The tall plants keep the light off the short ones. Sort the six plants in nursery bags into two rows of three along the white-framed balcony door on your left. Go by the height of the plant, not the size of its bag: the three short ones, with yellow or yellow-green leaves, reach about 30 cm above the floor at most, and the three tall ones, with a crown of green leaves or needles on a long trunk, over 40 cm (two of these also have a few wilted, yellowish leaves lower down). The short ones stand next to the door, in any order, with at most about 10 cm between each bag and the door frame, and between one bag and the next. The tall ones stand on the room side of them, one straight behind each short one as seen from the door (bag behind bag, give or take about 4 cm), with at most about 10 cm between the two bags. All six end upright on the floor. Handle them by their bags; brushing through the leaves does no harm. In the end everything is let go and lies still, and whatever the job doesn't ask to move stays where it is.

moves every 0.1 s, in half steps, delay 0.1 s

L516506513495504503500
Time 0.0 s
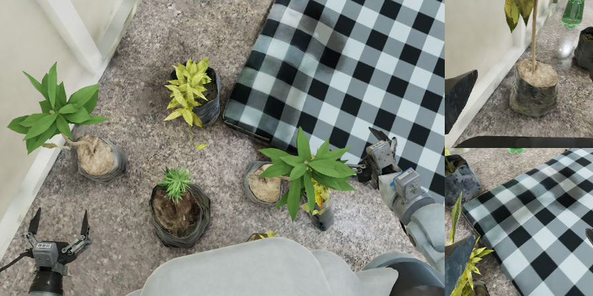C578 R576806323457556571586499552102e633713198 L414807285505520598600496496101e454736149

L531512527492506507500
L546510544491508504500e466502507
L552512552487510501500e455504511
L550508543490510500500
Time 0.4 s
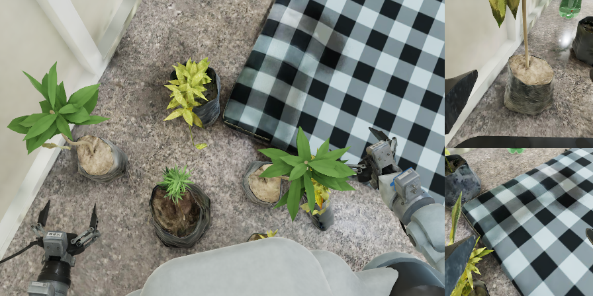C578 R576806323457556571586499552102e633713198 L420810290508527596600498492101e452737151

L548508545492508500500
L551516548487510501500
L545508546489508502500e469516522
L543506546491508502500e466518526
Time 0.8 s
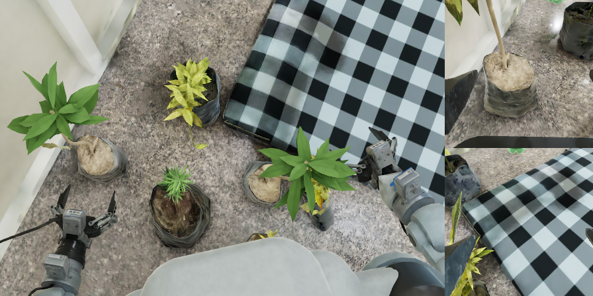C578 R576806323457556571586499552102e633713198 L430813300513537592599498486101e447740155

L553514548487510501500
L548510545489508502500
L545506546491508502500
L549514547489510502500
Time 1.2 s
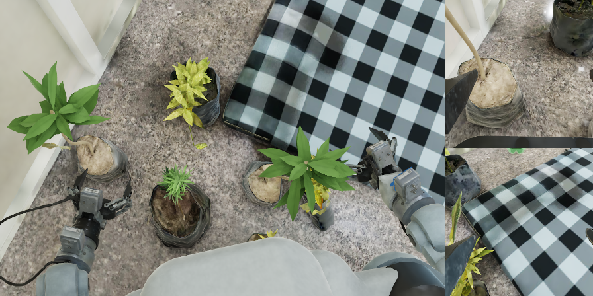C578 R576806323457556571586499552102e633713198 L439817308518546587598498481101e443745161

L545508546491510502500
L545508546491508502500
L549514547487508503500
L546510544489508502500
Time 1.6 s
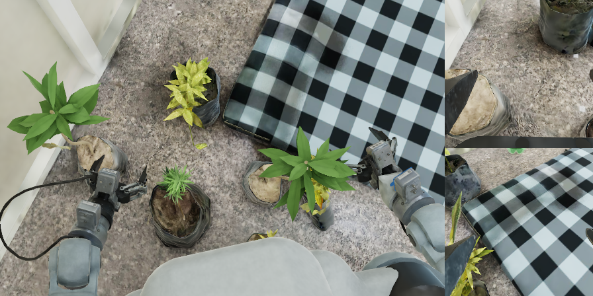C578 R576806323457556571586499552102e633713198 L447820316521552583597498476101e441750169

L547510547491508502500
L549518547489508504500
L548512543491508502500e488526559
L548512545489508504500e485524562
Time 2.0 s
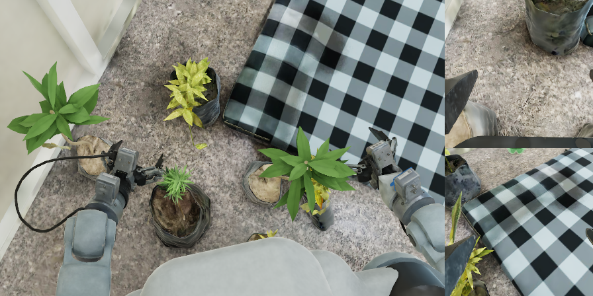C578 R576806323457556571586499552102e633713198 L458823326525559576596498470101e440757182

L550518545487508505500
L545510546491508504500
L546510542491508502500
L543514540489506504500
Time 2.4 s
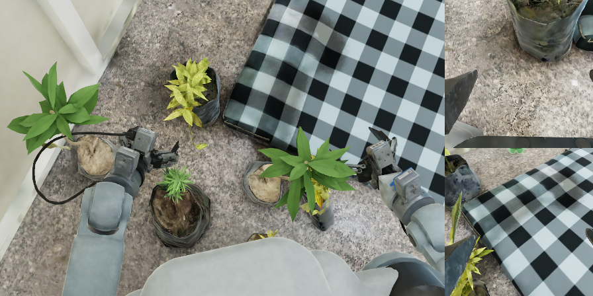C578 R576806323457556571586499552102e633713198 L466826334526567569594499466101e439762194

L543510538491506502500
L531508527496504501500e492506545
L523508519495504503500e482502535
L519510514493504505500
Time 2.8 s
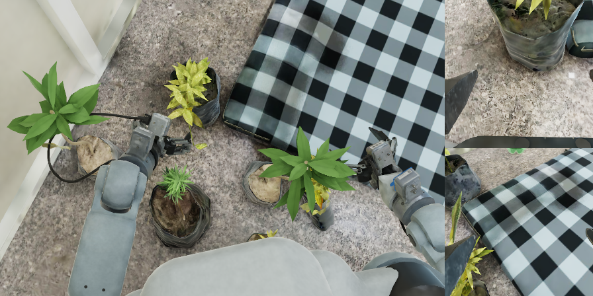C578 R576806323457556571586499552102e633713198 L473828340527570566593498463101e436763205

L517508516493502503500
L512506513493502505500
L506508511494506509500e415464572
L512508509497506505500
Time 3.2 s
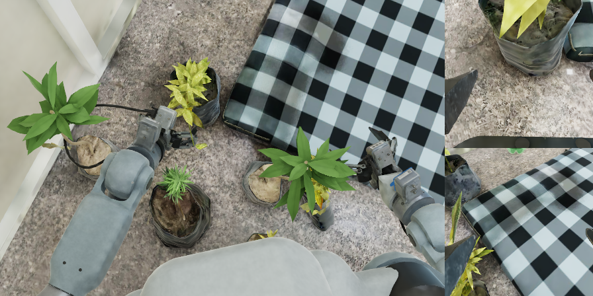C578 R576806323457556571586499552102e633713198 L476829342527573563593498462101e422758216

L512506509
L509506508498502502500e480486535
L511504506e476484538
L499500506
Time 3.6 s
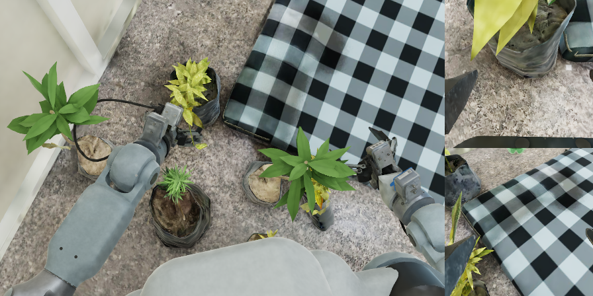C578 R576806323457556571586499552102e633713198 L478830344528574561592498461101e418756222

hold
hold
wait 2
L502522509500500502492
L507542516500500502492
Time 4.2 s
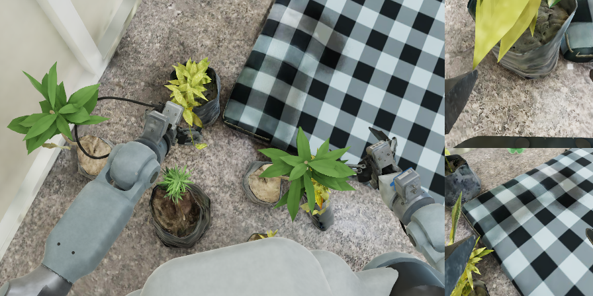C578 R576806323457556571586499552102e633713198 L477831345527574562592499461100e417755225

L515558524498500500494
L517566528e516502548
L508546520e504496542
L509542526
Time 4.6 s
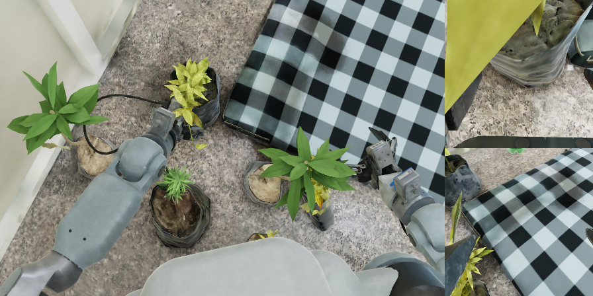C578 R576806323457556571586499552102e633713198 L480842349527574561592498461094e421756232

L520546541
L518536530
L512526531
L518522543
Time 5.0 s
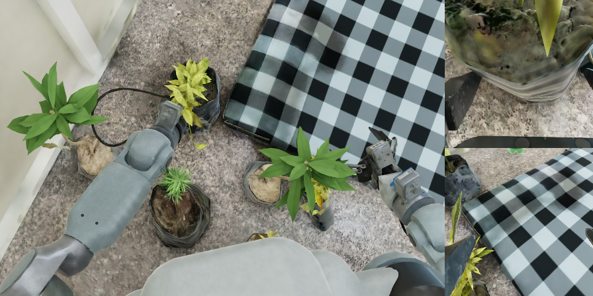C578 R576806323457556571586499552102e633713198 L482849356527575561592499461094e426757239

L518510543500494500500e525498544
L511500533500486498500e521498529
L500498537500476500500
L490496549502468500500
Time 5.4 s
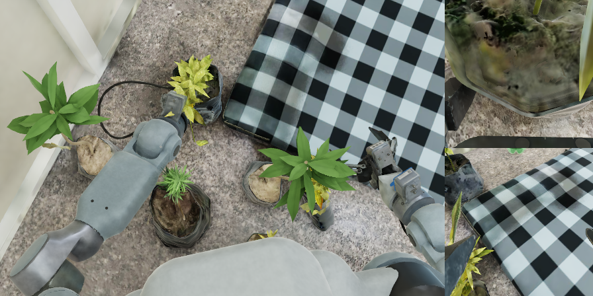C578 R576806323457556571586499552102e633713198 L484851363521575563595499470094e432757245

L480496557502464498500
L471498559500462498500
L461498561500462500500e541492547
L452496563502464500500e534484554
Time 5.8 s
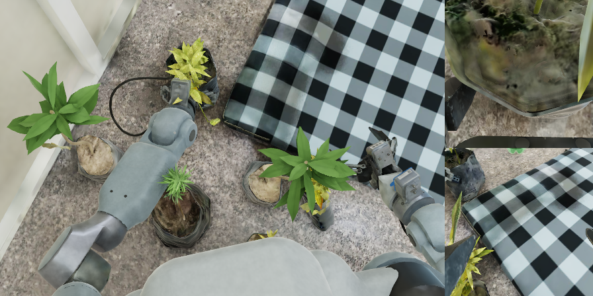C578 R576806323457556571586499552102e633713198 L480851372505575566600497496094e442758251

L444494562501470504500
L445496556500472502500
L442498553500476500500
L441498549502480500500
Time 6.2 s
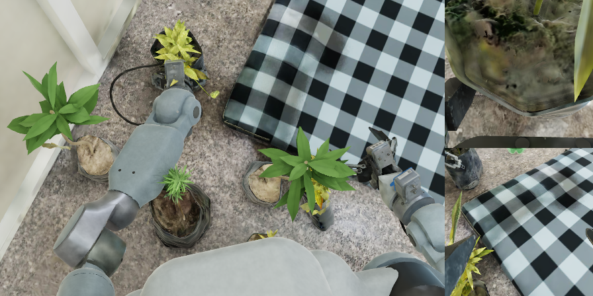C578 R576806323457556571586499552102e633713198 L471850382492575566599498515094e448755260

L455498531502488502500e497478536
L464498523500494502500e490478530
L467498522499498504500
L461498522
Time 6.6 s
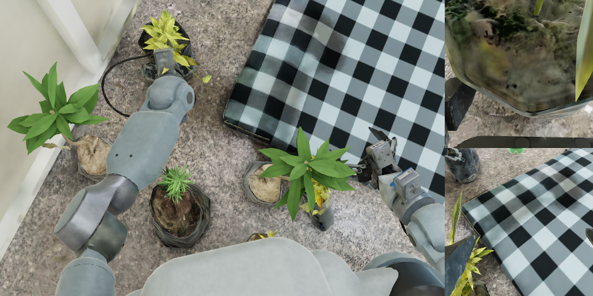C578 R576806323457556571586499552102e633713198 L464850388488575565598498520094e449751266

L467498520500496500500
L481498512
L486498509
L486498509
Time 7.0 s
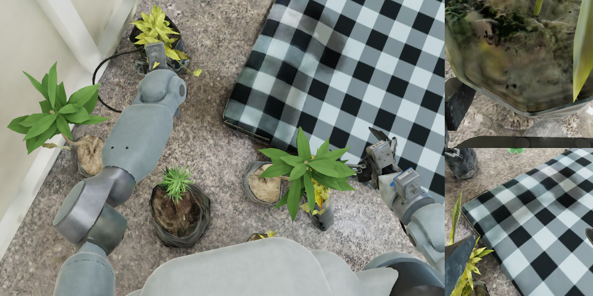C578 R576806323457556571586499552102e633713198 L460850390487575565598498521094e449749269

L483498511e488486516
L481496512e487484516
L477496512
L477496512502502502500
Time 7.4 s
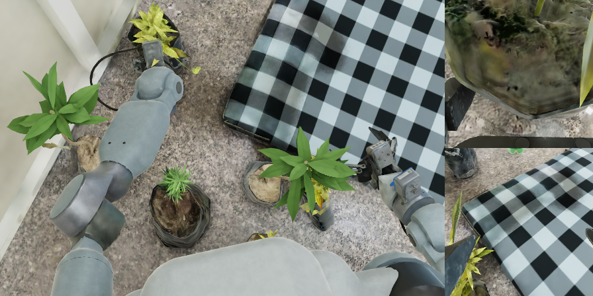C578 R576806323457556571586499552102e633713198 L458850391488575565598497522094e448748271

L482496508
L487496505
L491498502
L491498502
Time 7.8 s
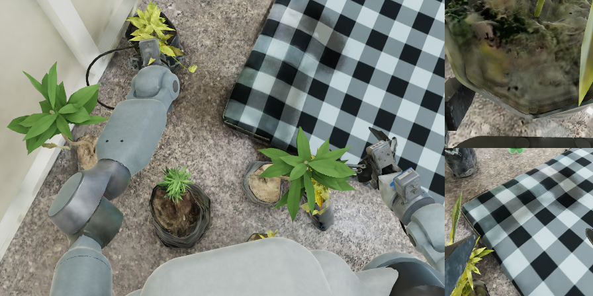C578 R576806323457556571586499552102e633713198 L457850392488575565598498521094e447747272

L491498502
L493498503
L496500501
hold
hold
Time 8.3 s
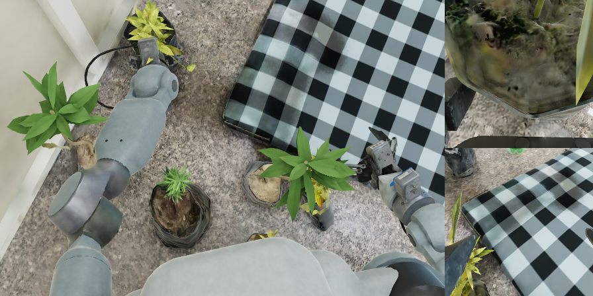C578 R576806323457556571586499552102e633713198 L456850393487575565598498521094e447747271

hold
R488506491499494504500 L505486478
R477510483498486508500 L509472459
R468512477501478506500 L518464444
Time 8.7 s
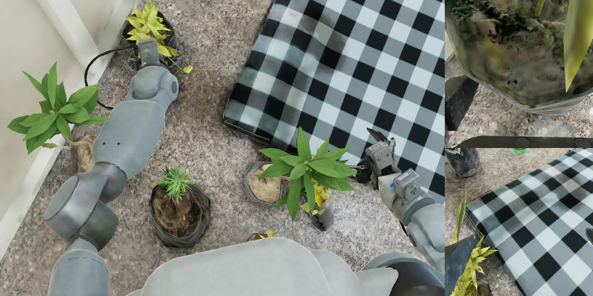C578 R573807322452555569583502556102e634713200 L453847389485575565598500522094e443749267

R466510478502474502500 L533460440
R468512479502476502500 L538462445501506496500
R468510479504476503500 L530468443503510496500e443508449
R466512477502474502500 L520476435503512496500e436500446
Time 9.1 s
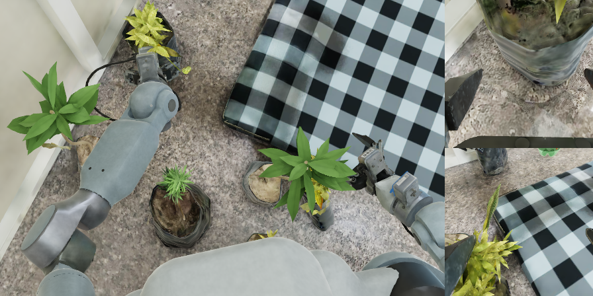C578 R566809317440552560572503569102e636712204 L456840378487574566598499520094e432753255

R470512479502476502500 L515484430500512498500
R472516480504476503500 L522486427501512496500
R470522475504474503500 L520486426501514496500
R474522478502476502500 L513490427500514498500
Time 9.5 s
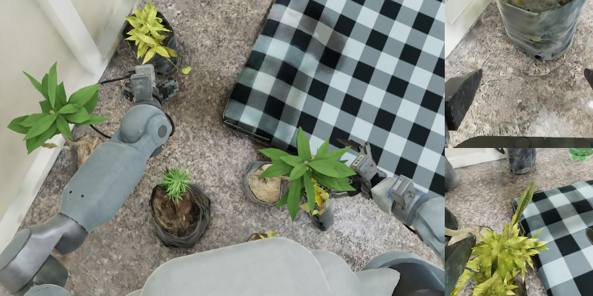C578 R559811312428549549558503582102e638714210 L455837364492573567599499513094e420752244

R478524479502476502500 L515490428500514498500
R476528479503474505500 L518490424503516496500
R478530479501476504500 L513492427503514496500
R480534479502476502500 L514494425500514498500
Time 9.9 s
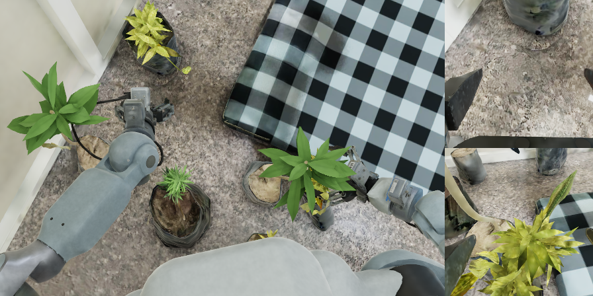C578 R554816308419546536543503590102e638718217 L453835351497572569600500504094e410749233

R480534479504474503500 L518490424500514498500e457474454
R482534480502476502500 L516492426501514496500
R483534482501478504500 L518494424503514496500
R481534482501478504500 L516494422503512496500
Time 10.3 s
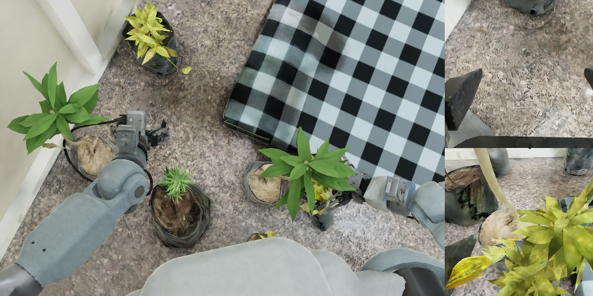C578 R550821304413544523527503596102e637724222 L453833340502571571600500497094e402744225

R485534485502480502500 L519496420501512496500
R491518494500488502500 L518494424500512498500
R498508500 L516494422500514498500
R500502502 L518496424501514496500
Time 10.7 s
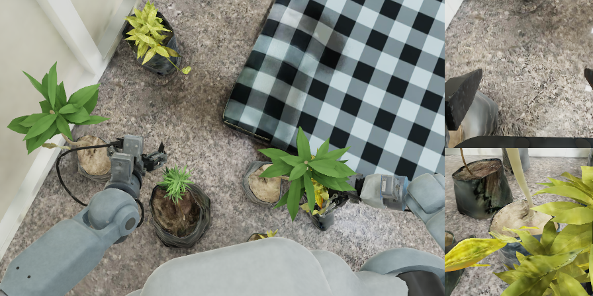C578 R548826301410542514516503599102e634729226 L454831325509569572599500488094e395737214

L514496423498512498500e479470453
Re492508488 L515496428498512498500e483472456
Re490508488 L513496437499510496500
L508498451498508498500
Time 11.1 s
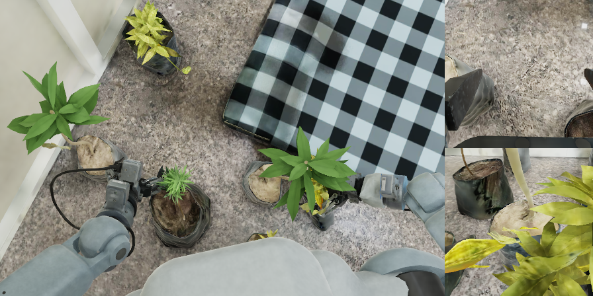C578 R547826301410542514516503599102e634730226 L454830312514568572598500480094e390731207

L511498457496508497500
L514498464496506497500
L510498471498504498500
L514500474498504498500
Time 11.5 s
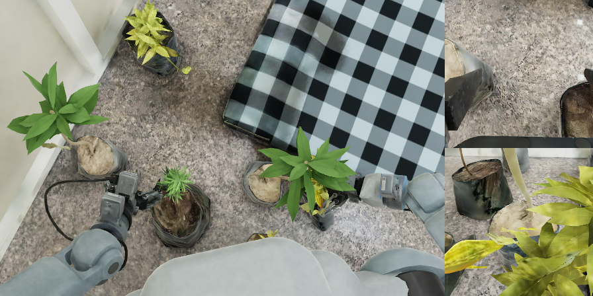C578 R548826301410542513516503599102e634731226 L454829307517569571597499477094e388727205

L511502476
L511500478498504498500
Re492506488 L511500478
Re492508488 L509502477498504498500
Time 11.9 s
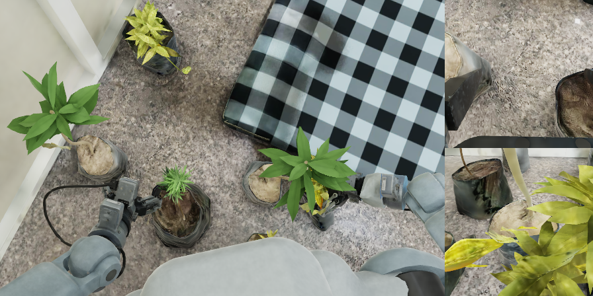C578 R548826301410542513516503599102e633731225 L453829304518569570597500475094e387725203

L512502482
L511502488
L512500492
L512500492
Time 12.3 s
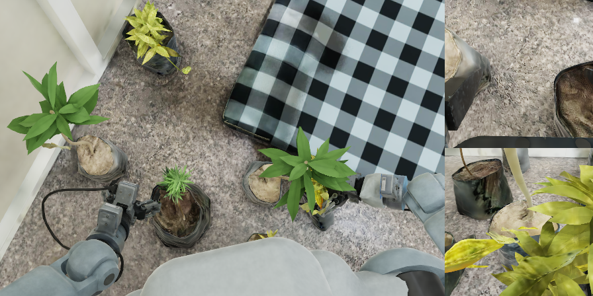C578 R548826301410542513516503599102e632732224 L454829302519569570597499474094e386724203

L512502492
L507502495
L505500497
L504500499
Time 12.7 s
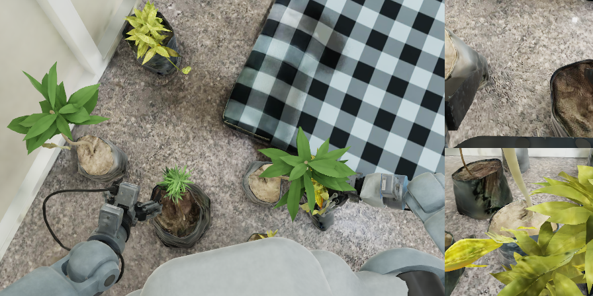C578 R548826301410542513516503599102e632732224 L454829301520569570597499474094e386724203

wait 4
R490518500
R481538502
R466552505
R461558508
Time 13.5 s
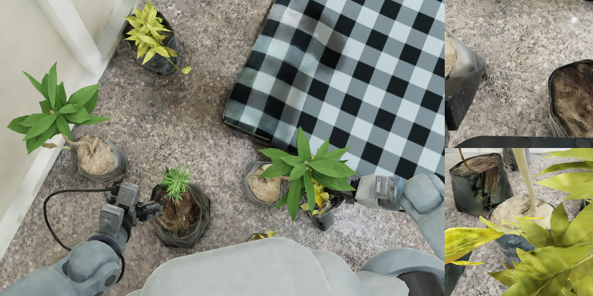C578 R545833301410543513516503599102e629736225 L455829301520569570597498474094e386724203

R472536506
R473526511
R469526512
R461526510
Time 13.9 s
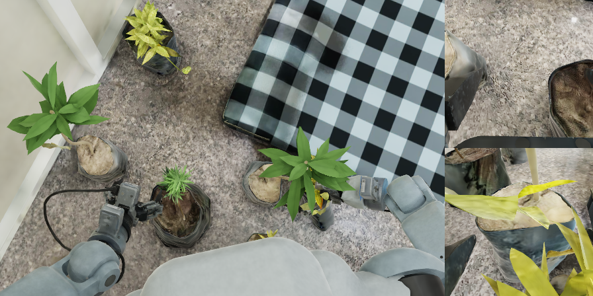C578 R538840302410542513516503599102e623743227 L455829301520569570597498474094e386724203

R478516508e476522499
R480508508e480516498
R480504510
R480504510
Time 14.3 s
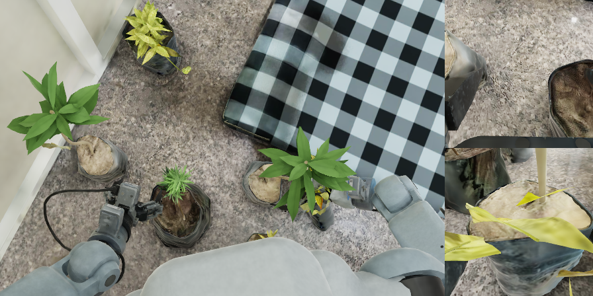C578 R534843302410542513516503599102e619747227 L455829301520569570597498474094e386724203

R482504506
R484504507
R484502507
R482502506
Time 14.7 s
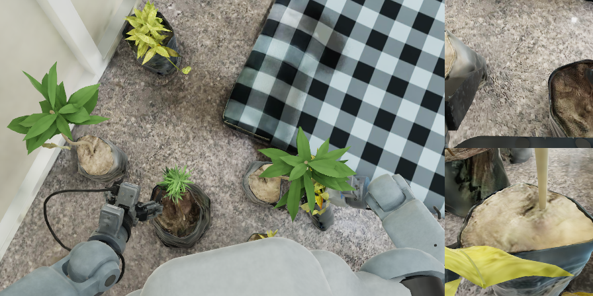C578 R531844303410542513516503599102e617748228 L455829301520569570597498474094e386724203

R483502505
R489500504
R495500503
R499500504
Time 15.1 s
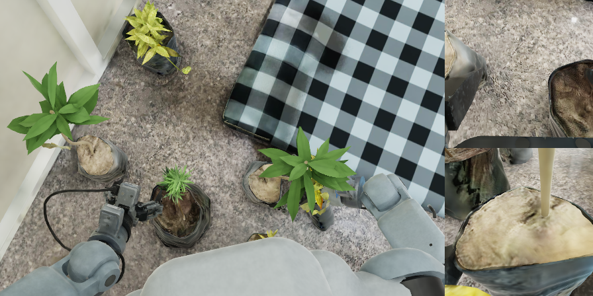C578 R529844303410542513516503599102e616749228 L455829301520569570597498474094e386724203

R499498504
R497498504
R497498504
R497498504
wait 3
R500500500500500500460
R500500500500500500460
R502498502502502500460
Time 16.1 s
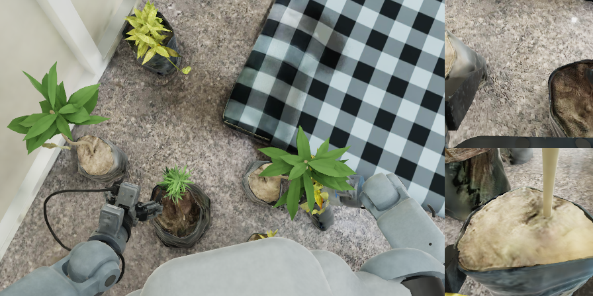C578 R528844304410542513516503599089e616749228 L455829301520569570597498474094e386724203

R502498502502502500460
R502498502500500500460
R502498502500500500460
R502488500
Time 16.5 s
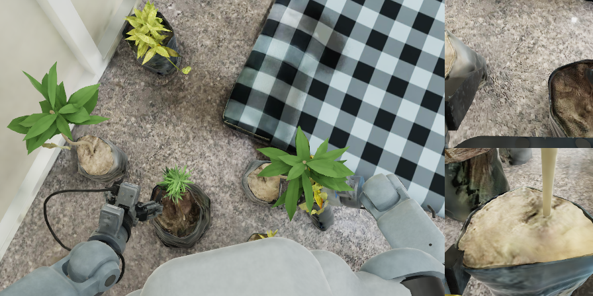C578 R528844304410542514516503599088e616749228 L455829301520569570597498474094e386724203

R502476500
R500458502
R492440507
R490450510
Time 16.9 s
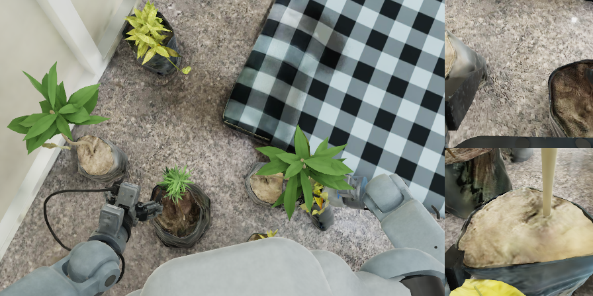C578 R530840303411544513516504599087e618747226 L455829301520569570597498474094e386724203

R490472508
R493486505
R493486505
R493486505
R493486505
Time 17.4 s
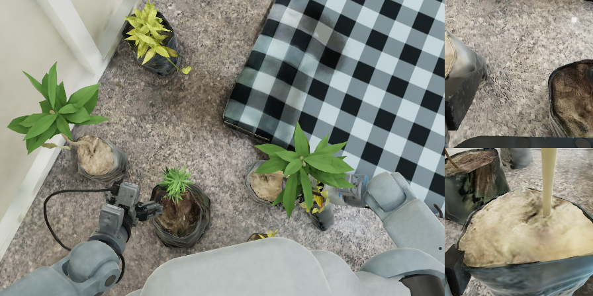C578 R529838303411543513516503599087e620746226 L455829301520569570597498474094e386724203

R495488505
R497492504
R500496502
hold
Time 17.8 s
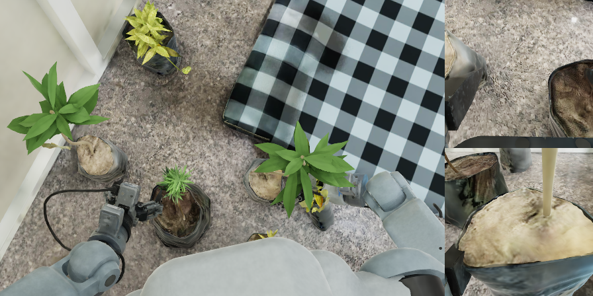C578 R529837304410542514516503599087e620746226 L455829301520569570597498474094e386724203

hold
hold
R485498511
R471498521
R449496536
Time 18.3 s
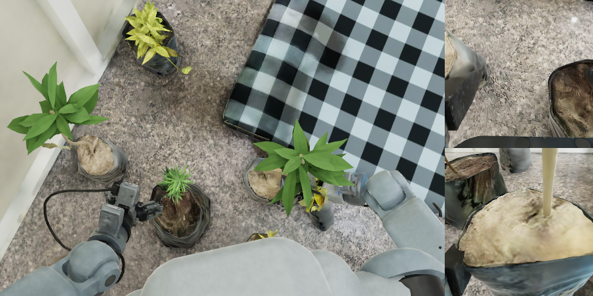C578 R527837306410542514517503599087e618747227 L455829301520569570597498474094e386724203

R436496542
R447496536
R449498536
R447502538
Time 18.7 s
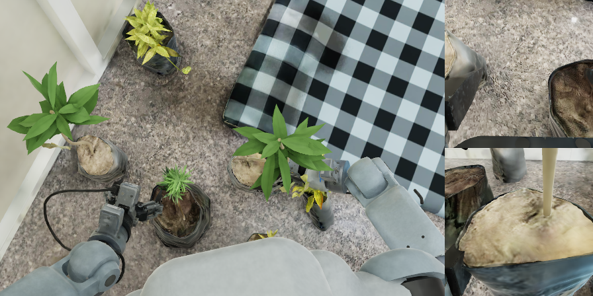C578 R517836313410542514516503599087e613752232 L455829301520569570597498474094e386724203

R447498538500498500490
R444496541
R442498543
R445496538
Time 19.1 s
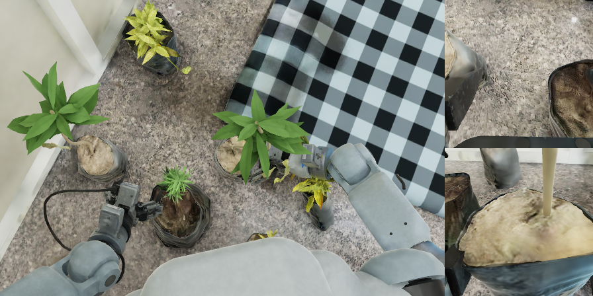C578 R506836320410543513516503599087e607756238 L455829301520569570597498474094e386724203

R446496542
R445500546
R446496542
R449494547502504500490
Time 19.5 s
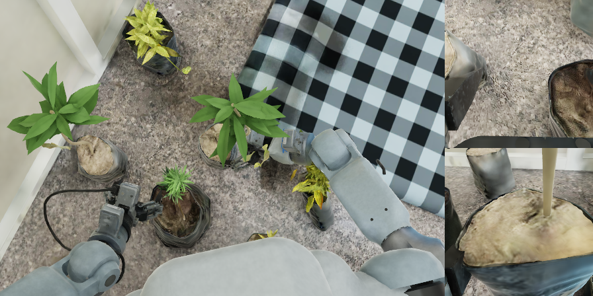C578 R498835327410542513516503599087e601759244 L455829301520569570597498474094e386724203

R452498555
R457498548500504500490
R475496558500508500490
R492502568500512500490
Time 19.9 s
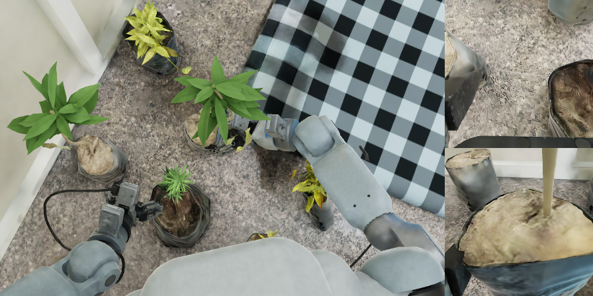C578 R490835338411542516519503598087e593762251 L455829301520569570597498474094e386724203

R498502559500510500490
R499496565502510500490
R497498571500510500490
R500496569500510500490
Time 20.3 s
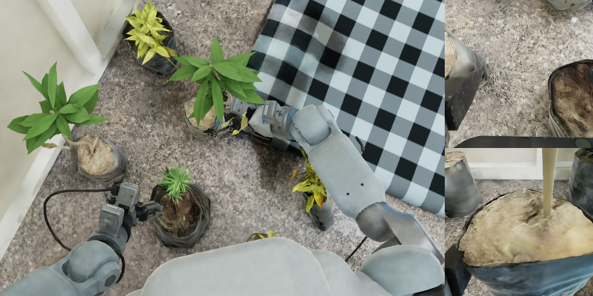C578 R490836350412543522526503597087e589762257 L455829301520569570597498474094e386724203

R499496573502510500490
R496500577502510500490
R494500568500508500490
R493500570502508500490e478488555
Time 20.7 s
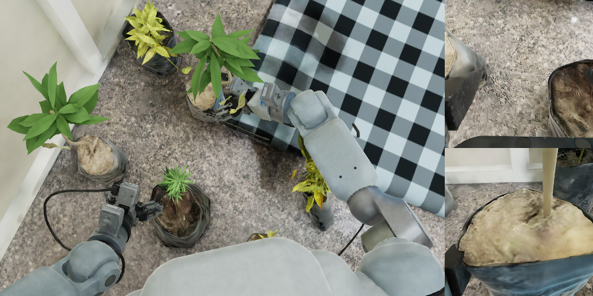C578 R491836363414543528532503595087e584762265 L455829301520569570597498474094e386724203

R494504576502510502490e473484562
R492504566500506500490
R492508560500506500490
R491510553
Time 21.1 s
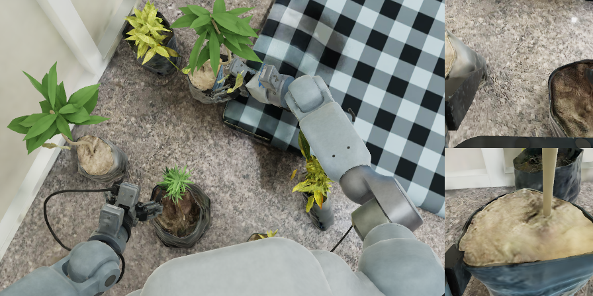C578 R491838374415542532537503593087e580759273 L455829301520569570597498474094e386724203

R492512547500504500490
R495510542
R492504529500502498490
R492506521
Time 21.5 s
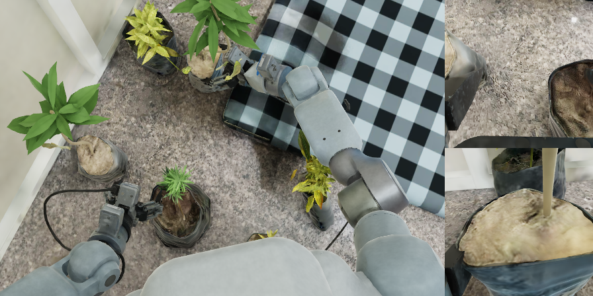C578 R490841382416543535540503592087e573757282 L455829301520569570597498474094e386724203

R493510515502502500490
R493512513
R493510513e488484528
R493506515e488482530
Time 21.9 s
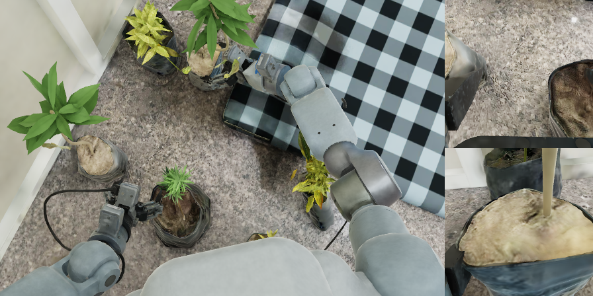C578 R490843384417542536541504591087e570755285 L455829301520569570597498474094e386724203

R495508513
R498510512
R497508505
R500508502
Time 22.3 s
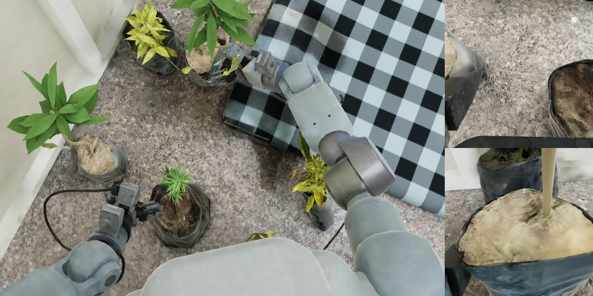C578 R489844387416541536541503591087e566752290 L455829301520569570597498474094e386724203

R500508498
R498508498
R498508498
R498506498
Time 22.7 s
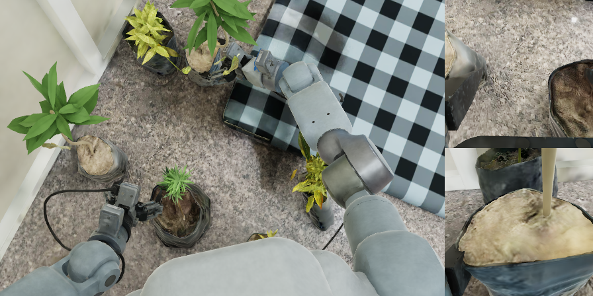C578 R489844387416541536541503591087e566751291 L455829301520569570597498474094e386724203

R501506496e505504495
R501506496
R501506496
R501506496
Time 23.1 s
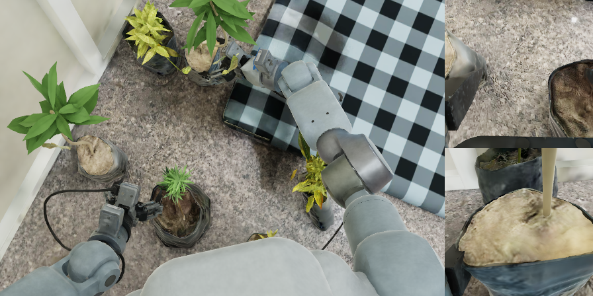C578 R489844387416541536541502591087e566751291 L455829301520569570597498474094e386724203

R501504496498500498515
R501504496498500498515
R503502496500500500513
R505504497500500500505
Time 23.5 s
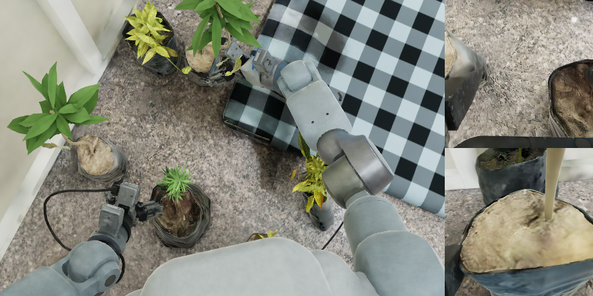C578 R488844387417542536540502591100e566752291 L455829301520569570597498474094e386724203

R504504499
hold
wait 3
R518486492
R536474483
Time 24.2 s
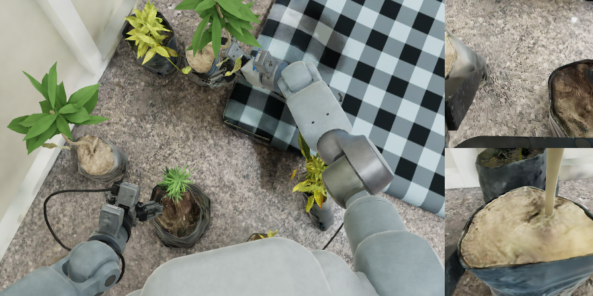C578 R489843386417542536541503591101e570753288 L455829301520569570597498474094e386724203

R556458469
R560446457500500500500
R551448450500502500500
R540458447500504498500
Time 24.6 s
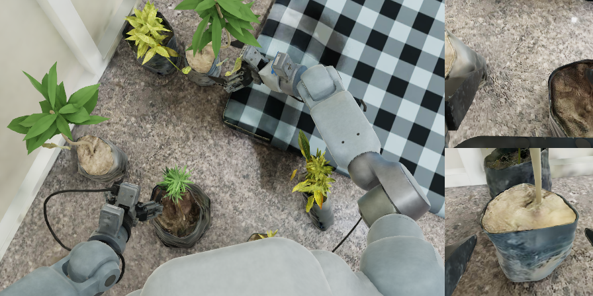C578 R501837381418544536542503591101e585757277 L455829301520569570597498474094e386724203

R529468449
R532472447500502498500
R536476444499504496500
R534480444499504496500
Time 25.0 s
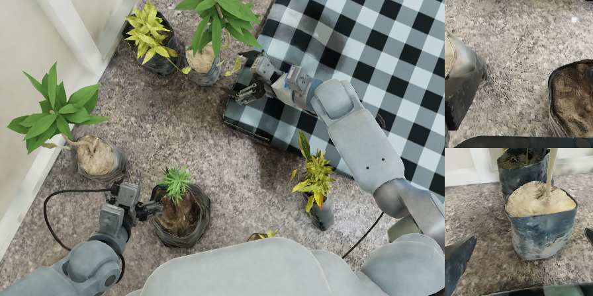C578 R509830369420546538544503590101e599757262 L455829301520569570597498474094e386724203

R532478443499504496500
R535478442499504496500
R534482446498504498500
R534484444498504498500
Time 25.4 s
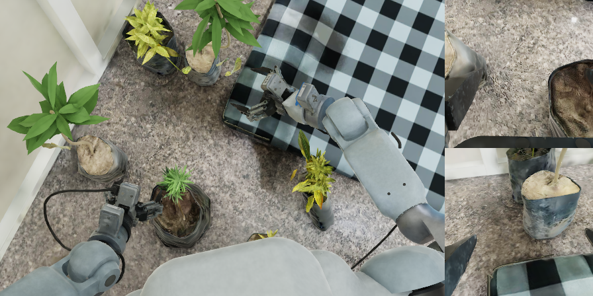C578 R516827358422549540547503588101e609754250 L455829301520569570597498474094e386724203

R537486440497504495500
R537488442497504495500
R536486444
R539488441499504496500
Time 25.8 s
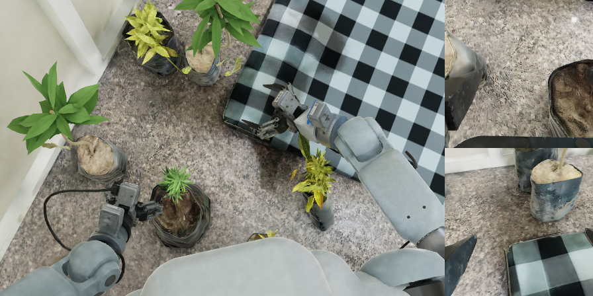C578 R523824346425552541549503587101e617749240 L455829301520569570597498474094e386724203

R538490445497504495500
R534490444496502497500
R543492444499504496500
R540494445
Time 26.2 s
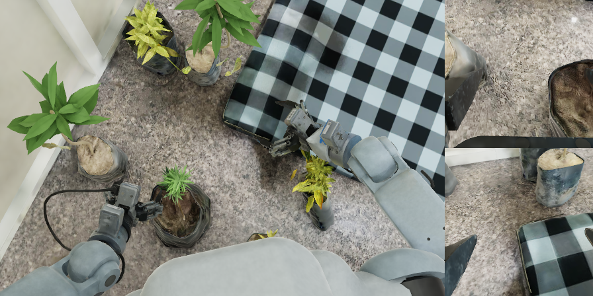C578 R530822337427554541551503586101e624743232 L455829301520569570597498474094e386724203

R539496443498502498500
R544496444497504495500e536448465
R544498448e533450468
R542498445
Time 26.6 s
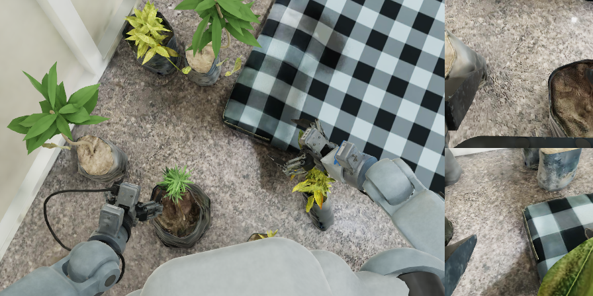C578 R539821324429557542553503585101e631733223 L455829301520569570597498474094e386724203

R548502445498502498500
R548504449497504495500
R545504450497504495500
R548504447
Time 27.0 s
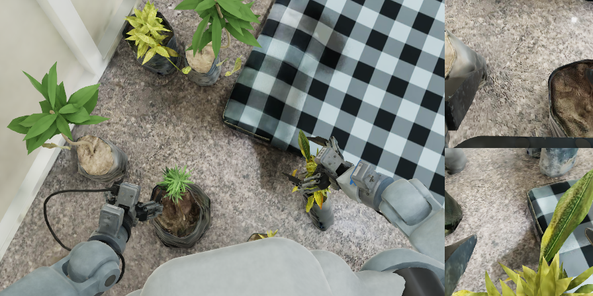C578 R548822314431559543554503584101e635724216 L455829301520569570597498474094e386724203

R548508449498502498500
R551510451497504495500
R555510450497504495500
R551510453
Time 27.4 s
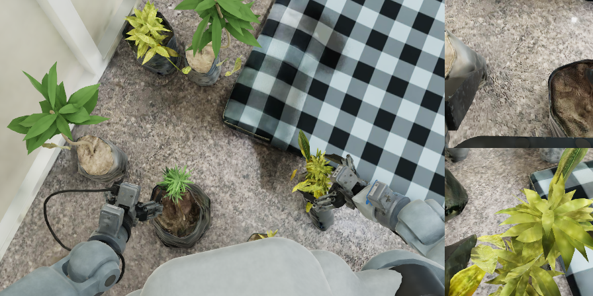C578 R556823305433560543556503583101e638716211 L455829301520569570597498474094e386724203

R553514454498504498500
R557518453
R554518456497504495500
R556520457497504495500
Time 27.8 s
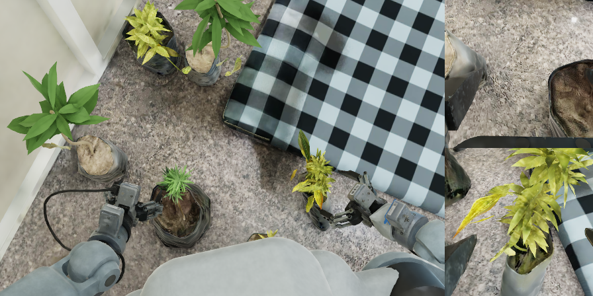C578 R567826295435562543557503582101e639709207 L455829301520569570597498474094e386724203

R553516460
R551520460496504497500
R536516473
R529510479
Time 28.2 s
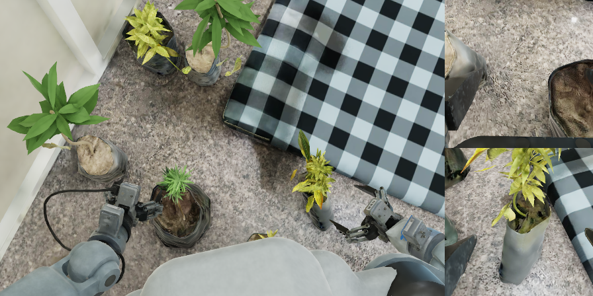C578 R576828288436563544559504581101e639705204 L455829301520569570597498474094e386724203

R526508483
R526510483498502498500
R521508486
R517506489
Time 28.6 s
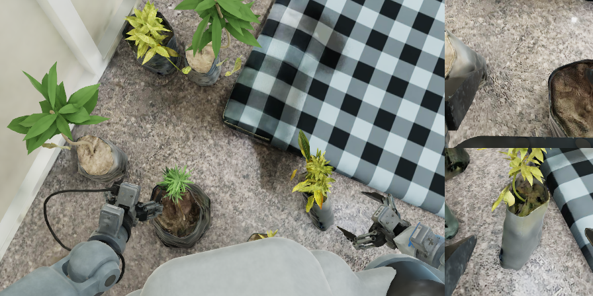C578 R580830285437564544559503581101e639704203 L455829301520569570597498474094e386724203

R514506491
R514506491
R514506491
R514506491500502498500
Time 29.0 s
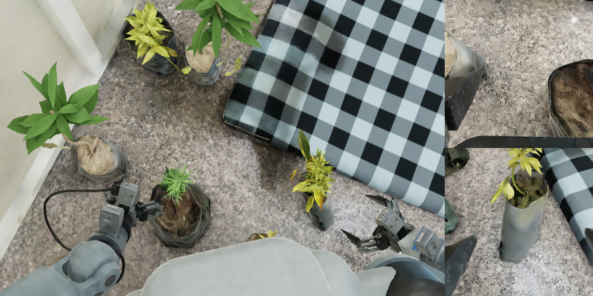C578 R582830284437564544559503581101e639703203 L455829301520569570597498474094e386724203

R509504494
R507502497
R504500501
hold
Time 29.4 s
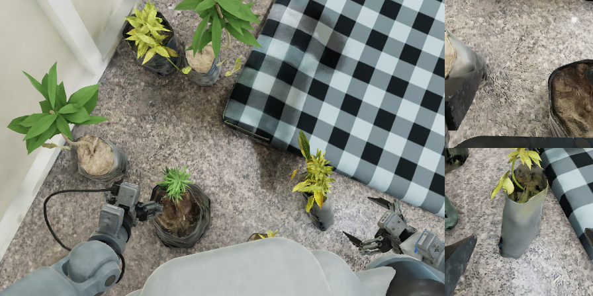C578 R583831283437564544560503580101e639704202 L455829301520569570597498474094e386724203

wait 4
R495518503
R491538506
R479552514
R472560519
R464556527
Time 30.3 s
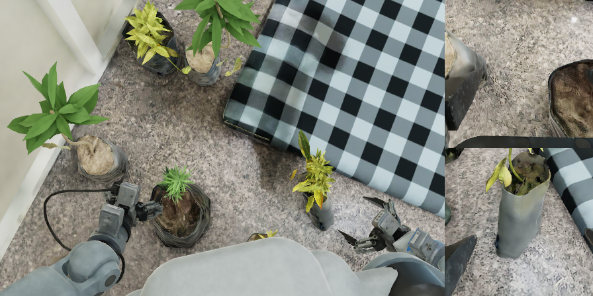C578 R580840285438564545560503580101e636712203 L455829301520569570597498474094e386724203

R461552531
R473528521
R471518521
R469518522
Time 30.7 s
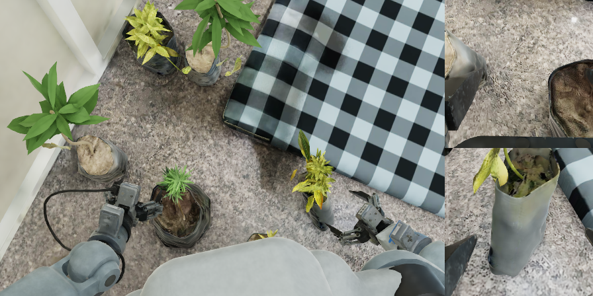C578 R575847289438565544560503580101e632722205 L455829301520569570597498474094e386724203

R464514525
R478510516
R483506513
R483504515
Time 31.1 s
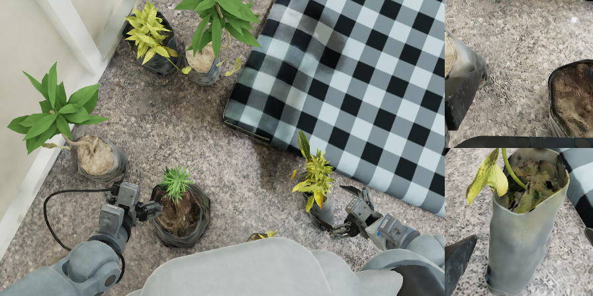C578 R570849292438564544560503580101e630726207 L455829301520569570597498474094e386724203

R481502514
R481500512
R483502511
R485502511
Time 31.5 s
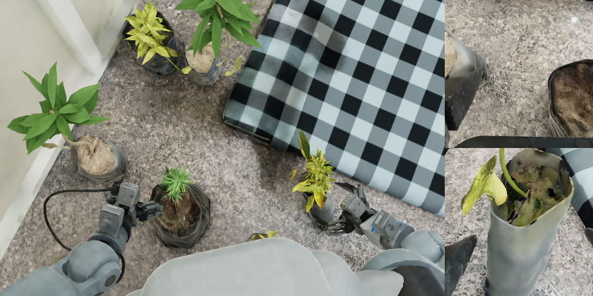C578 R567850295438564544560503580101e629728207 L455829301520569570597498474094e386724203

R485500511
R486500509
R491500506
R493500503
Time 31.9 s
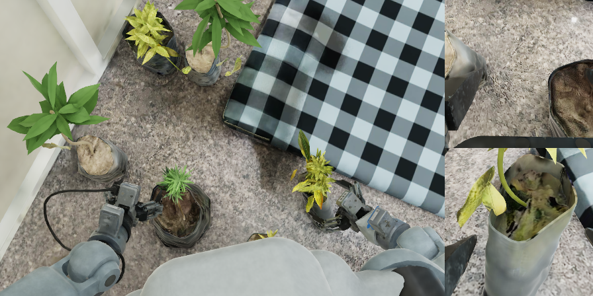C578 R565850296438564545560503580101e629729208 L455829301520569570597498474094e386724203

hold
hold
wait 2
R498500502500500500460
R500500500500500500460
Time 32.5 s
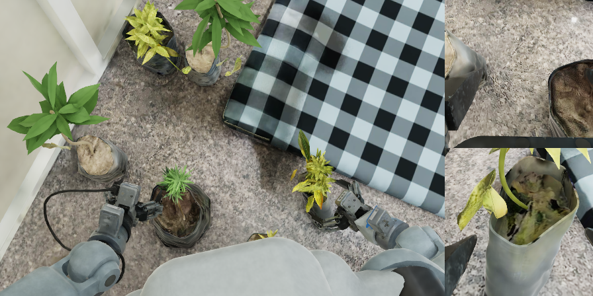C578 R565850296438564544560503580092e628729208 L455829301520569570597498474094e386724203

R500498500500500500460
R500498500500500500460
R500498500500500500460
R502498500500500500460
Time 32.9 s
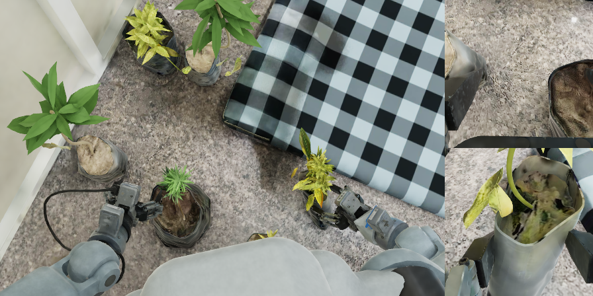C578 R564850296438564544560503580059e628729208 L455829301520569570597498474094e386724203

R502498500500500500460
R502498500500500500460
R500486500500500500460
R500476502
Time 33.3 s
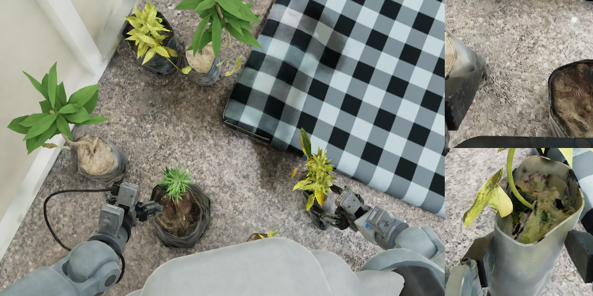C578 R565850296438565544560503580059e629728208 L455829301520569570597498474094e386724203

R497460505
R496448507
R497464505
R497484504
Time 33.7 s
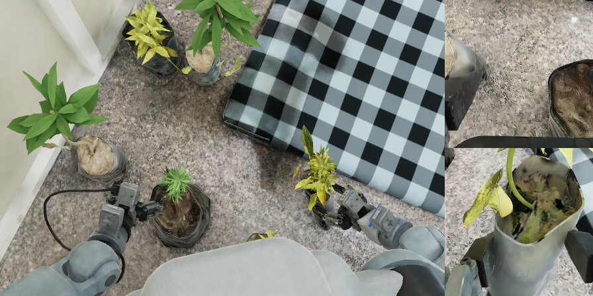C578 R565844296438565544560503580059e631724207 L455829301520569570597498474094e386724203

R497494504
R497494505
R499494506
R499496506
R499496504
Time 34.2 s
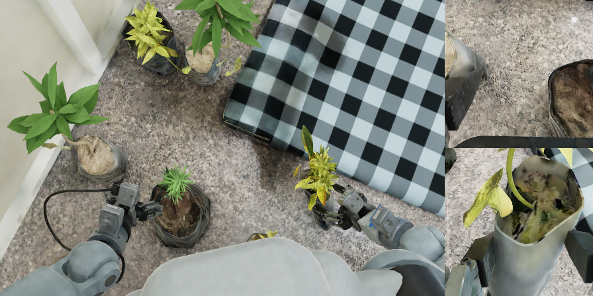C578 R565843296438565544560503580059e632724207 L455829301520569570597498474094e386724203

R498498502
R500498502
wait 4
R481498510
R465498521
R442496533
R433496535
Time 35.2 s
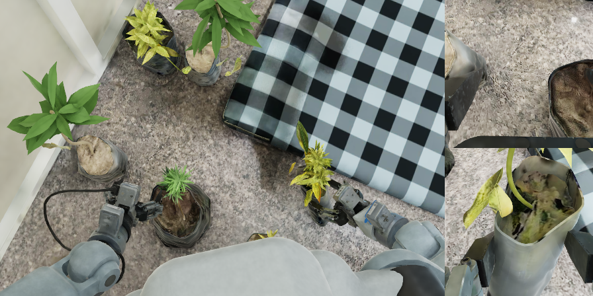C578 R561842299438565544560503580059e631725208 L455829301520569570597498474094e386724203

R440496530
R438496532
R434498533
R434494533
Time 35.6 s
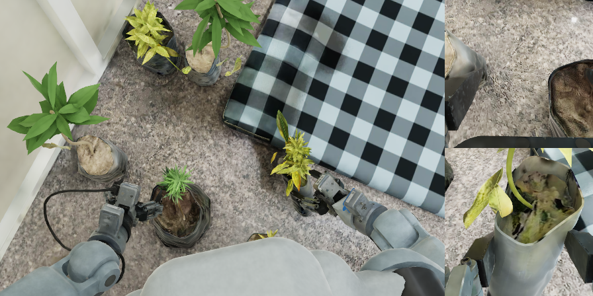C578 R548842306438565544560503580059e626733211 L455829301520569570597498474094e386724203

R434494533
R434498533
R434496531
R434496533
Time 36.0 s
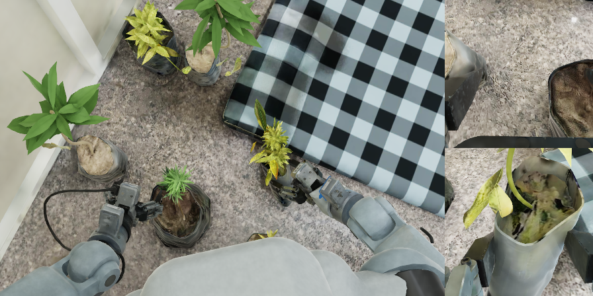C578 R536842312438565544560503580059e621741214 L455829301520569570597498474094e386724203

R431496535
R434496531
R437498530
R434500531
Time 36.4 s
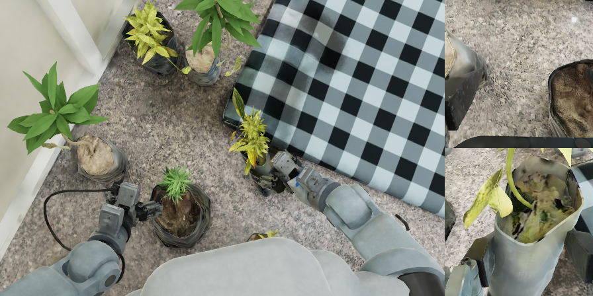C578 R524842318438565544560503580059e614748219 L455829301520569570597498474094e386724203

R436498532500498502490
R434498533
R434502533
R435500529
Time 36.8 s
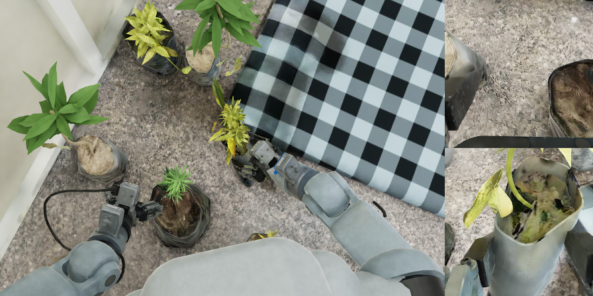C578 R514842324437565544560503580058e608754223 L455829301520569570597498474094e386724203

R434498531
R433500535
R434498531502498500490
R436498532
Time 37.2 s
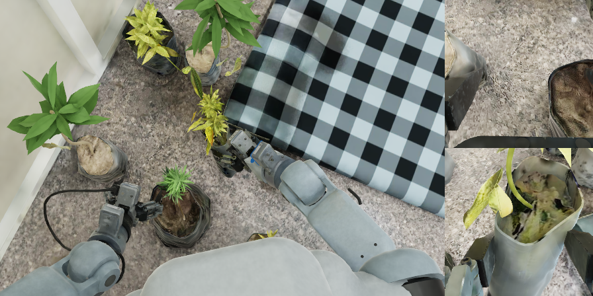C578 R500841331437564544559503580058e598760230 L455829301520569570597498474094e386724203

R434500533
R436498533
R436498533
R435502535500498500490
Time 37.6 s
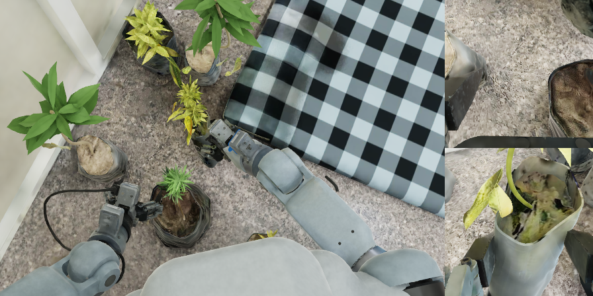C578 R488842337437564544559503581058e589763238 L455829301520569570597498474094e386724203

R436498533e466510556
R437498536e467506560
R435500537
R438500534500496498490
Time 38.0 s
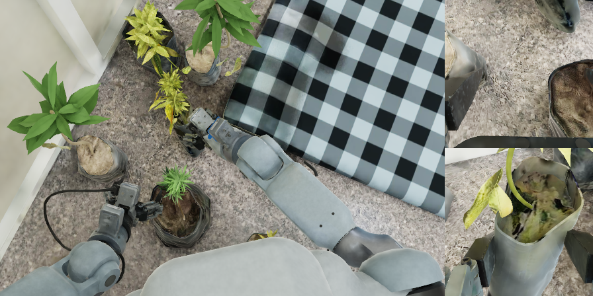C578 R477842344437564543559503581058e581765247 L455829301520569570597498474094e386724203

R435498535
R436502540
R439500536e462494564
R439502536e465490568
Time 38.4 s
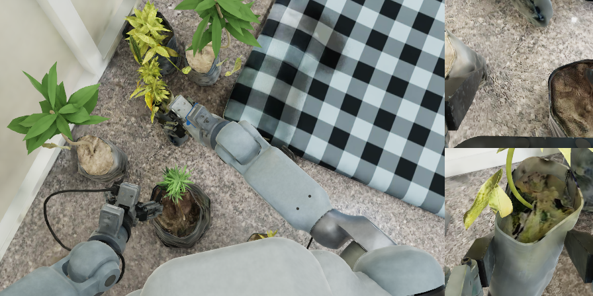C578 R466842350436565542558504581058e573766255 L455829301520569570597498474094e386724203

R438506540
R439504538
R440506534
R450512532500498500490e457480558
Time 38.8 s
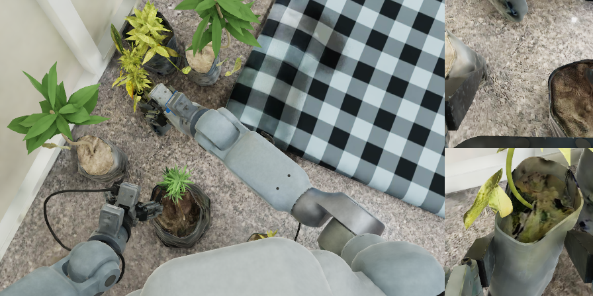C578 R455844357436564542558503582058e564764266 L455829301520569570597498474094e386724203

R457512530e467476559
R466508526
R474504515
R480508508
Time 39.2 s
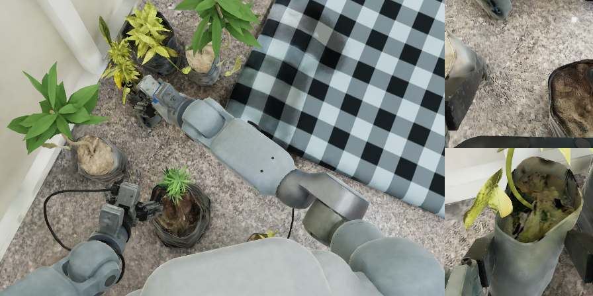C578 R448846363436565542557504582058e557760275 L455829301520569570597498474094e386724203

R484512509e486486530
R484510507e487484532
R486508509
R488510508
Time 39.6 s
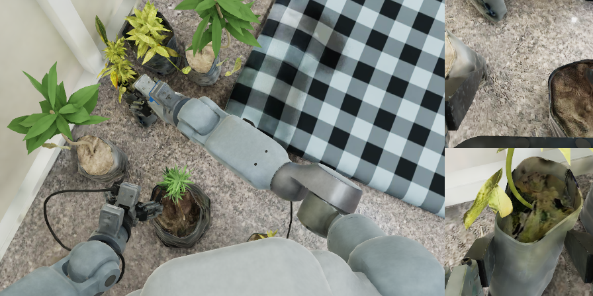C578 R446849365436565542558504582058e554758279 L455829301520569570597498474094e386724203

R485508505
R483506505
R491506504
R496506499
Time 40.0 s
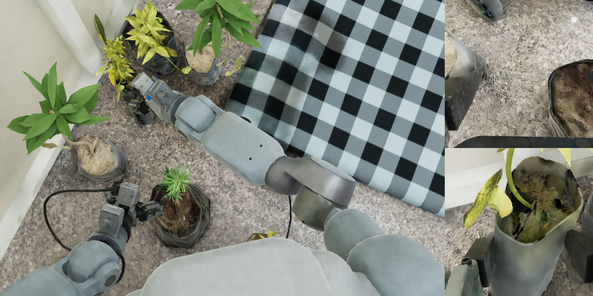C578 R444850366436564542557504582058e552756282 L455829301520569570597498474094e386724203

R498504498
R499504496
R499504496
R499504496
R499504496
R498504498
R500504498
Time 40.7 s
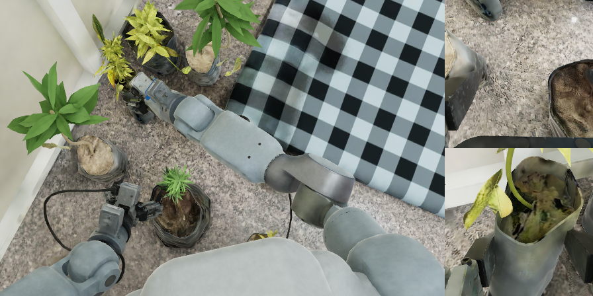C578 R444850366436564542557503582058e552756283 L455829301520569570597498474094e386724203

R501504496
R501502496
R500502498
hold
R502502498500498500540
R502502498500498500540
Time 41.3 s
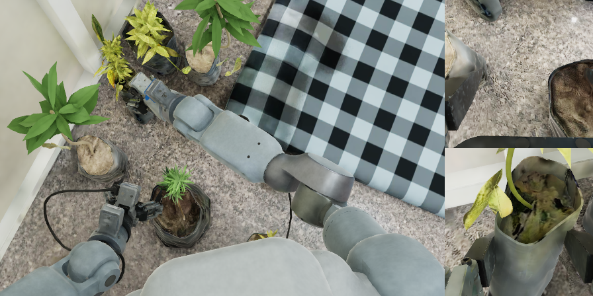C578 R443850366436564542557503582062e551756283 L455829301520569570597498474094e386724203

R502502500500500500538
R504500503500500500520
R504498503500500500507
hold
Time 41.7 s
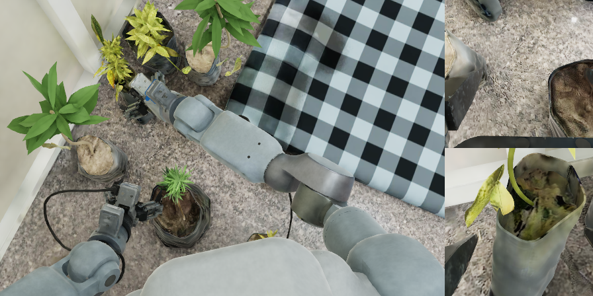C578 R444850365436564541556503583100e552756283 L455829301520569570597498474094e386724203

hold
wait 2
R514488491 L504500482500504500500
R529476479 L510500463500506500500
R541464472 L513504439500510500500
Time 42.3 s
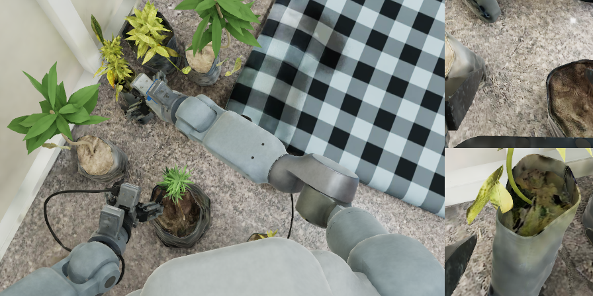C578 R447848364436565541557503582100e557757282 L456829299521569570596499472094e386723202

R540454465 L515504430500510500500
R533456470e573504491 L511506437500508500500
R537460477e573496495 L513504439500508500500
R547460479504498501500 L512504435500510500500
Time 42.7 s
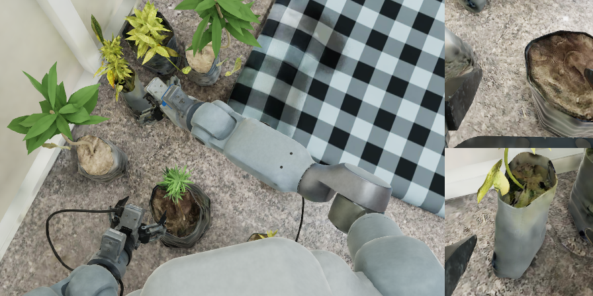C578 R456841359436565541557504582100e572758278 L459829288526567569594499466094e384719199

R544464485 L511506439498508500500
R548470486 L511506437498508500500
R555466491501500504500 L514502433500510498500
R554474495 L509506437500508500500
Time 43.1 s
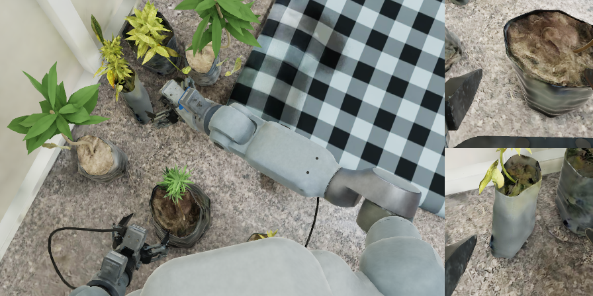C578 R467834356435563542557503582100e585757276 L462829276531566568591498460094e383715196

R554476495 L508506440500508500500e500486480
R559474494502498502500 L510504443500508500500e500486480
R558480498 L504506450498506502500
R558484498 L499504473
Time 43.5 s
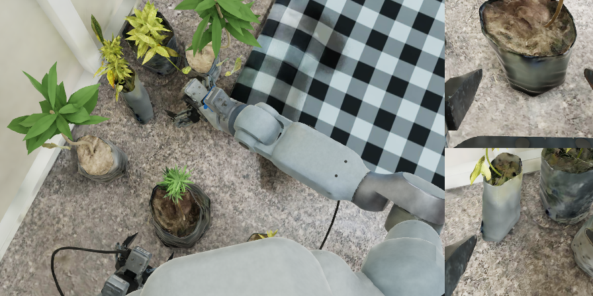C578 R480831356435563542556503583100e597754273 L465830266535566566589498455094e383713194

R560482494502498502500 L496502489
R560488498 L496500497
R556490495500498502500
R549488492500496502500
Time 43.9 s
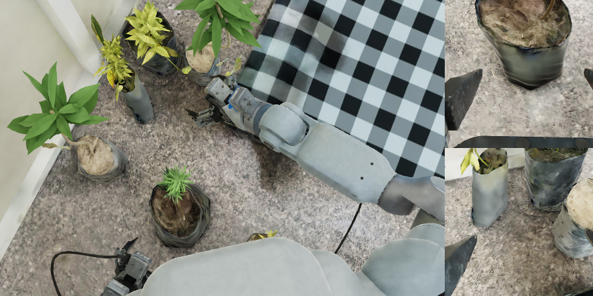C578 R490828355433562542555504583100e607750271 L464830265535567566589499455094e383712193

R552492495
R538492494502498500500
R526492491
R522494492500498502500
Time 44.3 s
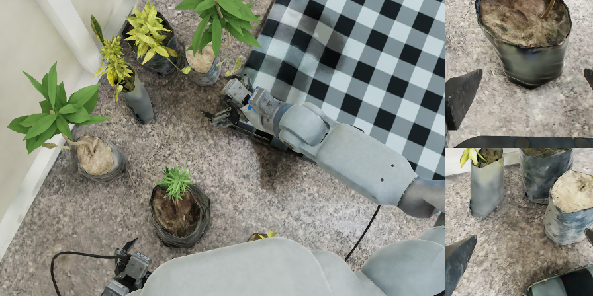C578 R499826354433561541554502584100e614746269 L464830265535567566589499454094e383712193

R518496494
R517498497
R513496495500498500500
R513496495
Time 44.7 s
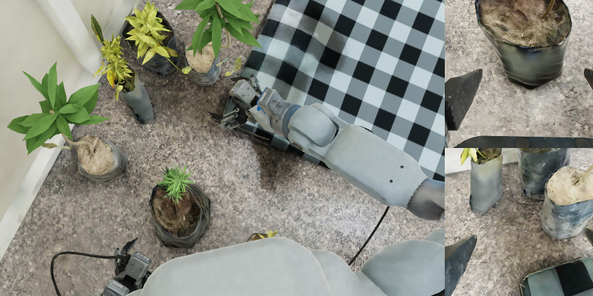C578 R502826353432561540553503585100e617744268 L464830265535567566589499454094e383712193

R515496497
R511498496
R505498497
hold
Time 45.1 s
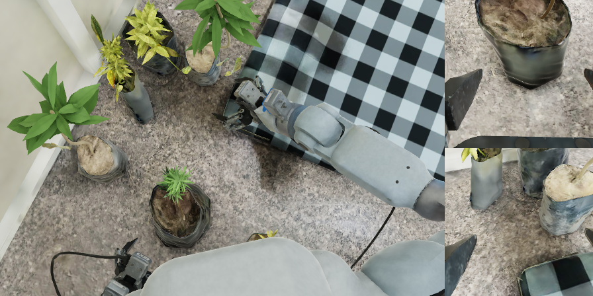C578 R505825353432561540553503585100e618743268 L464830265535567566589499454094e383713193

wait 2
L505520505
L512542511500502500500
L518560522
L516566530500502502500
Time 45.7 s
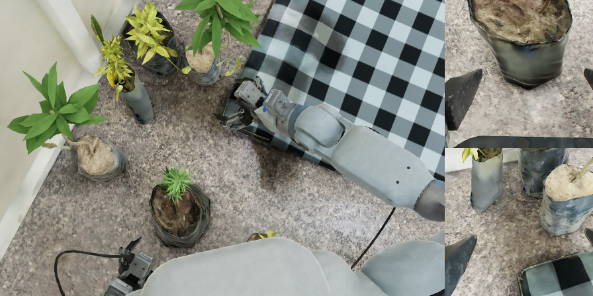C578 R505825352432561540553503585100e619743267 L467836266536567565589498454094e386718193

L509544524
L512540531
L520548541
L517534536
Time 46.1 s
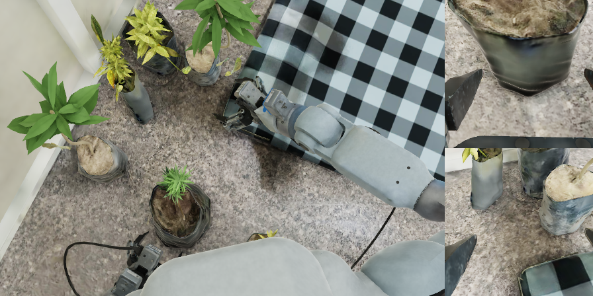C578 R505825352432561540553503585100e619743267 L471846271536567565588498453094e390727195

L512522541
L518522549
L523510556500498498500
L514500548500494498500e522526501
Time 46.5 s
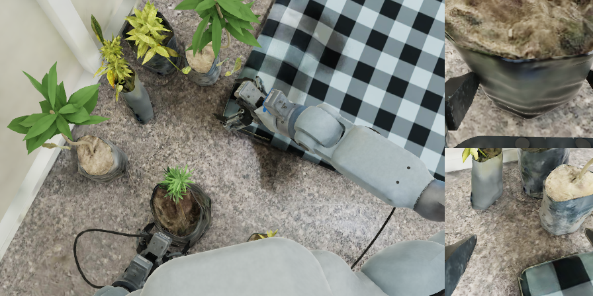C578 R505825352432561540553503585100e619743267 L473850277535568564588499453094e395734197

L517496557502490498500e527530499
L522494568502488498500
L520492580502486498500
L514492587504486499500
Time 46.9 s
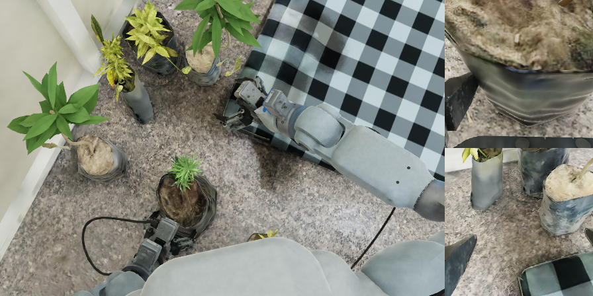C578 R505825352432561540553503585100e619743267 L477851287531569566591498460095e400740199

L510492590504486501500
L510492590504484501500
L508490590504484499500e544540515
L506492587504486499500e546538516
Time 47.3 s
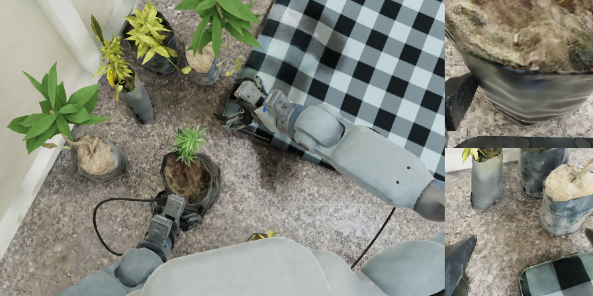C578 R505825352432561540553503585100e619743267 L479851301524569568595498468095e407748203

L503492584504484501500
L501492584502484500500
L498492585502486498500
L496492589504486501500
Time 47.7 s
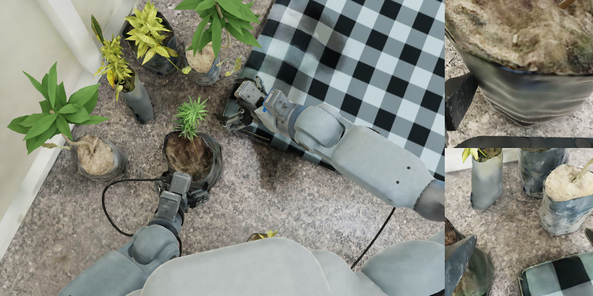C578 R505825352432561540553503585100e619743267 L481851315518569570597498477095e415754207

L492492588504486501500
L493492582502486500500
L492492558502492500500
L492492549502494500500
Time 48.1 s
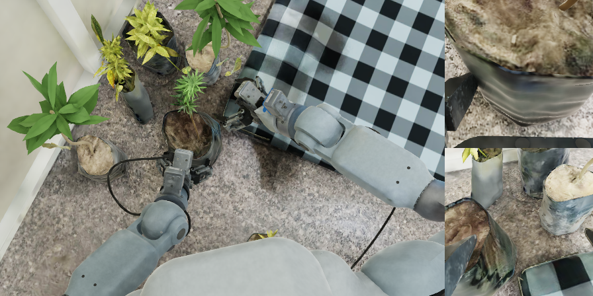C578 R505825352432561540553503585100e619743267 L480851327512568572599499485095e422758214

L492494545502492498500e525512516
L492494549502492498500e527512516
L491494541502494500500
L494494529
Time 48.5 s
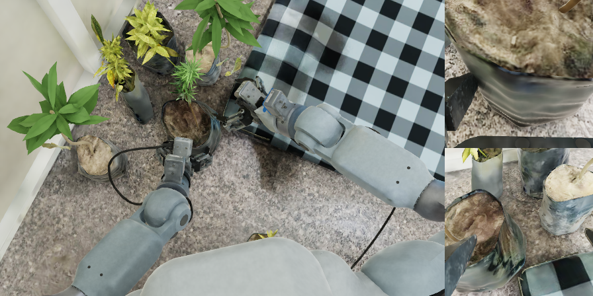C578 R505825352432561540553503585100e619743267 L480851333510568572599498488095e425760216

L495494525
L495494525502496500500
L494492529
L494492529
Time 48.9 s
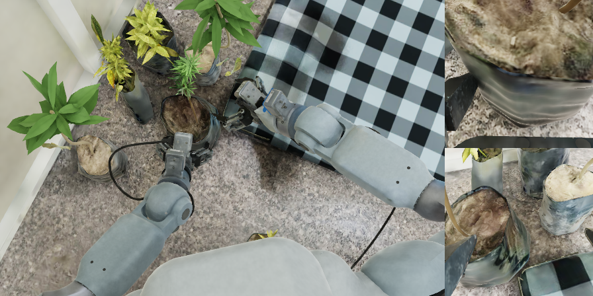C578 R505825352432561540553503585100e619743267 L480851336509569572599499489095e427761218

L494492529502496498500
L494492527
L495492522
L497492516
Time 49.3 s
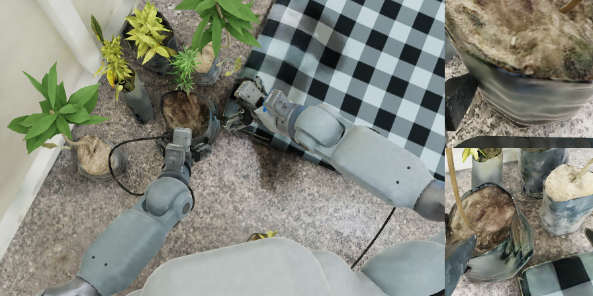C578 R505825352432561540553503585100e619743267 L479851338508568572600498490095e427761220

L497492514
L497492514
L498494512
L498494508
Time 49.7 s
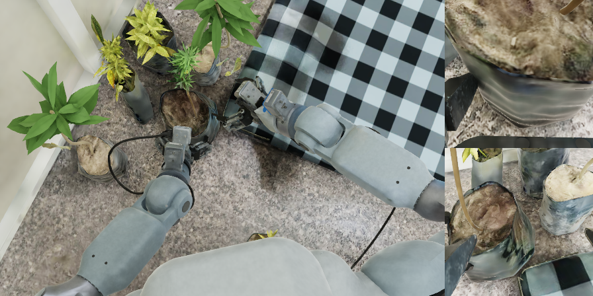C578 R505825352432561540553503585100e619743267 L479851339508568573600498491095e428761220

L499496504
hold
hold
L500484482
L496470460
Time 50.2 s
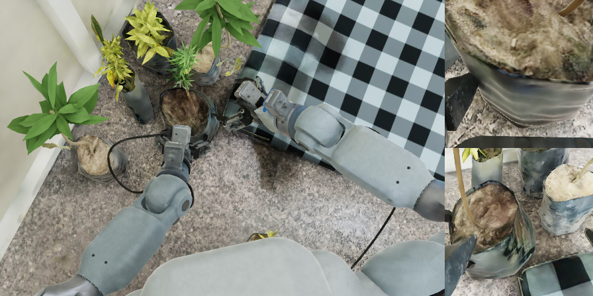C578 R505825352432561540553503585100e619743267 L478850339508568573600498491095e427761219

L493460437
L489462416
L474468427500500500500
L456474446502500498500
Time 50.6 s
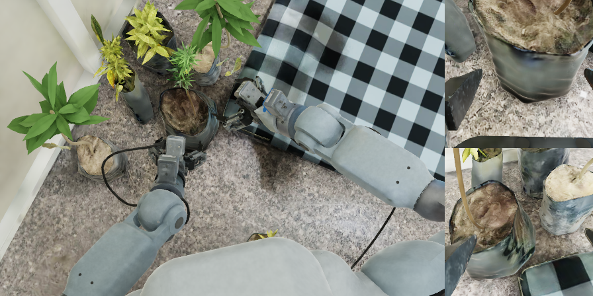C578 R505825352432561540553503585100e619743267 L474839329507566575600498492094e419756210

L450486457502500500500
L445490462502502500500
L445492462502502498500
L436494464502500500500e464464458
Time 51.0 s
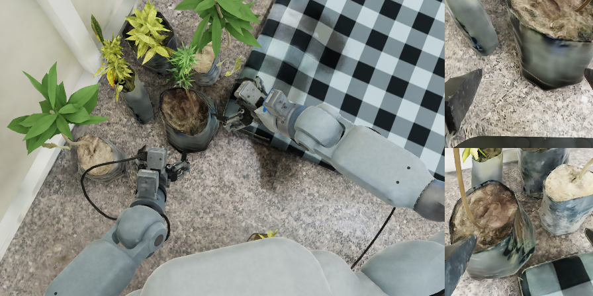C578 R505825352432561540553503585100e619743267 L462835324507563578600498492094e410750202

L440494465502500500500e468464457
L438494463502500498500
L438494463502502500500
L441492459502502500500
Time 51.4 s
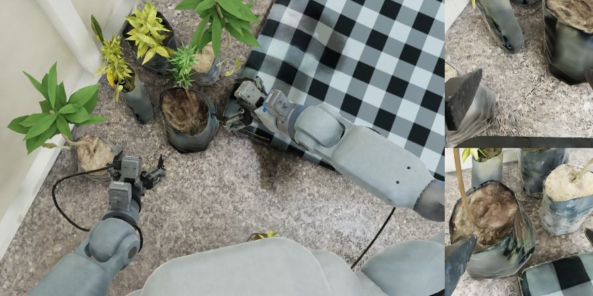C578 R505825352432561540553503585100e619743267 L450831319507559580600499492094e403741195

L442490457
L444492457500500500500
L445490460502500500500
L447492458502502500500
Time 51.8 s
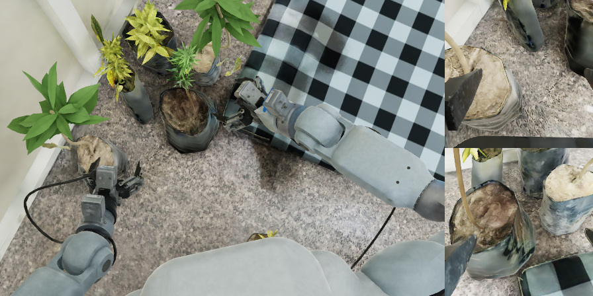C578 R505825352432561540553503585100e619743267 L438826314507556583600498492094e395732191

L449494461
L466500468498500500500e488470481
L475502472e494478482
L477504473500500500500
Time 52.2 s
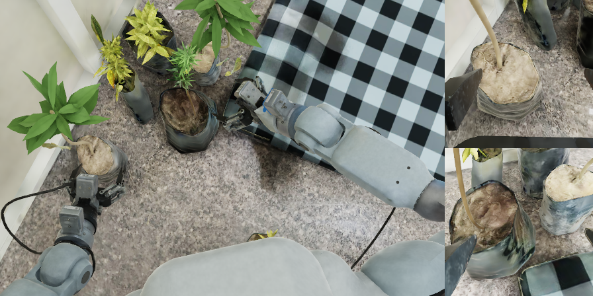C578 R505825352432561540553503585100e619743267 L430824310508554584600498492094e391724188

L474502476
L480508477
L484508480
L488508481498500500500
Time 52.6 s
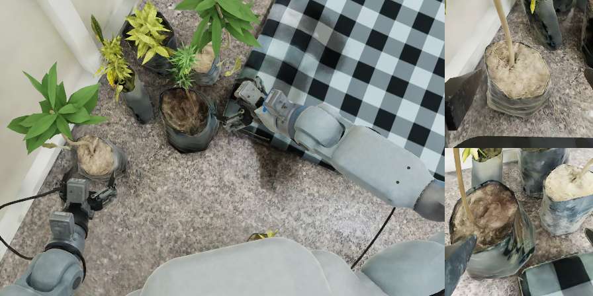C578 R505825352432561540553503585100e619743267 L426822309507553585600499492094e390721187

L486508479
L486510479
L486508481
L491510484
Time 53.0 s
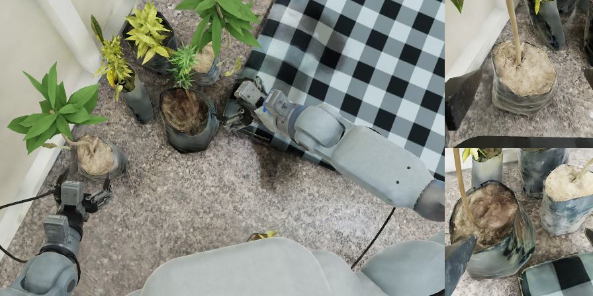C578 R505825352432561540553503585100e619743267 L423821308507552585600499492094e389719186

L497512485
L501512486
L501512486
L501512486
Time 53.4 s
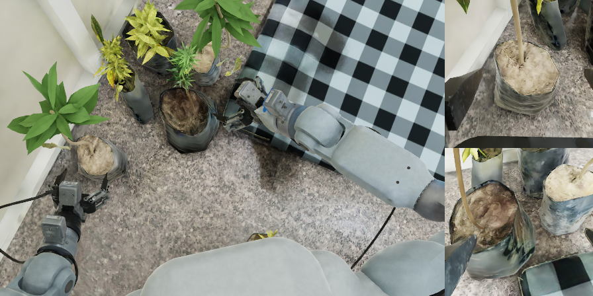C578 R505825352432561540553503585100e619743267 L423821307507552585600498492094e388718186

L500510490
L500508492
L501504494
hold
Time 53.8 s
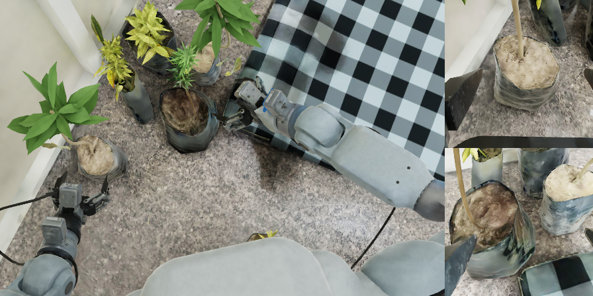C578 R505825352432561540553503585100e619743267 L423822306507553584600498492094e388718186

hold
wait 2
L500520508502500500507
L499540516502500500507
L498556530500500498506
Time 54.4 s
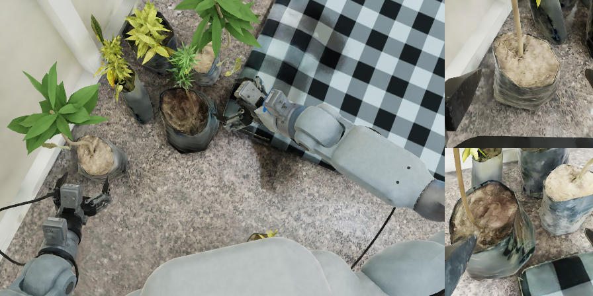C578 R505825352432561540553503585101e619743267 L423826307508553584600498492099e390721187

L496558540
L494536529
L496528528
L501528535
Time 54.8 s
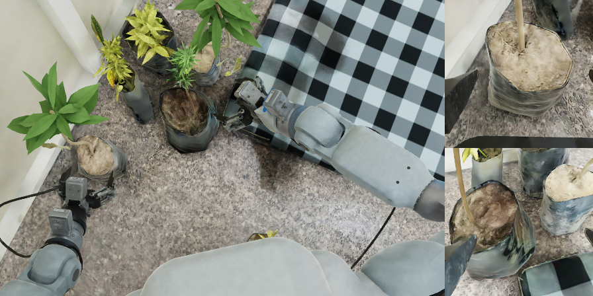C578 R505825352432561540553503585101e619743267 L423835312508553584600498492101e395730189

L504526540
L499516524
L499510522
L503508523
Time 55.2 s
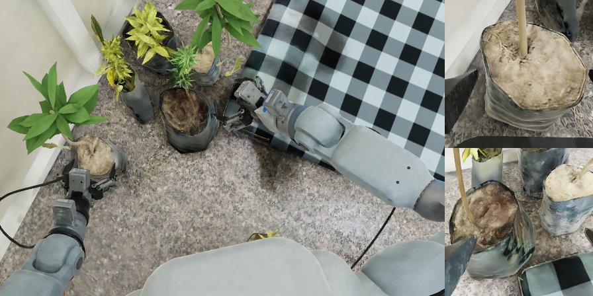C578 R505825352432561540553503585101e619743267 L423839317508553584600498492101e397735193

L505504526
L502502521
L502502519
L504504519e513516505
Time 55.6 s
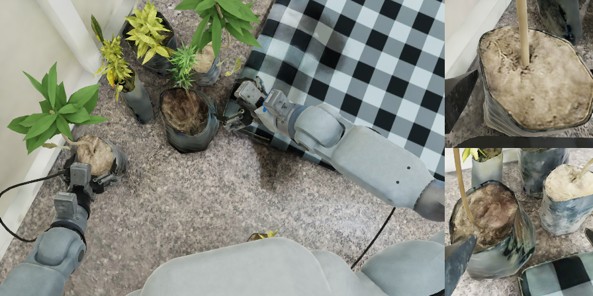C578 R505825352432561540553503585101e619743267 L423840321508553584600498492101e399738194

L504504519e513516505
L500502518
L497498514
L500496508
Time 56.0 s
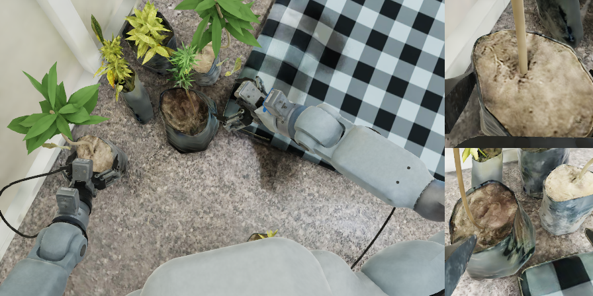C578 R505825352432561540553503585101e619743267 L424841323508553584600498492101e400740195

L501498506
L501498504
L501498504
L501498504
L501498504
L499498504
hold
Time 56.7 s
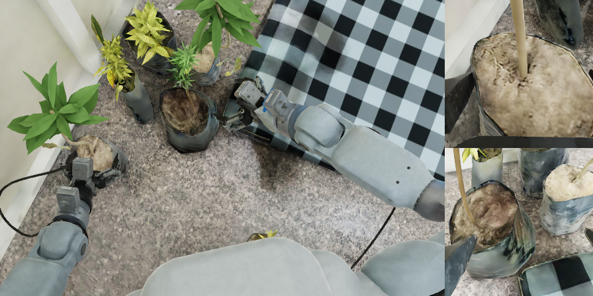C578 R505825352432561540553503585101e619743267 L424841324508553584600498492101e401740196

hold
hold
hold
L500500500500500500460
L500498500500500500460
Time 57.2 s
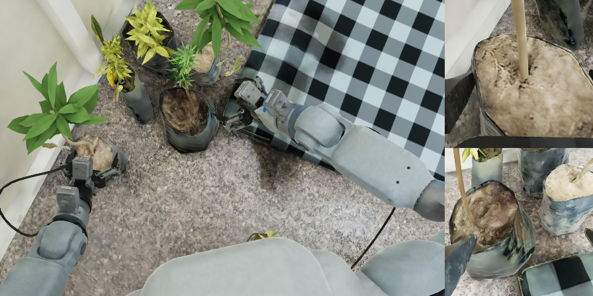C578 R505825352432561540553503585101e619743267 L424841324508553584600498492091e401740196

L500498500500500500460
L502500498500500500460
L502500498500500500460
L502500498500500500460
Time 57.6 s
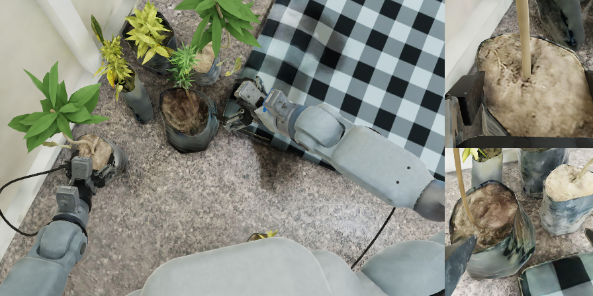C578 R505825352432561540553503585101e619743267 L423840324508553584600498492080e400740195

L502488498500500500460
L502476498
L502458500
L498440510
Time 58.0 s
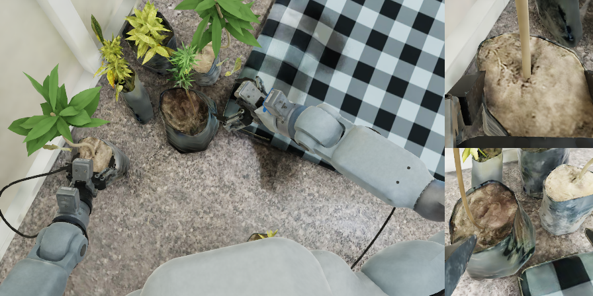C578 R505825352432561540553503585101e619743267 L424840321508556583600498492079e399738195

L497446522506500499490
L497460526508500500490
L498476518
L496478518
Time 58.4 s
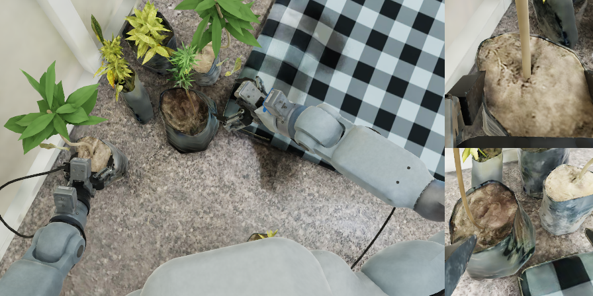C578 R505825352432561540553503585101e619743267 L424836322508555583600498492079e398736194

L496478518
L496478518
L497480516
L498486512
L499492506
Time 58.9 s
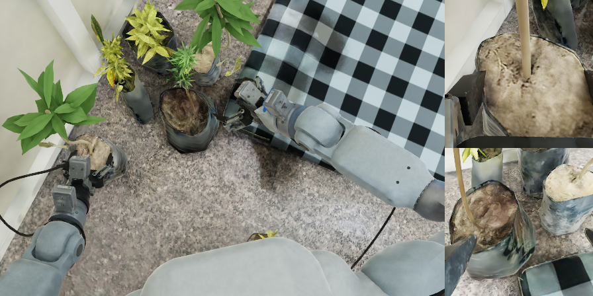C578 R505825352432561540553503585101e619743267 L424834323508554584600498492079e397736194

L499496504
hold
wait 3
L514498501
L528498502
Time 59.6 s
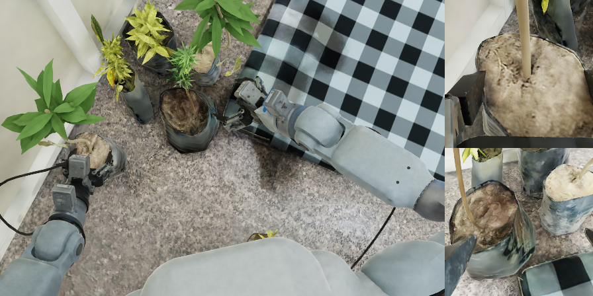C578 R505825352432561540553503585101e619743267 L424833324507553584600499492079e398737194

L559498502498498500490
L580498498498496498490
L592500501
L588506500498498498490
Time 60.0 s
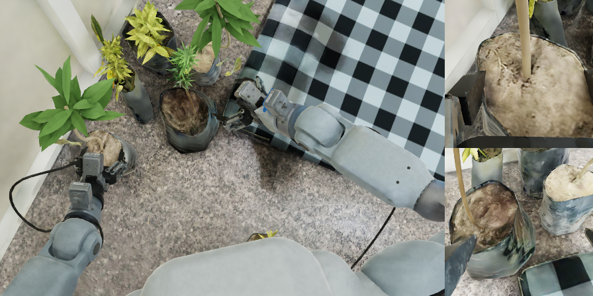C578 R505825352432561540553503585101e619743267 L435831325505553585600499495079e402740194

L562510497
L551514499
L542518503
L541524500e535526501
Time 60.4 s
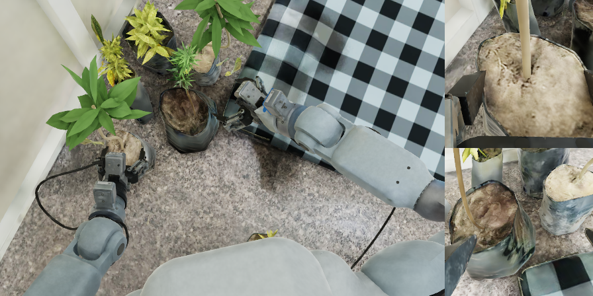C578 R505825352432561540553503585101e619743267 L445833326504553585600499496079e407746195

L536522495e531522498
L522516492
L512520492
L511522494
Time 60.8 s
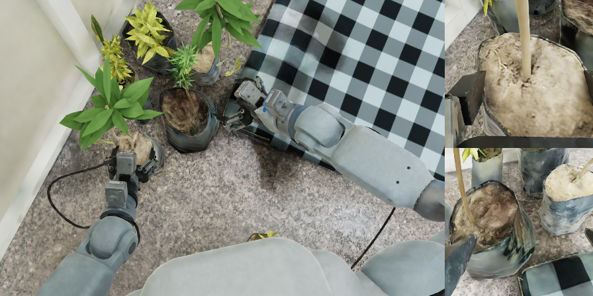C578 R505825352432561540553503585101e619743267 L448836326504553585600499496079e411749195

L513522495
L515518497
L515520497
L515520495
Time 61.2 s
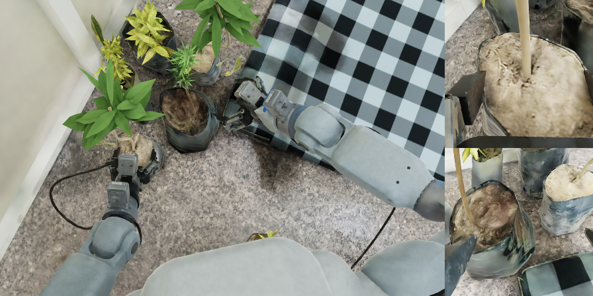C578 R505825352432561540553503585101e619743267 L449839326504553584600499496079e413750196

L515516495
L513508497
L511506494
L511506494
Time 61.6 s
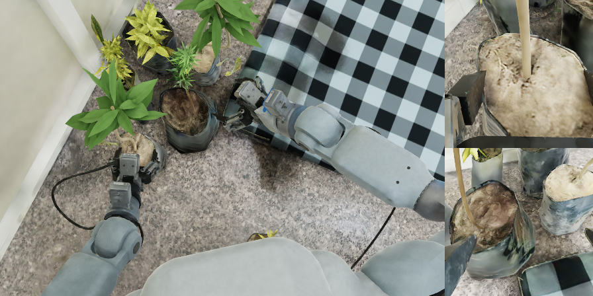C578 R505825352432561540553503585101e619743267 L450840326504553585600499496079e413751196

L511506494
L511506494
L509506494
L507506495
L505506495
L503506495
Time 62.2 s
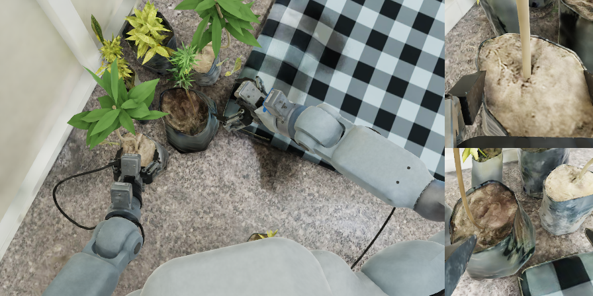C578 R505825352432561540553503585101e619743267 L451840326504553585600499496079e414751196

L501504496
L501504496500498500523
L501504494500498500523
L501504494500500500520
L498510491498500500506
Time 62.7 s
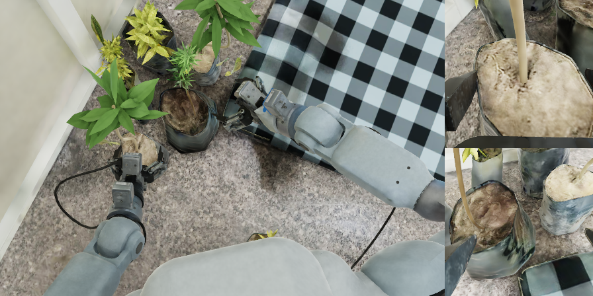C578 R505825352432561540553503585101e619743267 L452839327505552585600498496100e414751196

L495510493
L493506494
L496502497
L496502497
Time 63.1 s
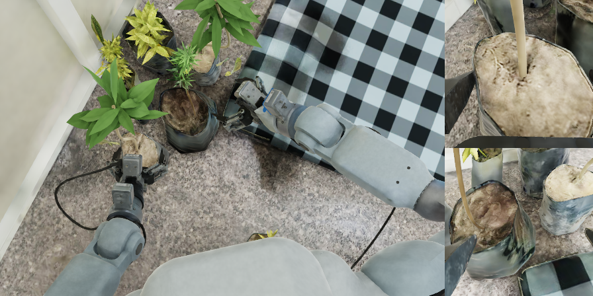C578 R505825352432561540553503585101e619743267 L451840326504553585600498496101e414751196

hold
hold
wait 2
L498486481
L498472461
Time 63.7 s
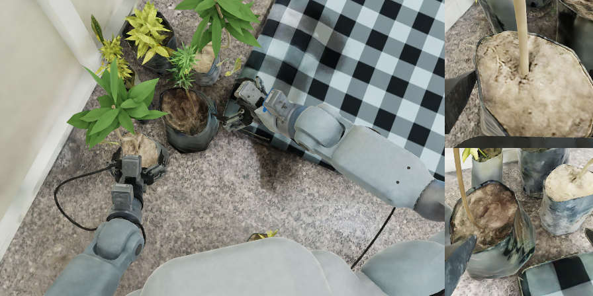C578 R505825352432561540553503585101e619743267 L451840324504553585600498496101e413749194

L504458442500502500500
L510450435500504500500
L529462439500516500500
L548474447500528498500
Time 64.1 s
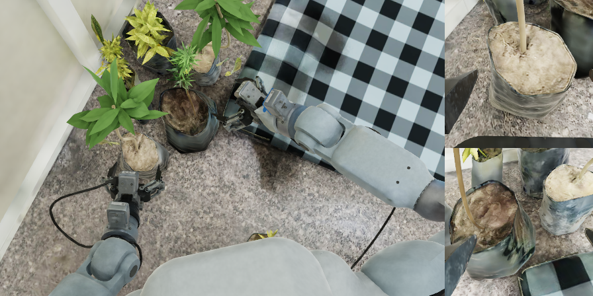C578 R505825352432561540553503585101e619743267 L452832312508553584600499491101e407743188

L538488463498522498500
L542496466498524500500
L559496463500534500500e484482499
L540498474500524500500e490490498
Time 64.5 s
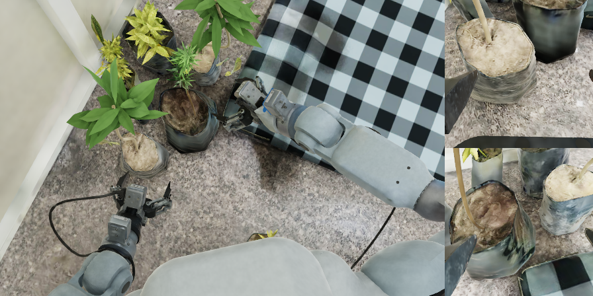C578 R505825352432561540553503585101e619743267 L462831305526554580596498471101e402737186

L538500475500522500500
L554500468500532500500
L537500477500522500500
L536498477500522502500
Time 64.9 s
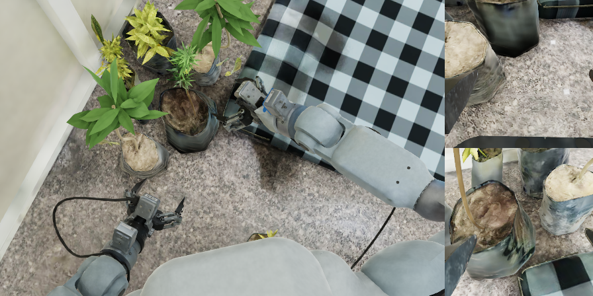C578 R505825352432561540553503585101e619743267 L470831300539554575589498455101e399735187

L552498466500532502500
L540498476500522500500
L538496475500522500500
L553496464500532500500
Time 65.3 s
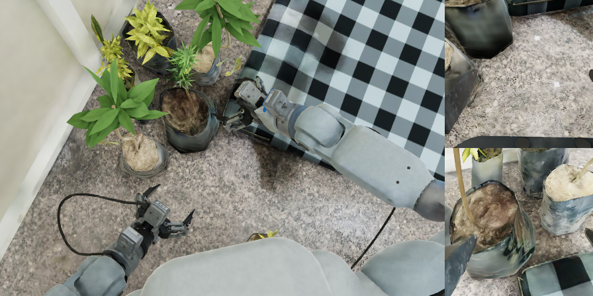C578 R505825352432561540553503585101e619743267 L479831294551555566580498440101e397733190

L538496473500522500500
L538496473500522500500
L551494460500532500500
L539494471500524500500e501504504
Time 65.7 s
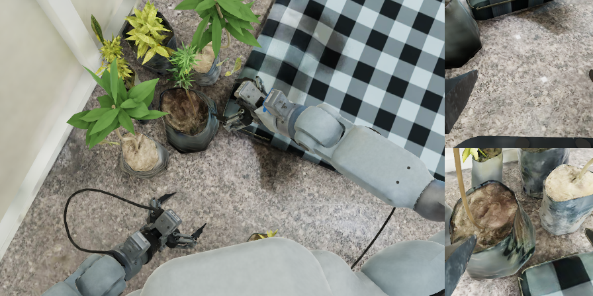C578 R505825352432561540553503585101e619743267 L489831287563555554566498425101e396733192

L539494471500522500500e504506503
L553492464500528500500
L545490473500522500500
L544490475502524500500
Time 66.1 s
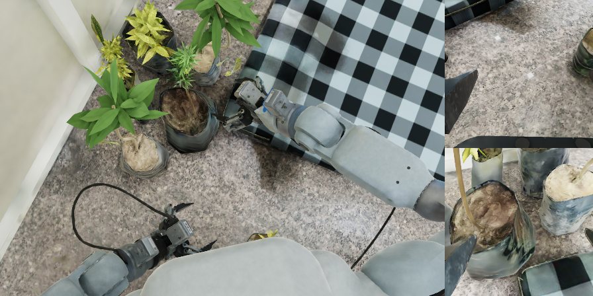C578 R505825352432561540553503585101e619743267 L496831281570556544554498416101e395733194

L555492461500532500500
L547492471500524498500
L541492478502520498500
L541494472500522500500
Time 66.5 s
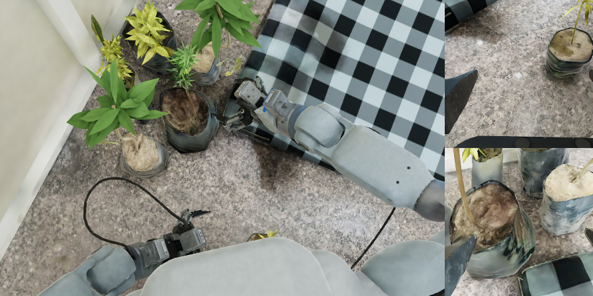C578 R505825352432561540553503585101e619743267 L506830274577556529536498407101e396735197

L540494474500522500500
L530494486502516500500
L525494489500512500500
L523494488500510498500
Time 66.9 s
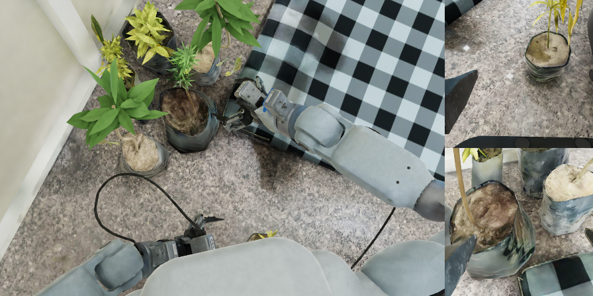C578 R505825352432561540553503585101e619743267 L512830269580557519525498403101e397737200

L522494492502510498500
L520498492500510500500
L518498494500508500500
L515498495502506500500e510510500
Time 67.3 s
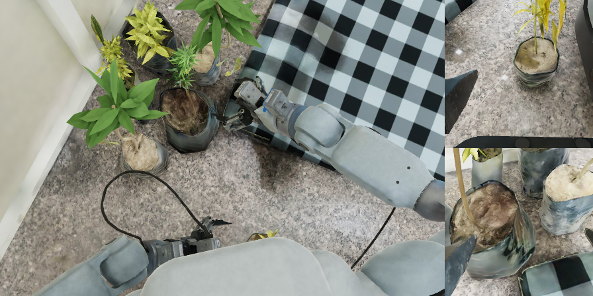C578 R505825352432561540553503585101e619743267 L515829268581557514518498402101e398739202

L516498493500508500500
L515496495500506498500
L508498502
L504500501
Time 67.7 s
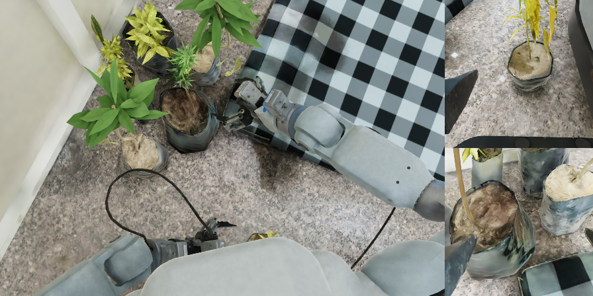C578 R505825352432561540553503585101e619743267 L517829266582557511515498401101e399740202

L504498501
L504498501
L504498501
L504498501
L504498503
hold
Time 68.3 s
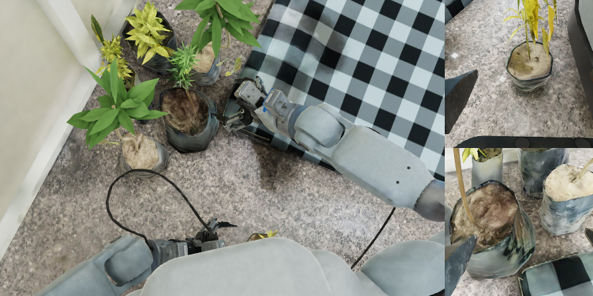C578 R505825352432561540553503585101e619743267 L518829266582556511515498401101e399740202

hold
hold
hold
L511518498500500500486
L521536498500500500486
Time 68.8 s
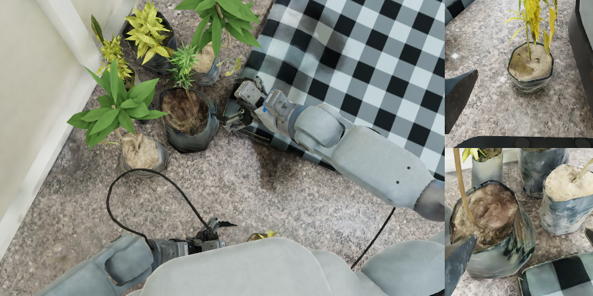C578 R505825352432561540553503585101e619743267 L519830266582556511514499401098e401742203

L531552496498500500490
L533560499
L518540500
L516536501
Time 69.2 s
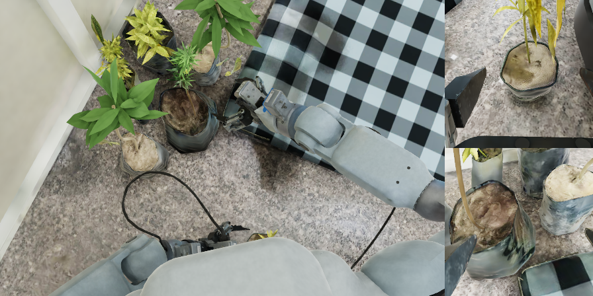C578 R505825352432561540553503585101e619743267 L525839266582556511514498401087e407748205

L520538504
L526536501
L513526499
L510520502
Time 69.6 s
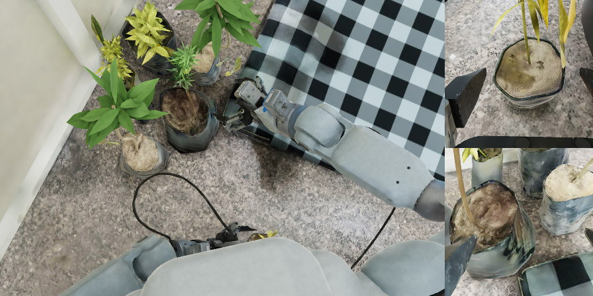C578 R505825352432561540553503585101e619743267 L529844266582556511514498401087e411751206

L512518502
L514516503
L510514502
L508514502
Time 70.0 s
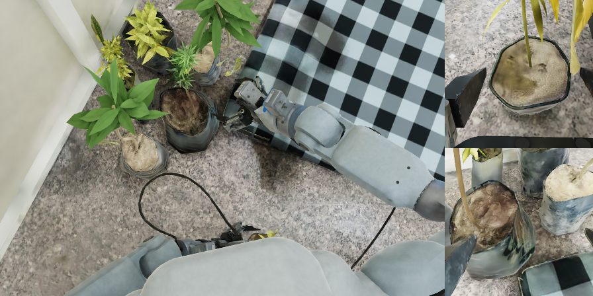C578 R505825352432561540553503585101e619743267 L532848267582556511514498401087e414753207

L508512502
L510512500
L508510502
L504506501
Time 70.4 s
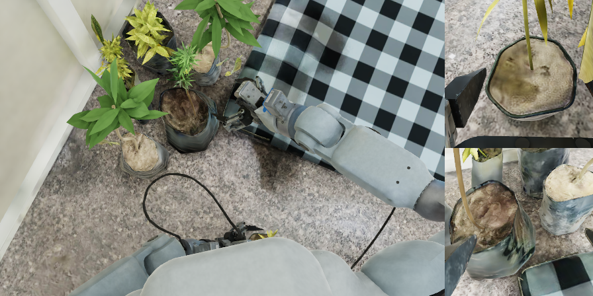C578 R505825352432561540553503585101e619743267 L534850267582556511514498401087e416755208

L500504502
hold
hold
hold
L500500500500500500460
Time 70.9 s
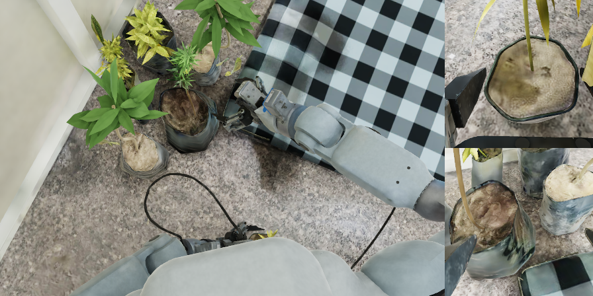C578 R505825352432561540553503585101e619743267 L534850267582556511514498401087e416755208

L500500500500500500460
L500500500500500500460
L498500498500500500460
L498500498500500502460
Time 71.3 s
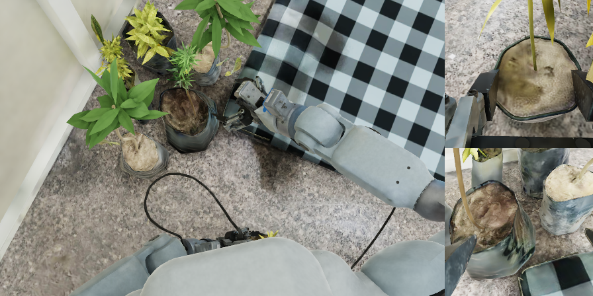C578 R505825352432561540553503585101e619743267 L534850267582556511514498401056e416755208

L498500498500500502460
L500488500500500500460
L500476500
L502458500
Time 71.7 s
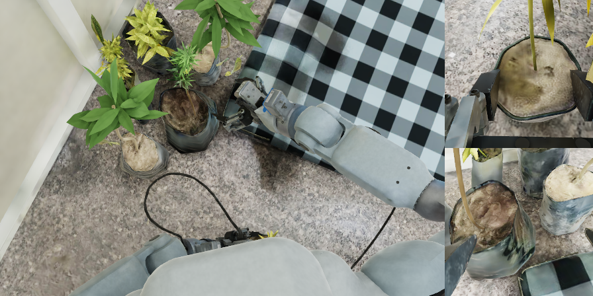C578 R505825352432561540553503585101e619743267 L533849267581558511514498401055e415754208

L506446501
L505460503
L505480503
L502492502
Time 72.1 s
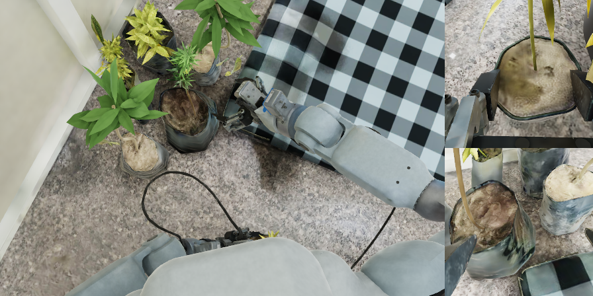C578 R505825352432561540553503585101e619743267 L534843267581557511514498401055e413753207

L502494502
L502496502
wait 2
L483498511500496500490
L467498522500490500490
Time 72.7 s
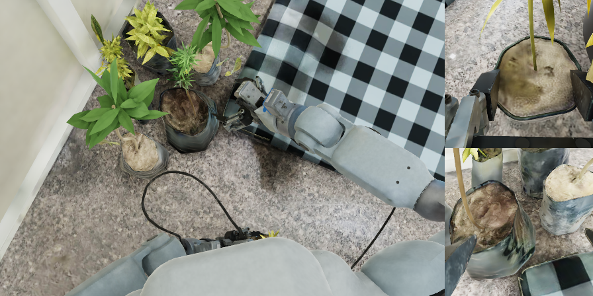C578 R505825352432561540553503585101e619743267 L533842267582556511515498401055e412752206

L446500532502484500490
L438498534502482500490
L445500527500486500490
L445498527500486500490
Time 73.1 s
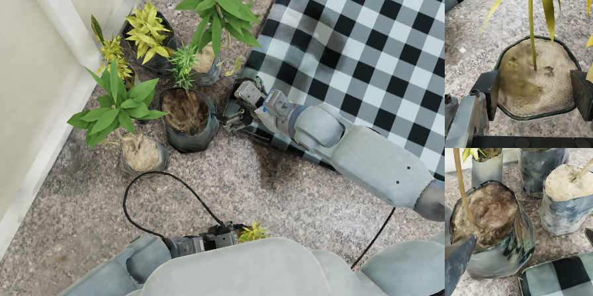C578 R505825352432561540553503585101e619743267 L521842273580557520526498403055e408748203

L439498528500484500490
L438502524500486502490
L438500522502488500490
L436496523502488500490e485480476
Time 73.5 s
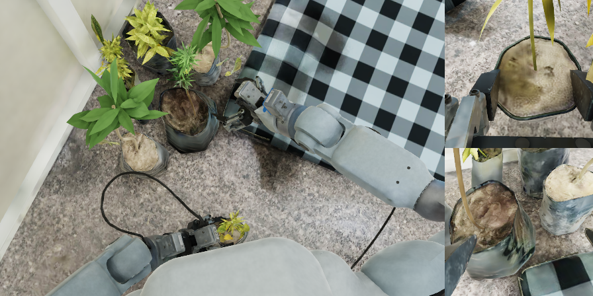C578 R505825352432561540553503585101e619743267 L510841278578556528535498407055e404744200

L434502521500488502490e487482477
L434500521500486500490
L433500519500486500490
L431506516500488502490
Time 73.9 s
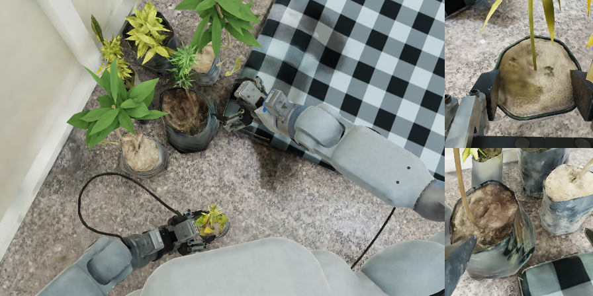C578 R505825352432561540553503585101e619743267 L496841282575556535544498410055e401740196

L433504519502490502490
L429502518502488500490
L431504516500490502490
L430506514500490502490
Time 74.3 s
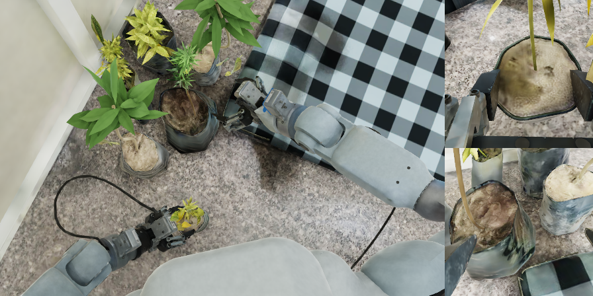C578 R505825352432561540553503585101e619743267 L483841285572556541551498414055e397736195

L429502518500488500490
L429504516500490502490
L429504516500490502490
L429502518500488502490e497488487
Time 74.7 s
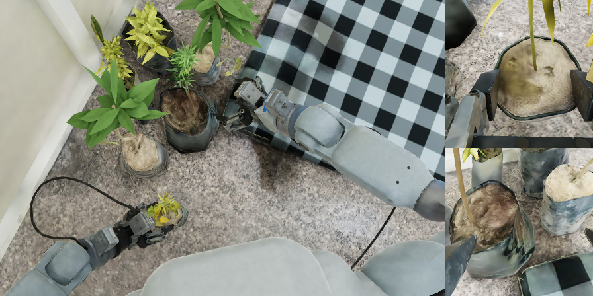C578 R505825352432561540553503585101e619743267 L470841288569556546557498418055e394732193

L431504516500490502490e499490487
L431504518500490502490
L424504521502488502490
L428504520502490502490
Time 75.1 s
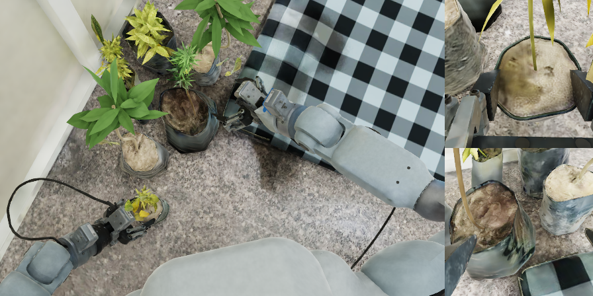C578 R505825352432561540553503585101e619743267 L457841292565556551563498422055e393730192

L430504520500490502490
L429502526500488502490
L430500530502488502490
L431500535502488502490
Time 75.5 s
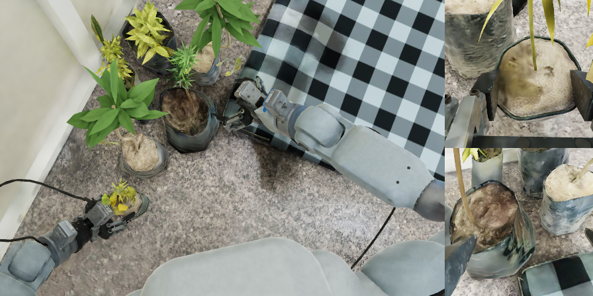C578 R505825352432561540553503585101e619743267 L444841295561556556569498427055e392728193

L431502539500488500490
L434500541502488502490
L440500551502486502490e511518506
L449502557500484500490e514524509
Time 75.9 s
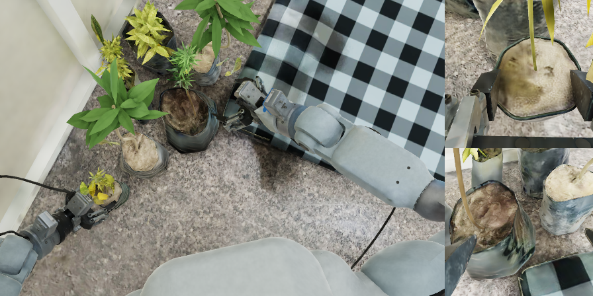C578 R505825352432561540553503585101e619743267 L433842302556557560574498433055e392729194

L454500556502484500490
L457500560502486502490
L463502568500484500490
L471498570502484500490
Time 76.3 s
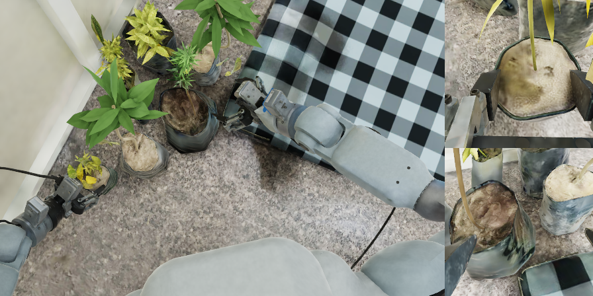C578 R505825352432561540553503585101e619743267 L425842313549557566581497442055e395734197

L477500571502486500490
L482506574502486500490
L485504570502486500490
L491508563502486500490
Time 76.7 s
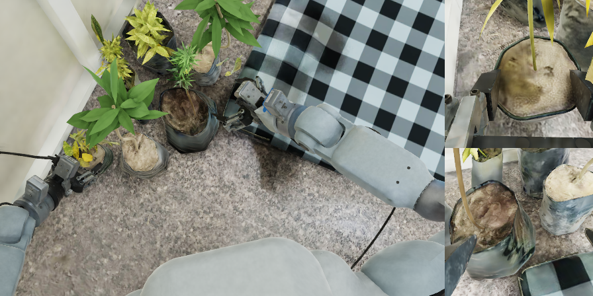C578 R505825352432561540553503585101e619743267 L422843326542557571586498450055e398740203

L494510558502488500490
L499510553500492500490
L497510544500492502490
L496506530e518518514
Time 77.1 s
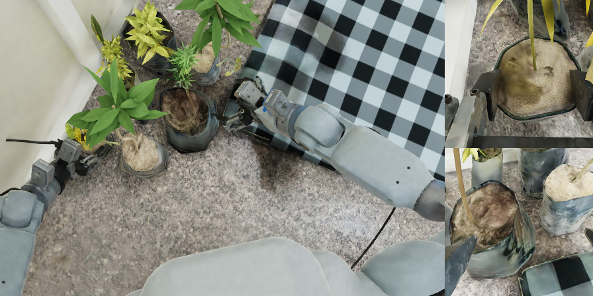C578 R505825352432561540553503585101e619743267 L421845335537557573590498456055e402744208

L500510518
L496512518500496500490
L495512515
L499510516
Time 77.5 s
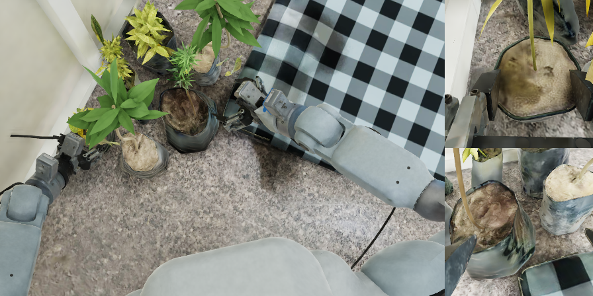C578 R505825352432561540553503585101e619743267 L422848338536557574591498458055e405747211

L499510514
L499510514502498500490
L499510514
L500508510
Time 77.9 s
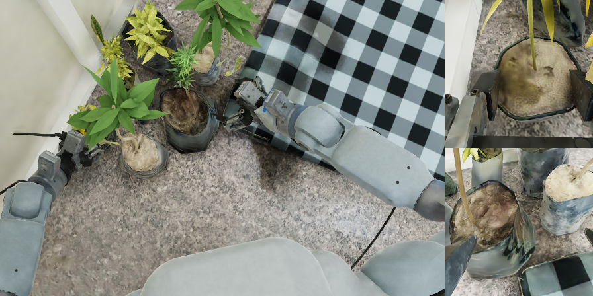C578 R505825352432561540553503585101e619743267 L422850340535556575591498459055e407749213

L499504506
hold
hold
hold
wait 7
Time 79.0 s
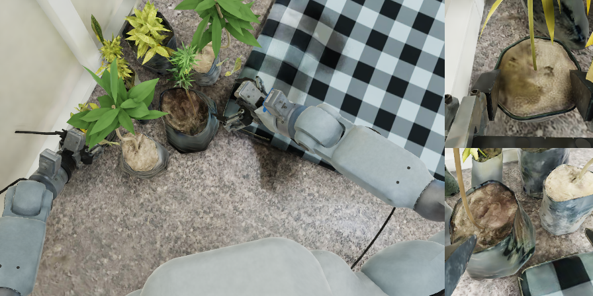C578 R505825352432561540553503585101e619743267 L422850341535556575591498459055e407749214

L498502498498498500533
L498502498498498500533
L500500498500500500528
L502498500500500500510
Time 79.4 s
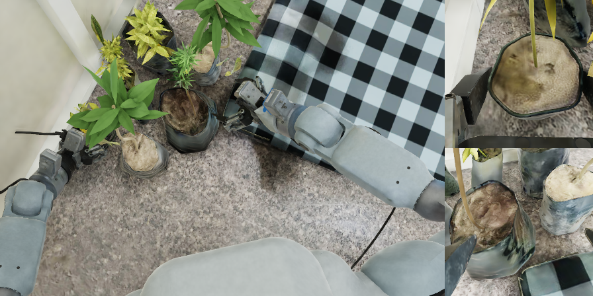C578 R505825352432561540553503585101e619743267 L422850341535557575591498459085e407749214

hold
hold
hold
hold
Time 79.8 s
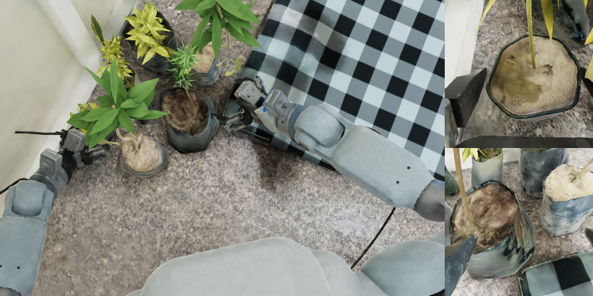C578 R505825352432561540553503585101e619743267 L422850341535557575591498459086e407749213

hold
L492486482500500500515
L483472466500500500515
L472460447500500500510
L476452440
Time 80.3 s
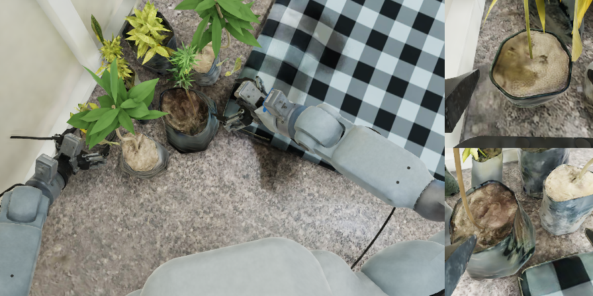C578 R505825352432561540553503585101e619743267 L419846335535557575591498459101e403745207

L498462434
L520472433498502502500
L528482445
L529484449498504502500
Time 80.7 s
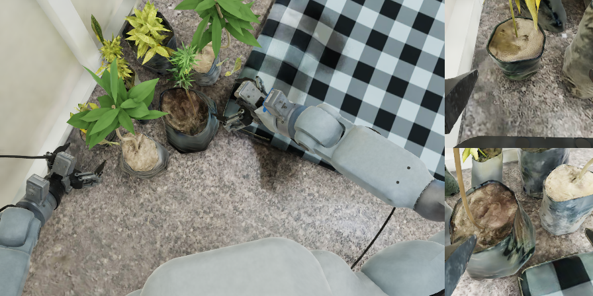C578 R505825352432561540553503585101e619743267 L420840322535558574591498459101e398737196

L532486443497504504500
L532490447
L511484455498504500500
L491478463
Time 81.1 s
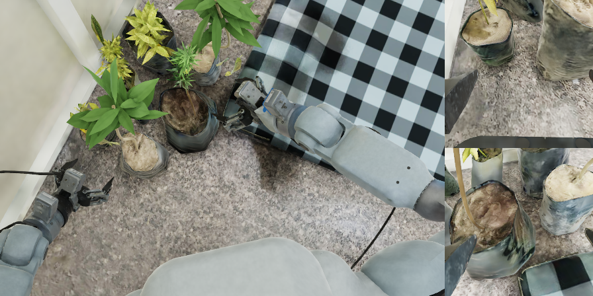C578 R505825352432561540553503585101e619743267 L426838311536560572590498457101e396732189

L482480470498502502500e488472477
L489488473e496482481
L488492479500502502500
L487496483
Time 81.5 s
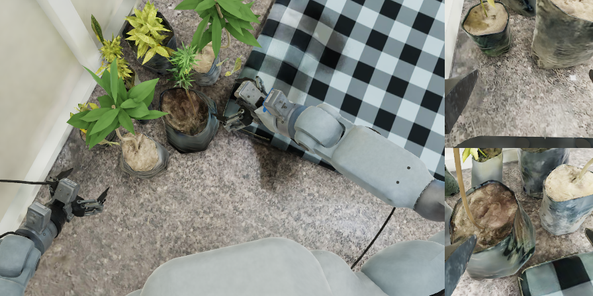C578 R505825352432561540553503585101e619743267 L423835306536561571590498456101e394727186

L491498486
L492498488500502500500
L490498488
L488498489
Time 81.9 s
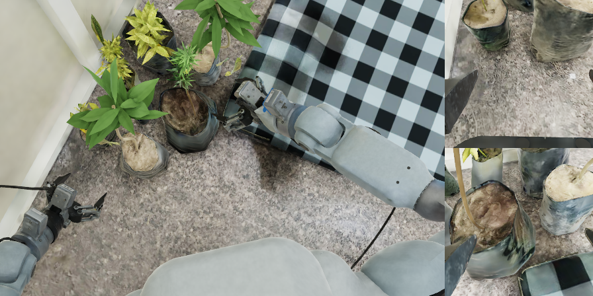C578 R505825352432561540553503585101e619743267 L422835303537561570589498455101e393725184

L490500488498502502500
L493500492
L496498499
hold
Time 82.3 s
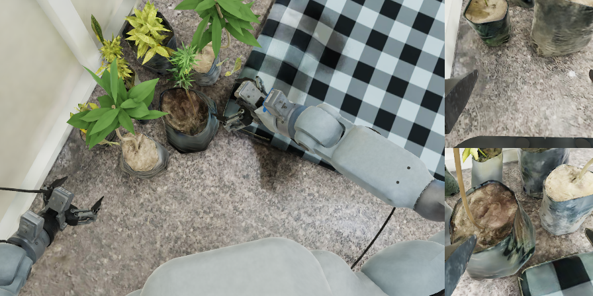C578 R505825352432561540553503585101e619743267 L420835302537562570589498454101e392723184

hold
hold
hold
hold
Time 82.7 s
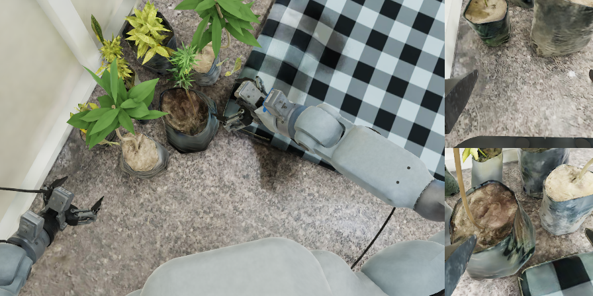C578 R505825352432561540553503585101e619743267 L420835302537562570589498454101e392723184

hold
hold
hold
hold
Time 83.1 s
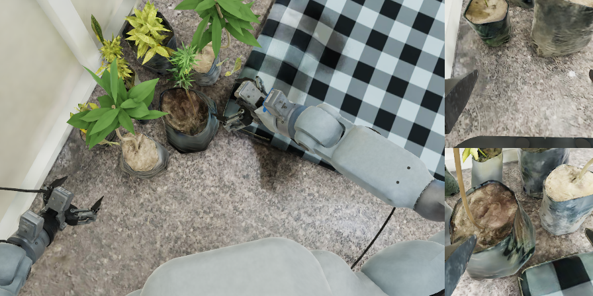C578 R505825352432561540553503585101e619743267 L420835302537562570589498454101e392723184

hold
hold
hold
hold
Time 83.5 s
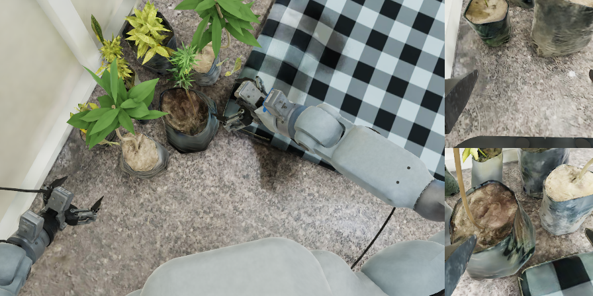C578 R505825352432561540553503585101e619743267 L420835302537562570589498454101e392723184

done
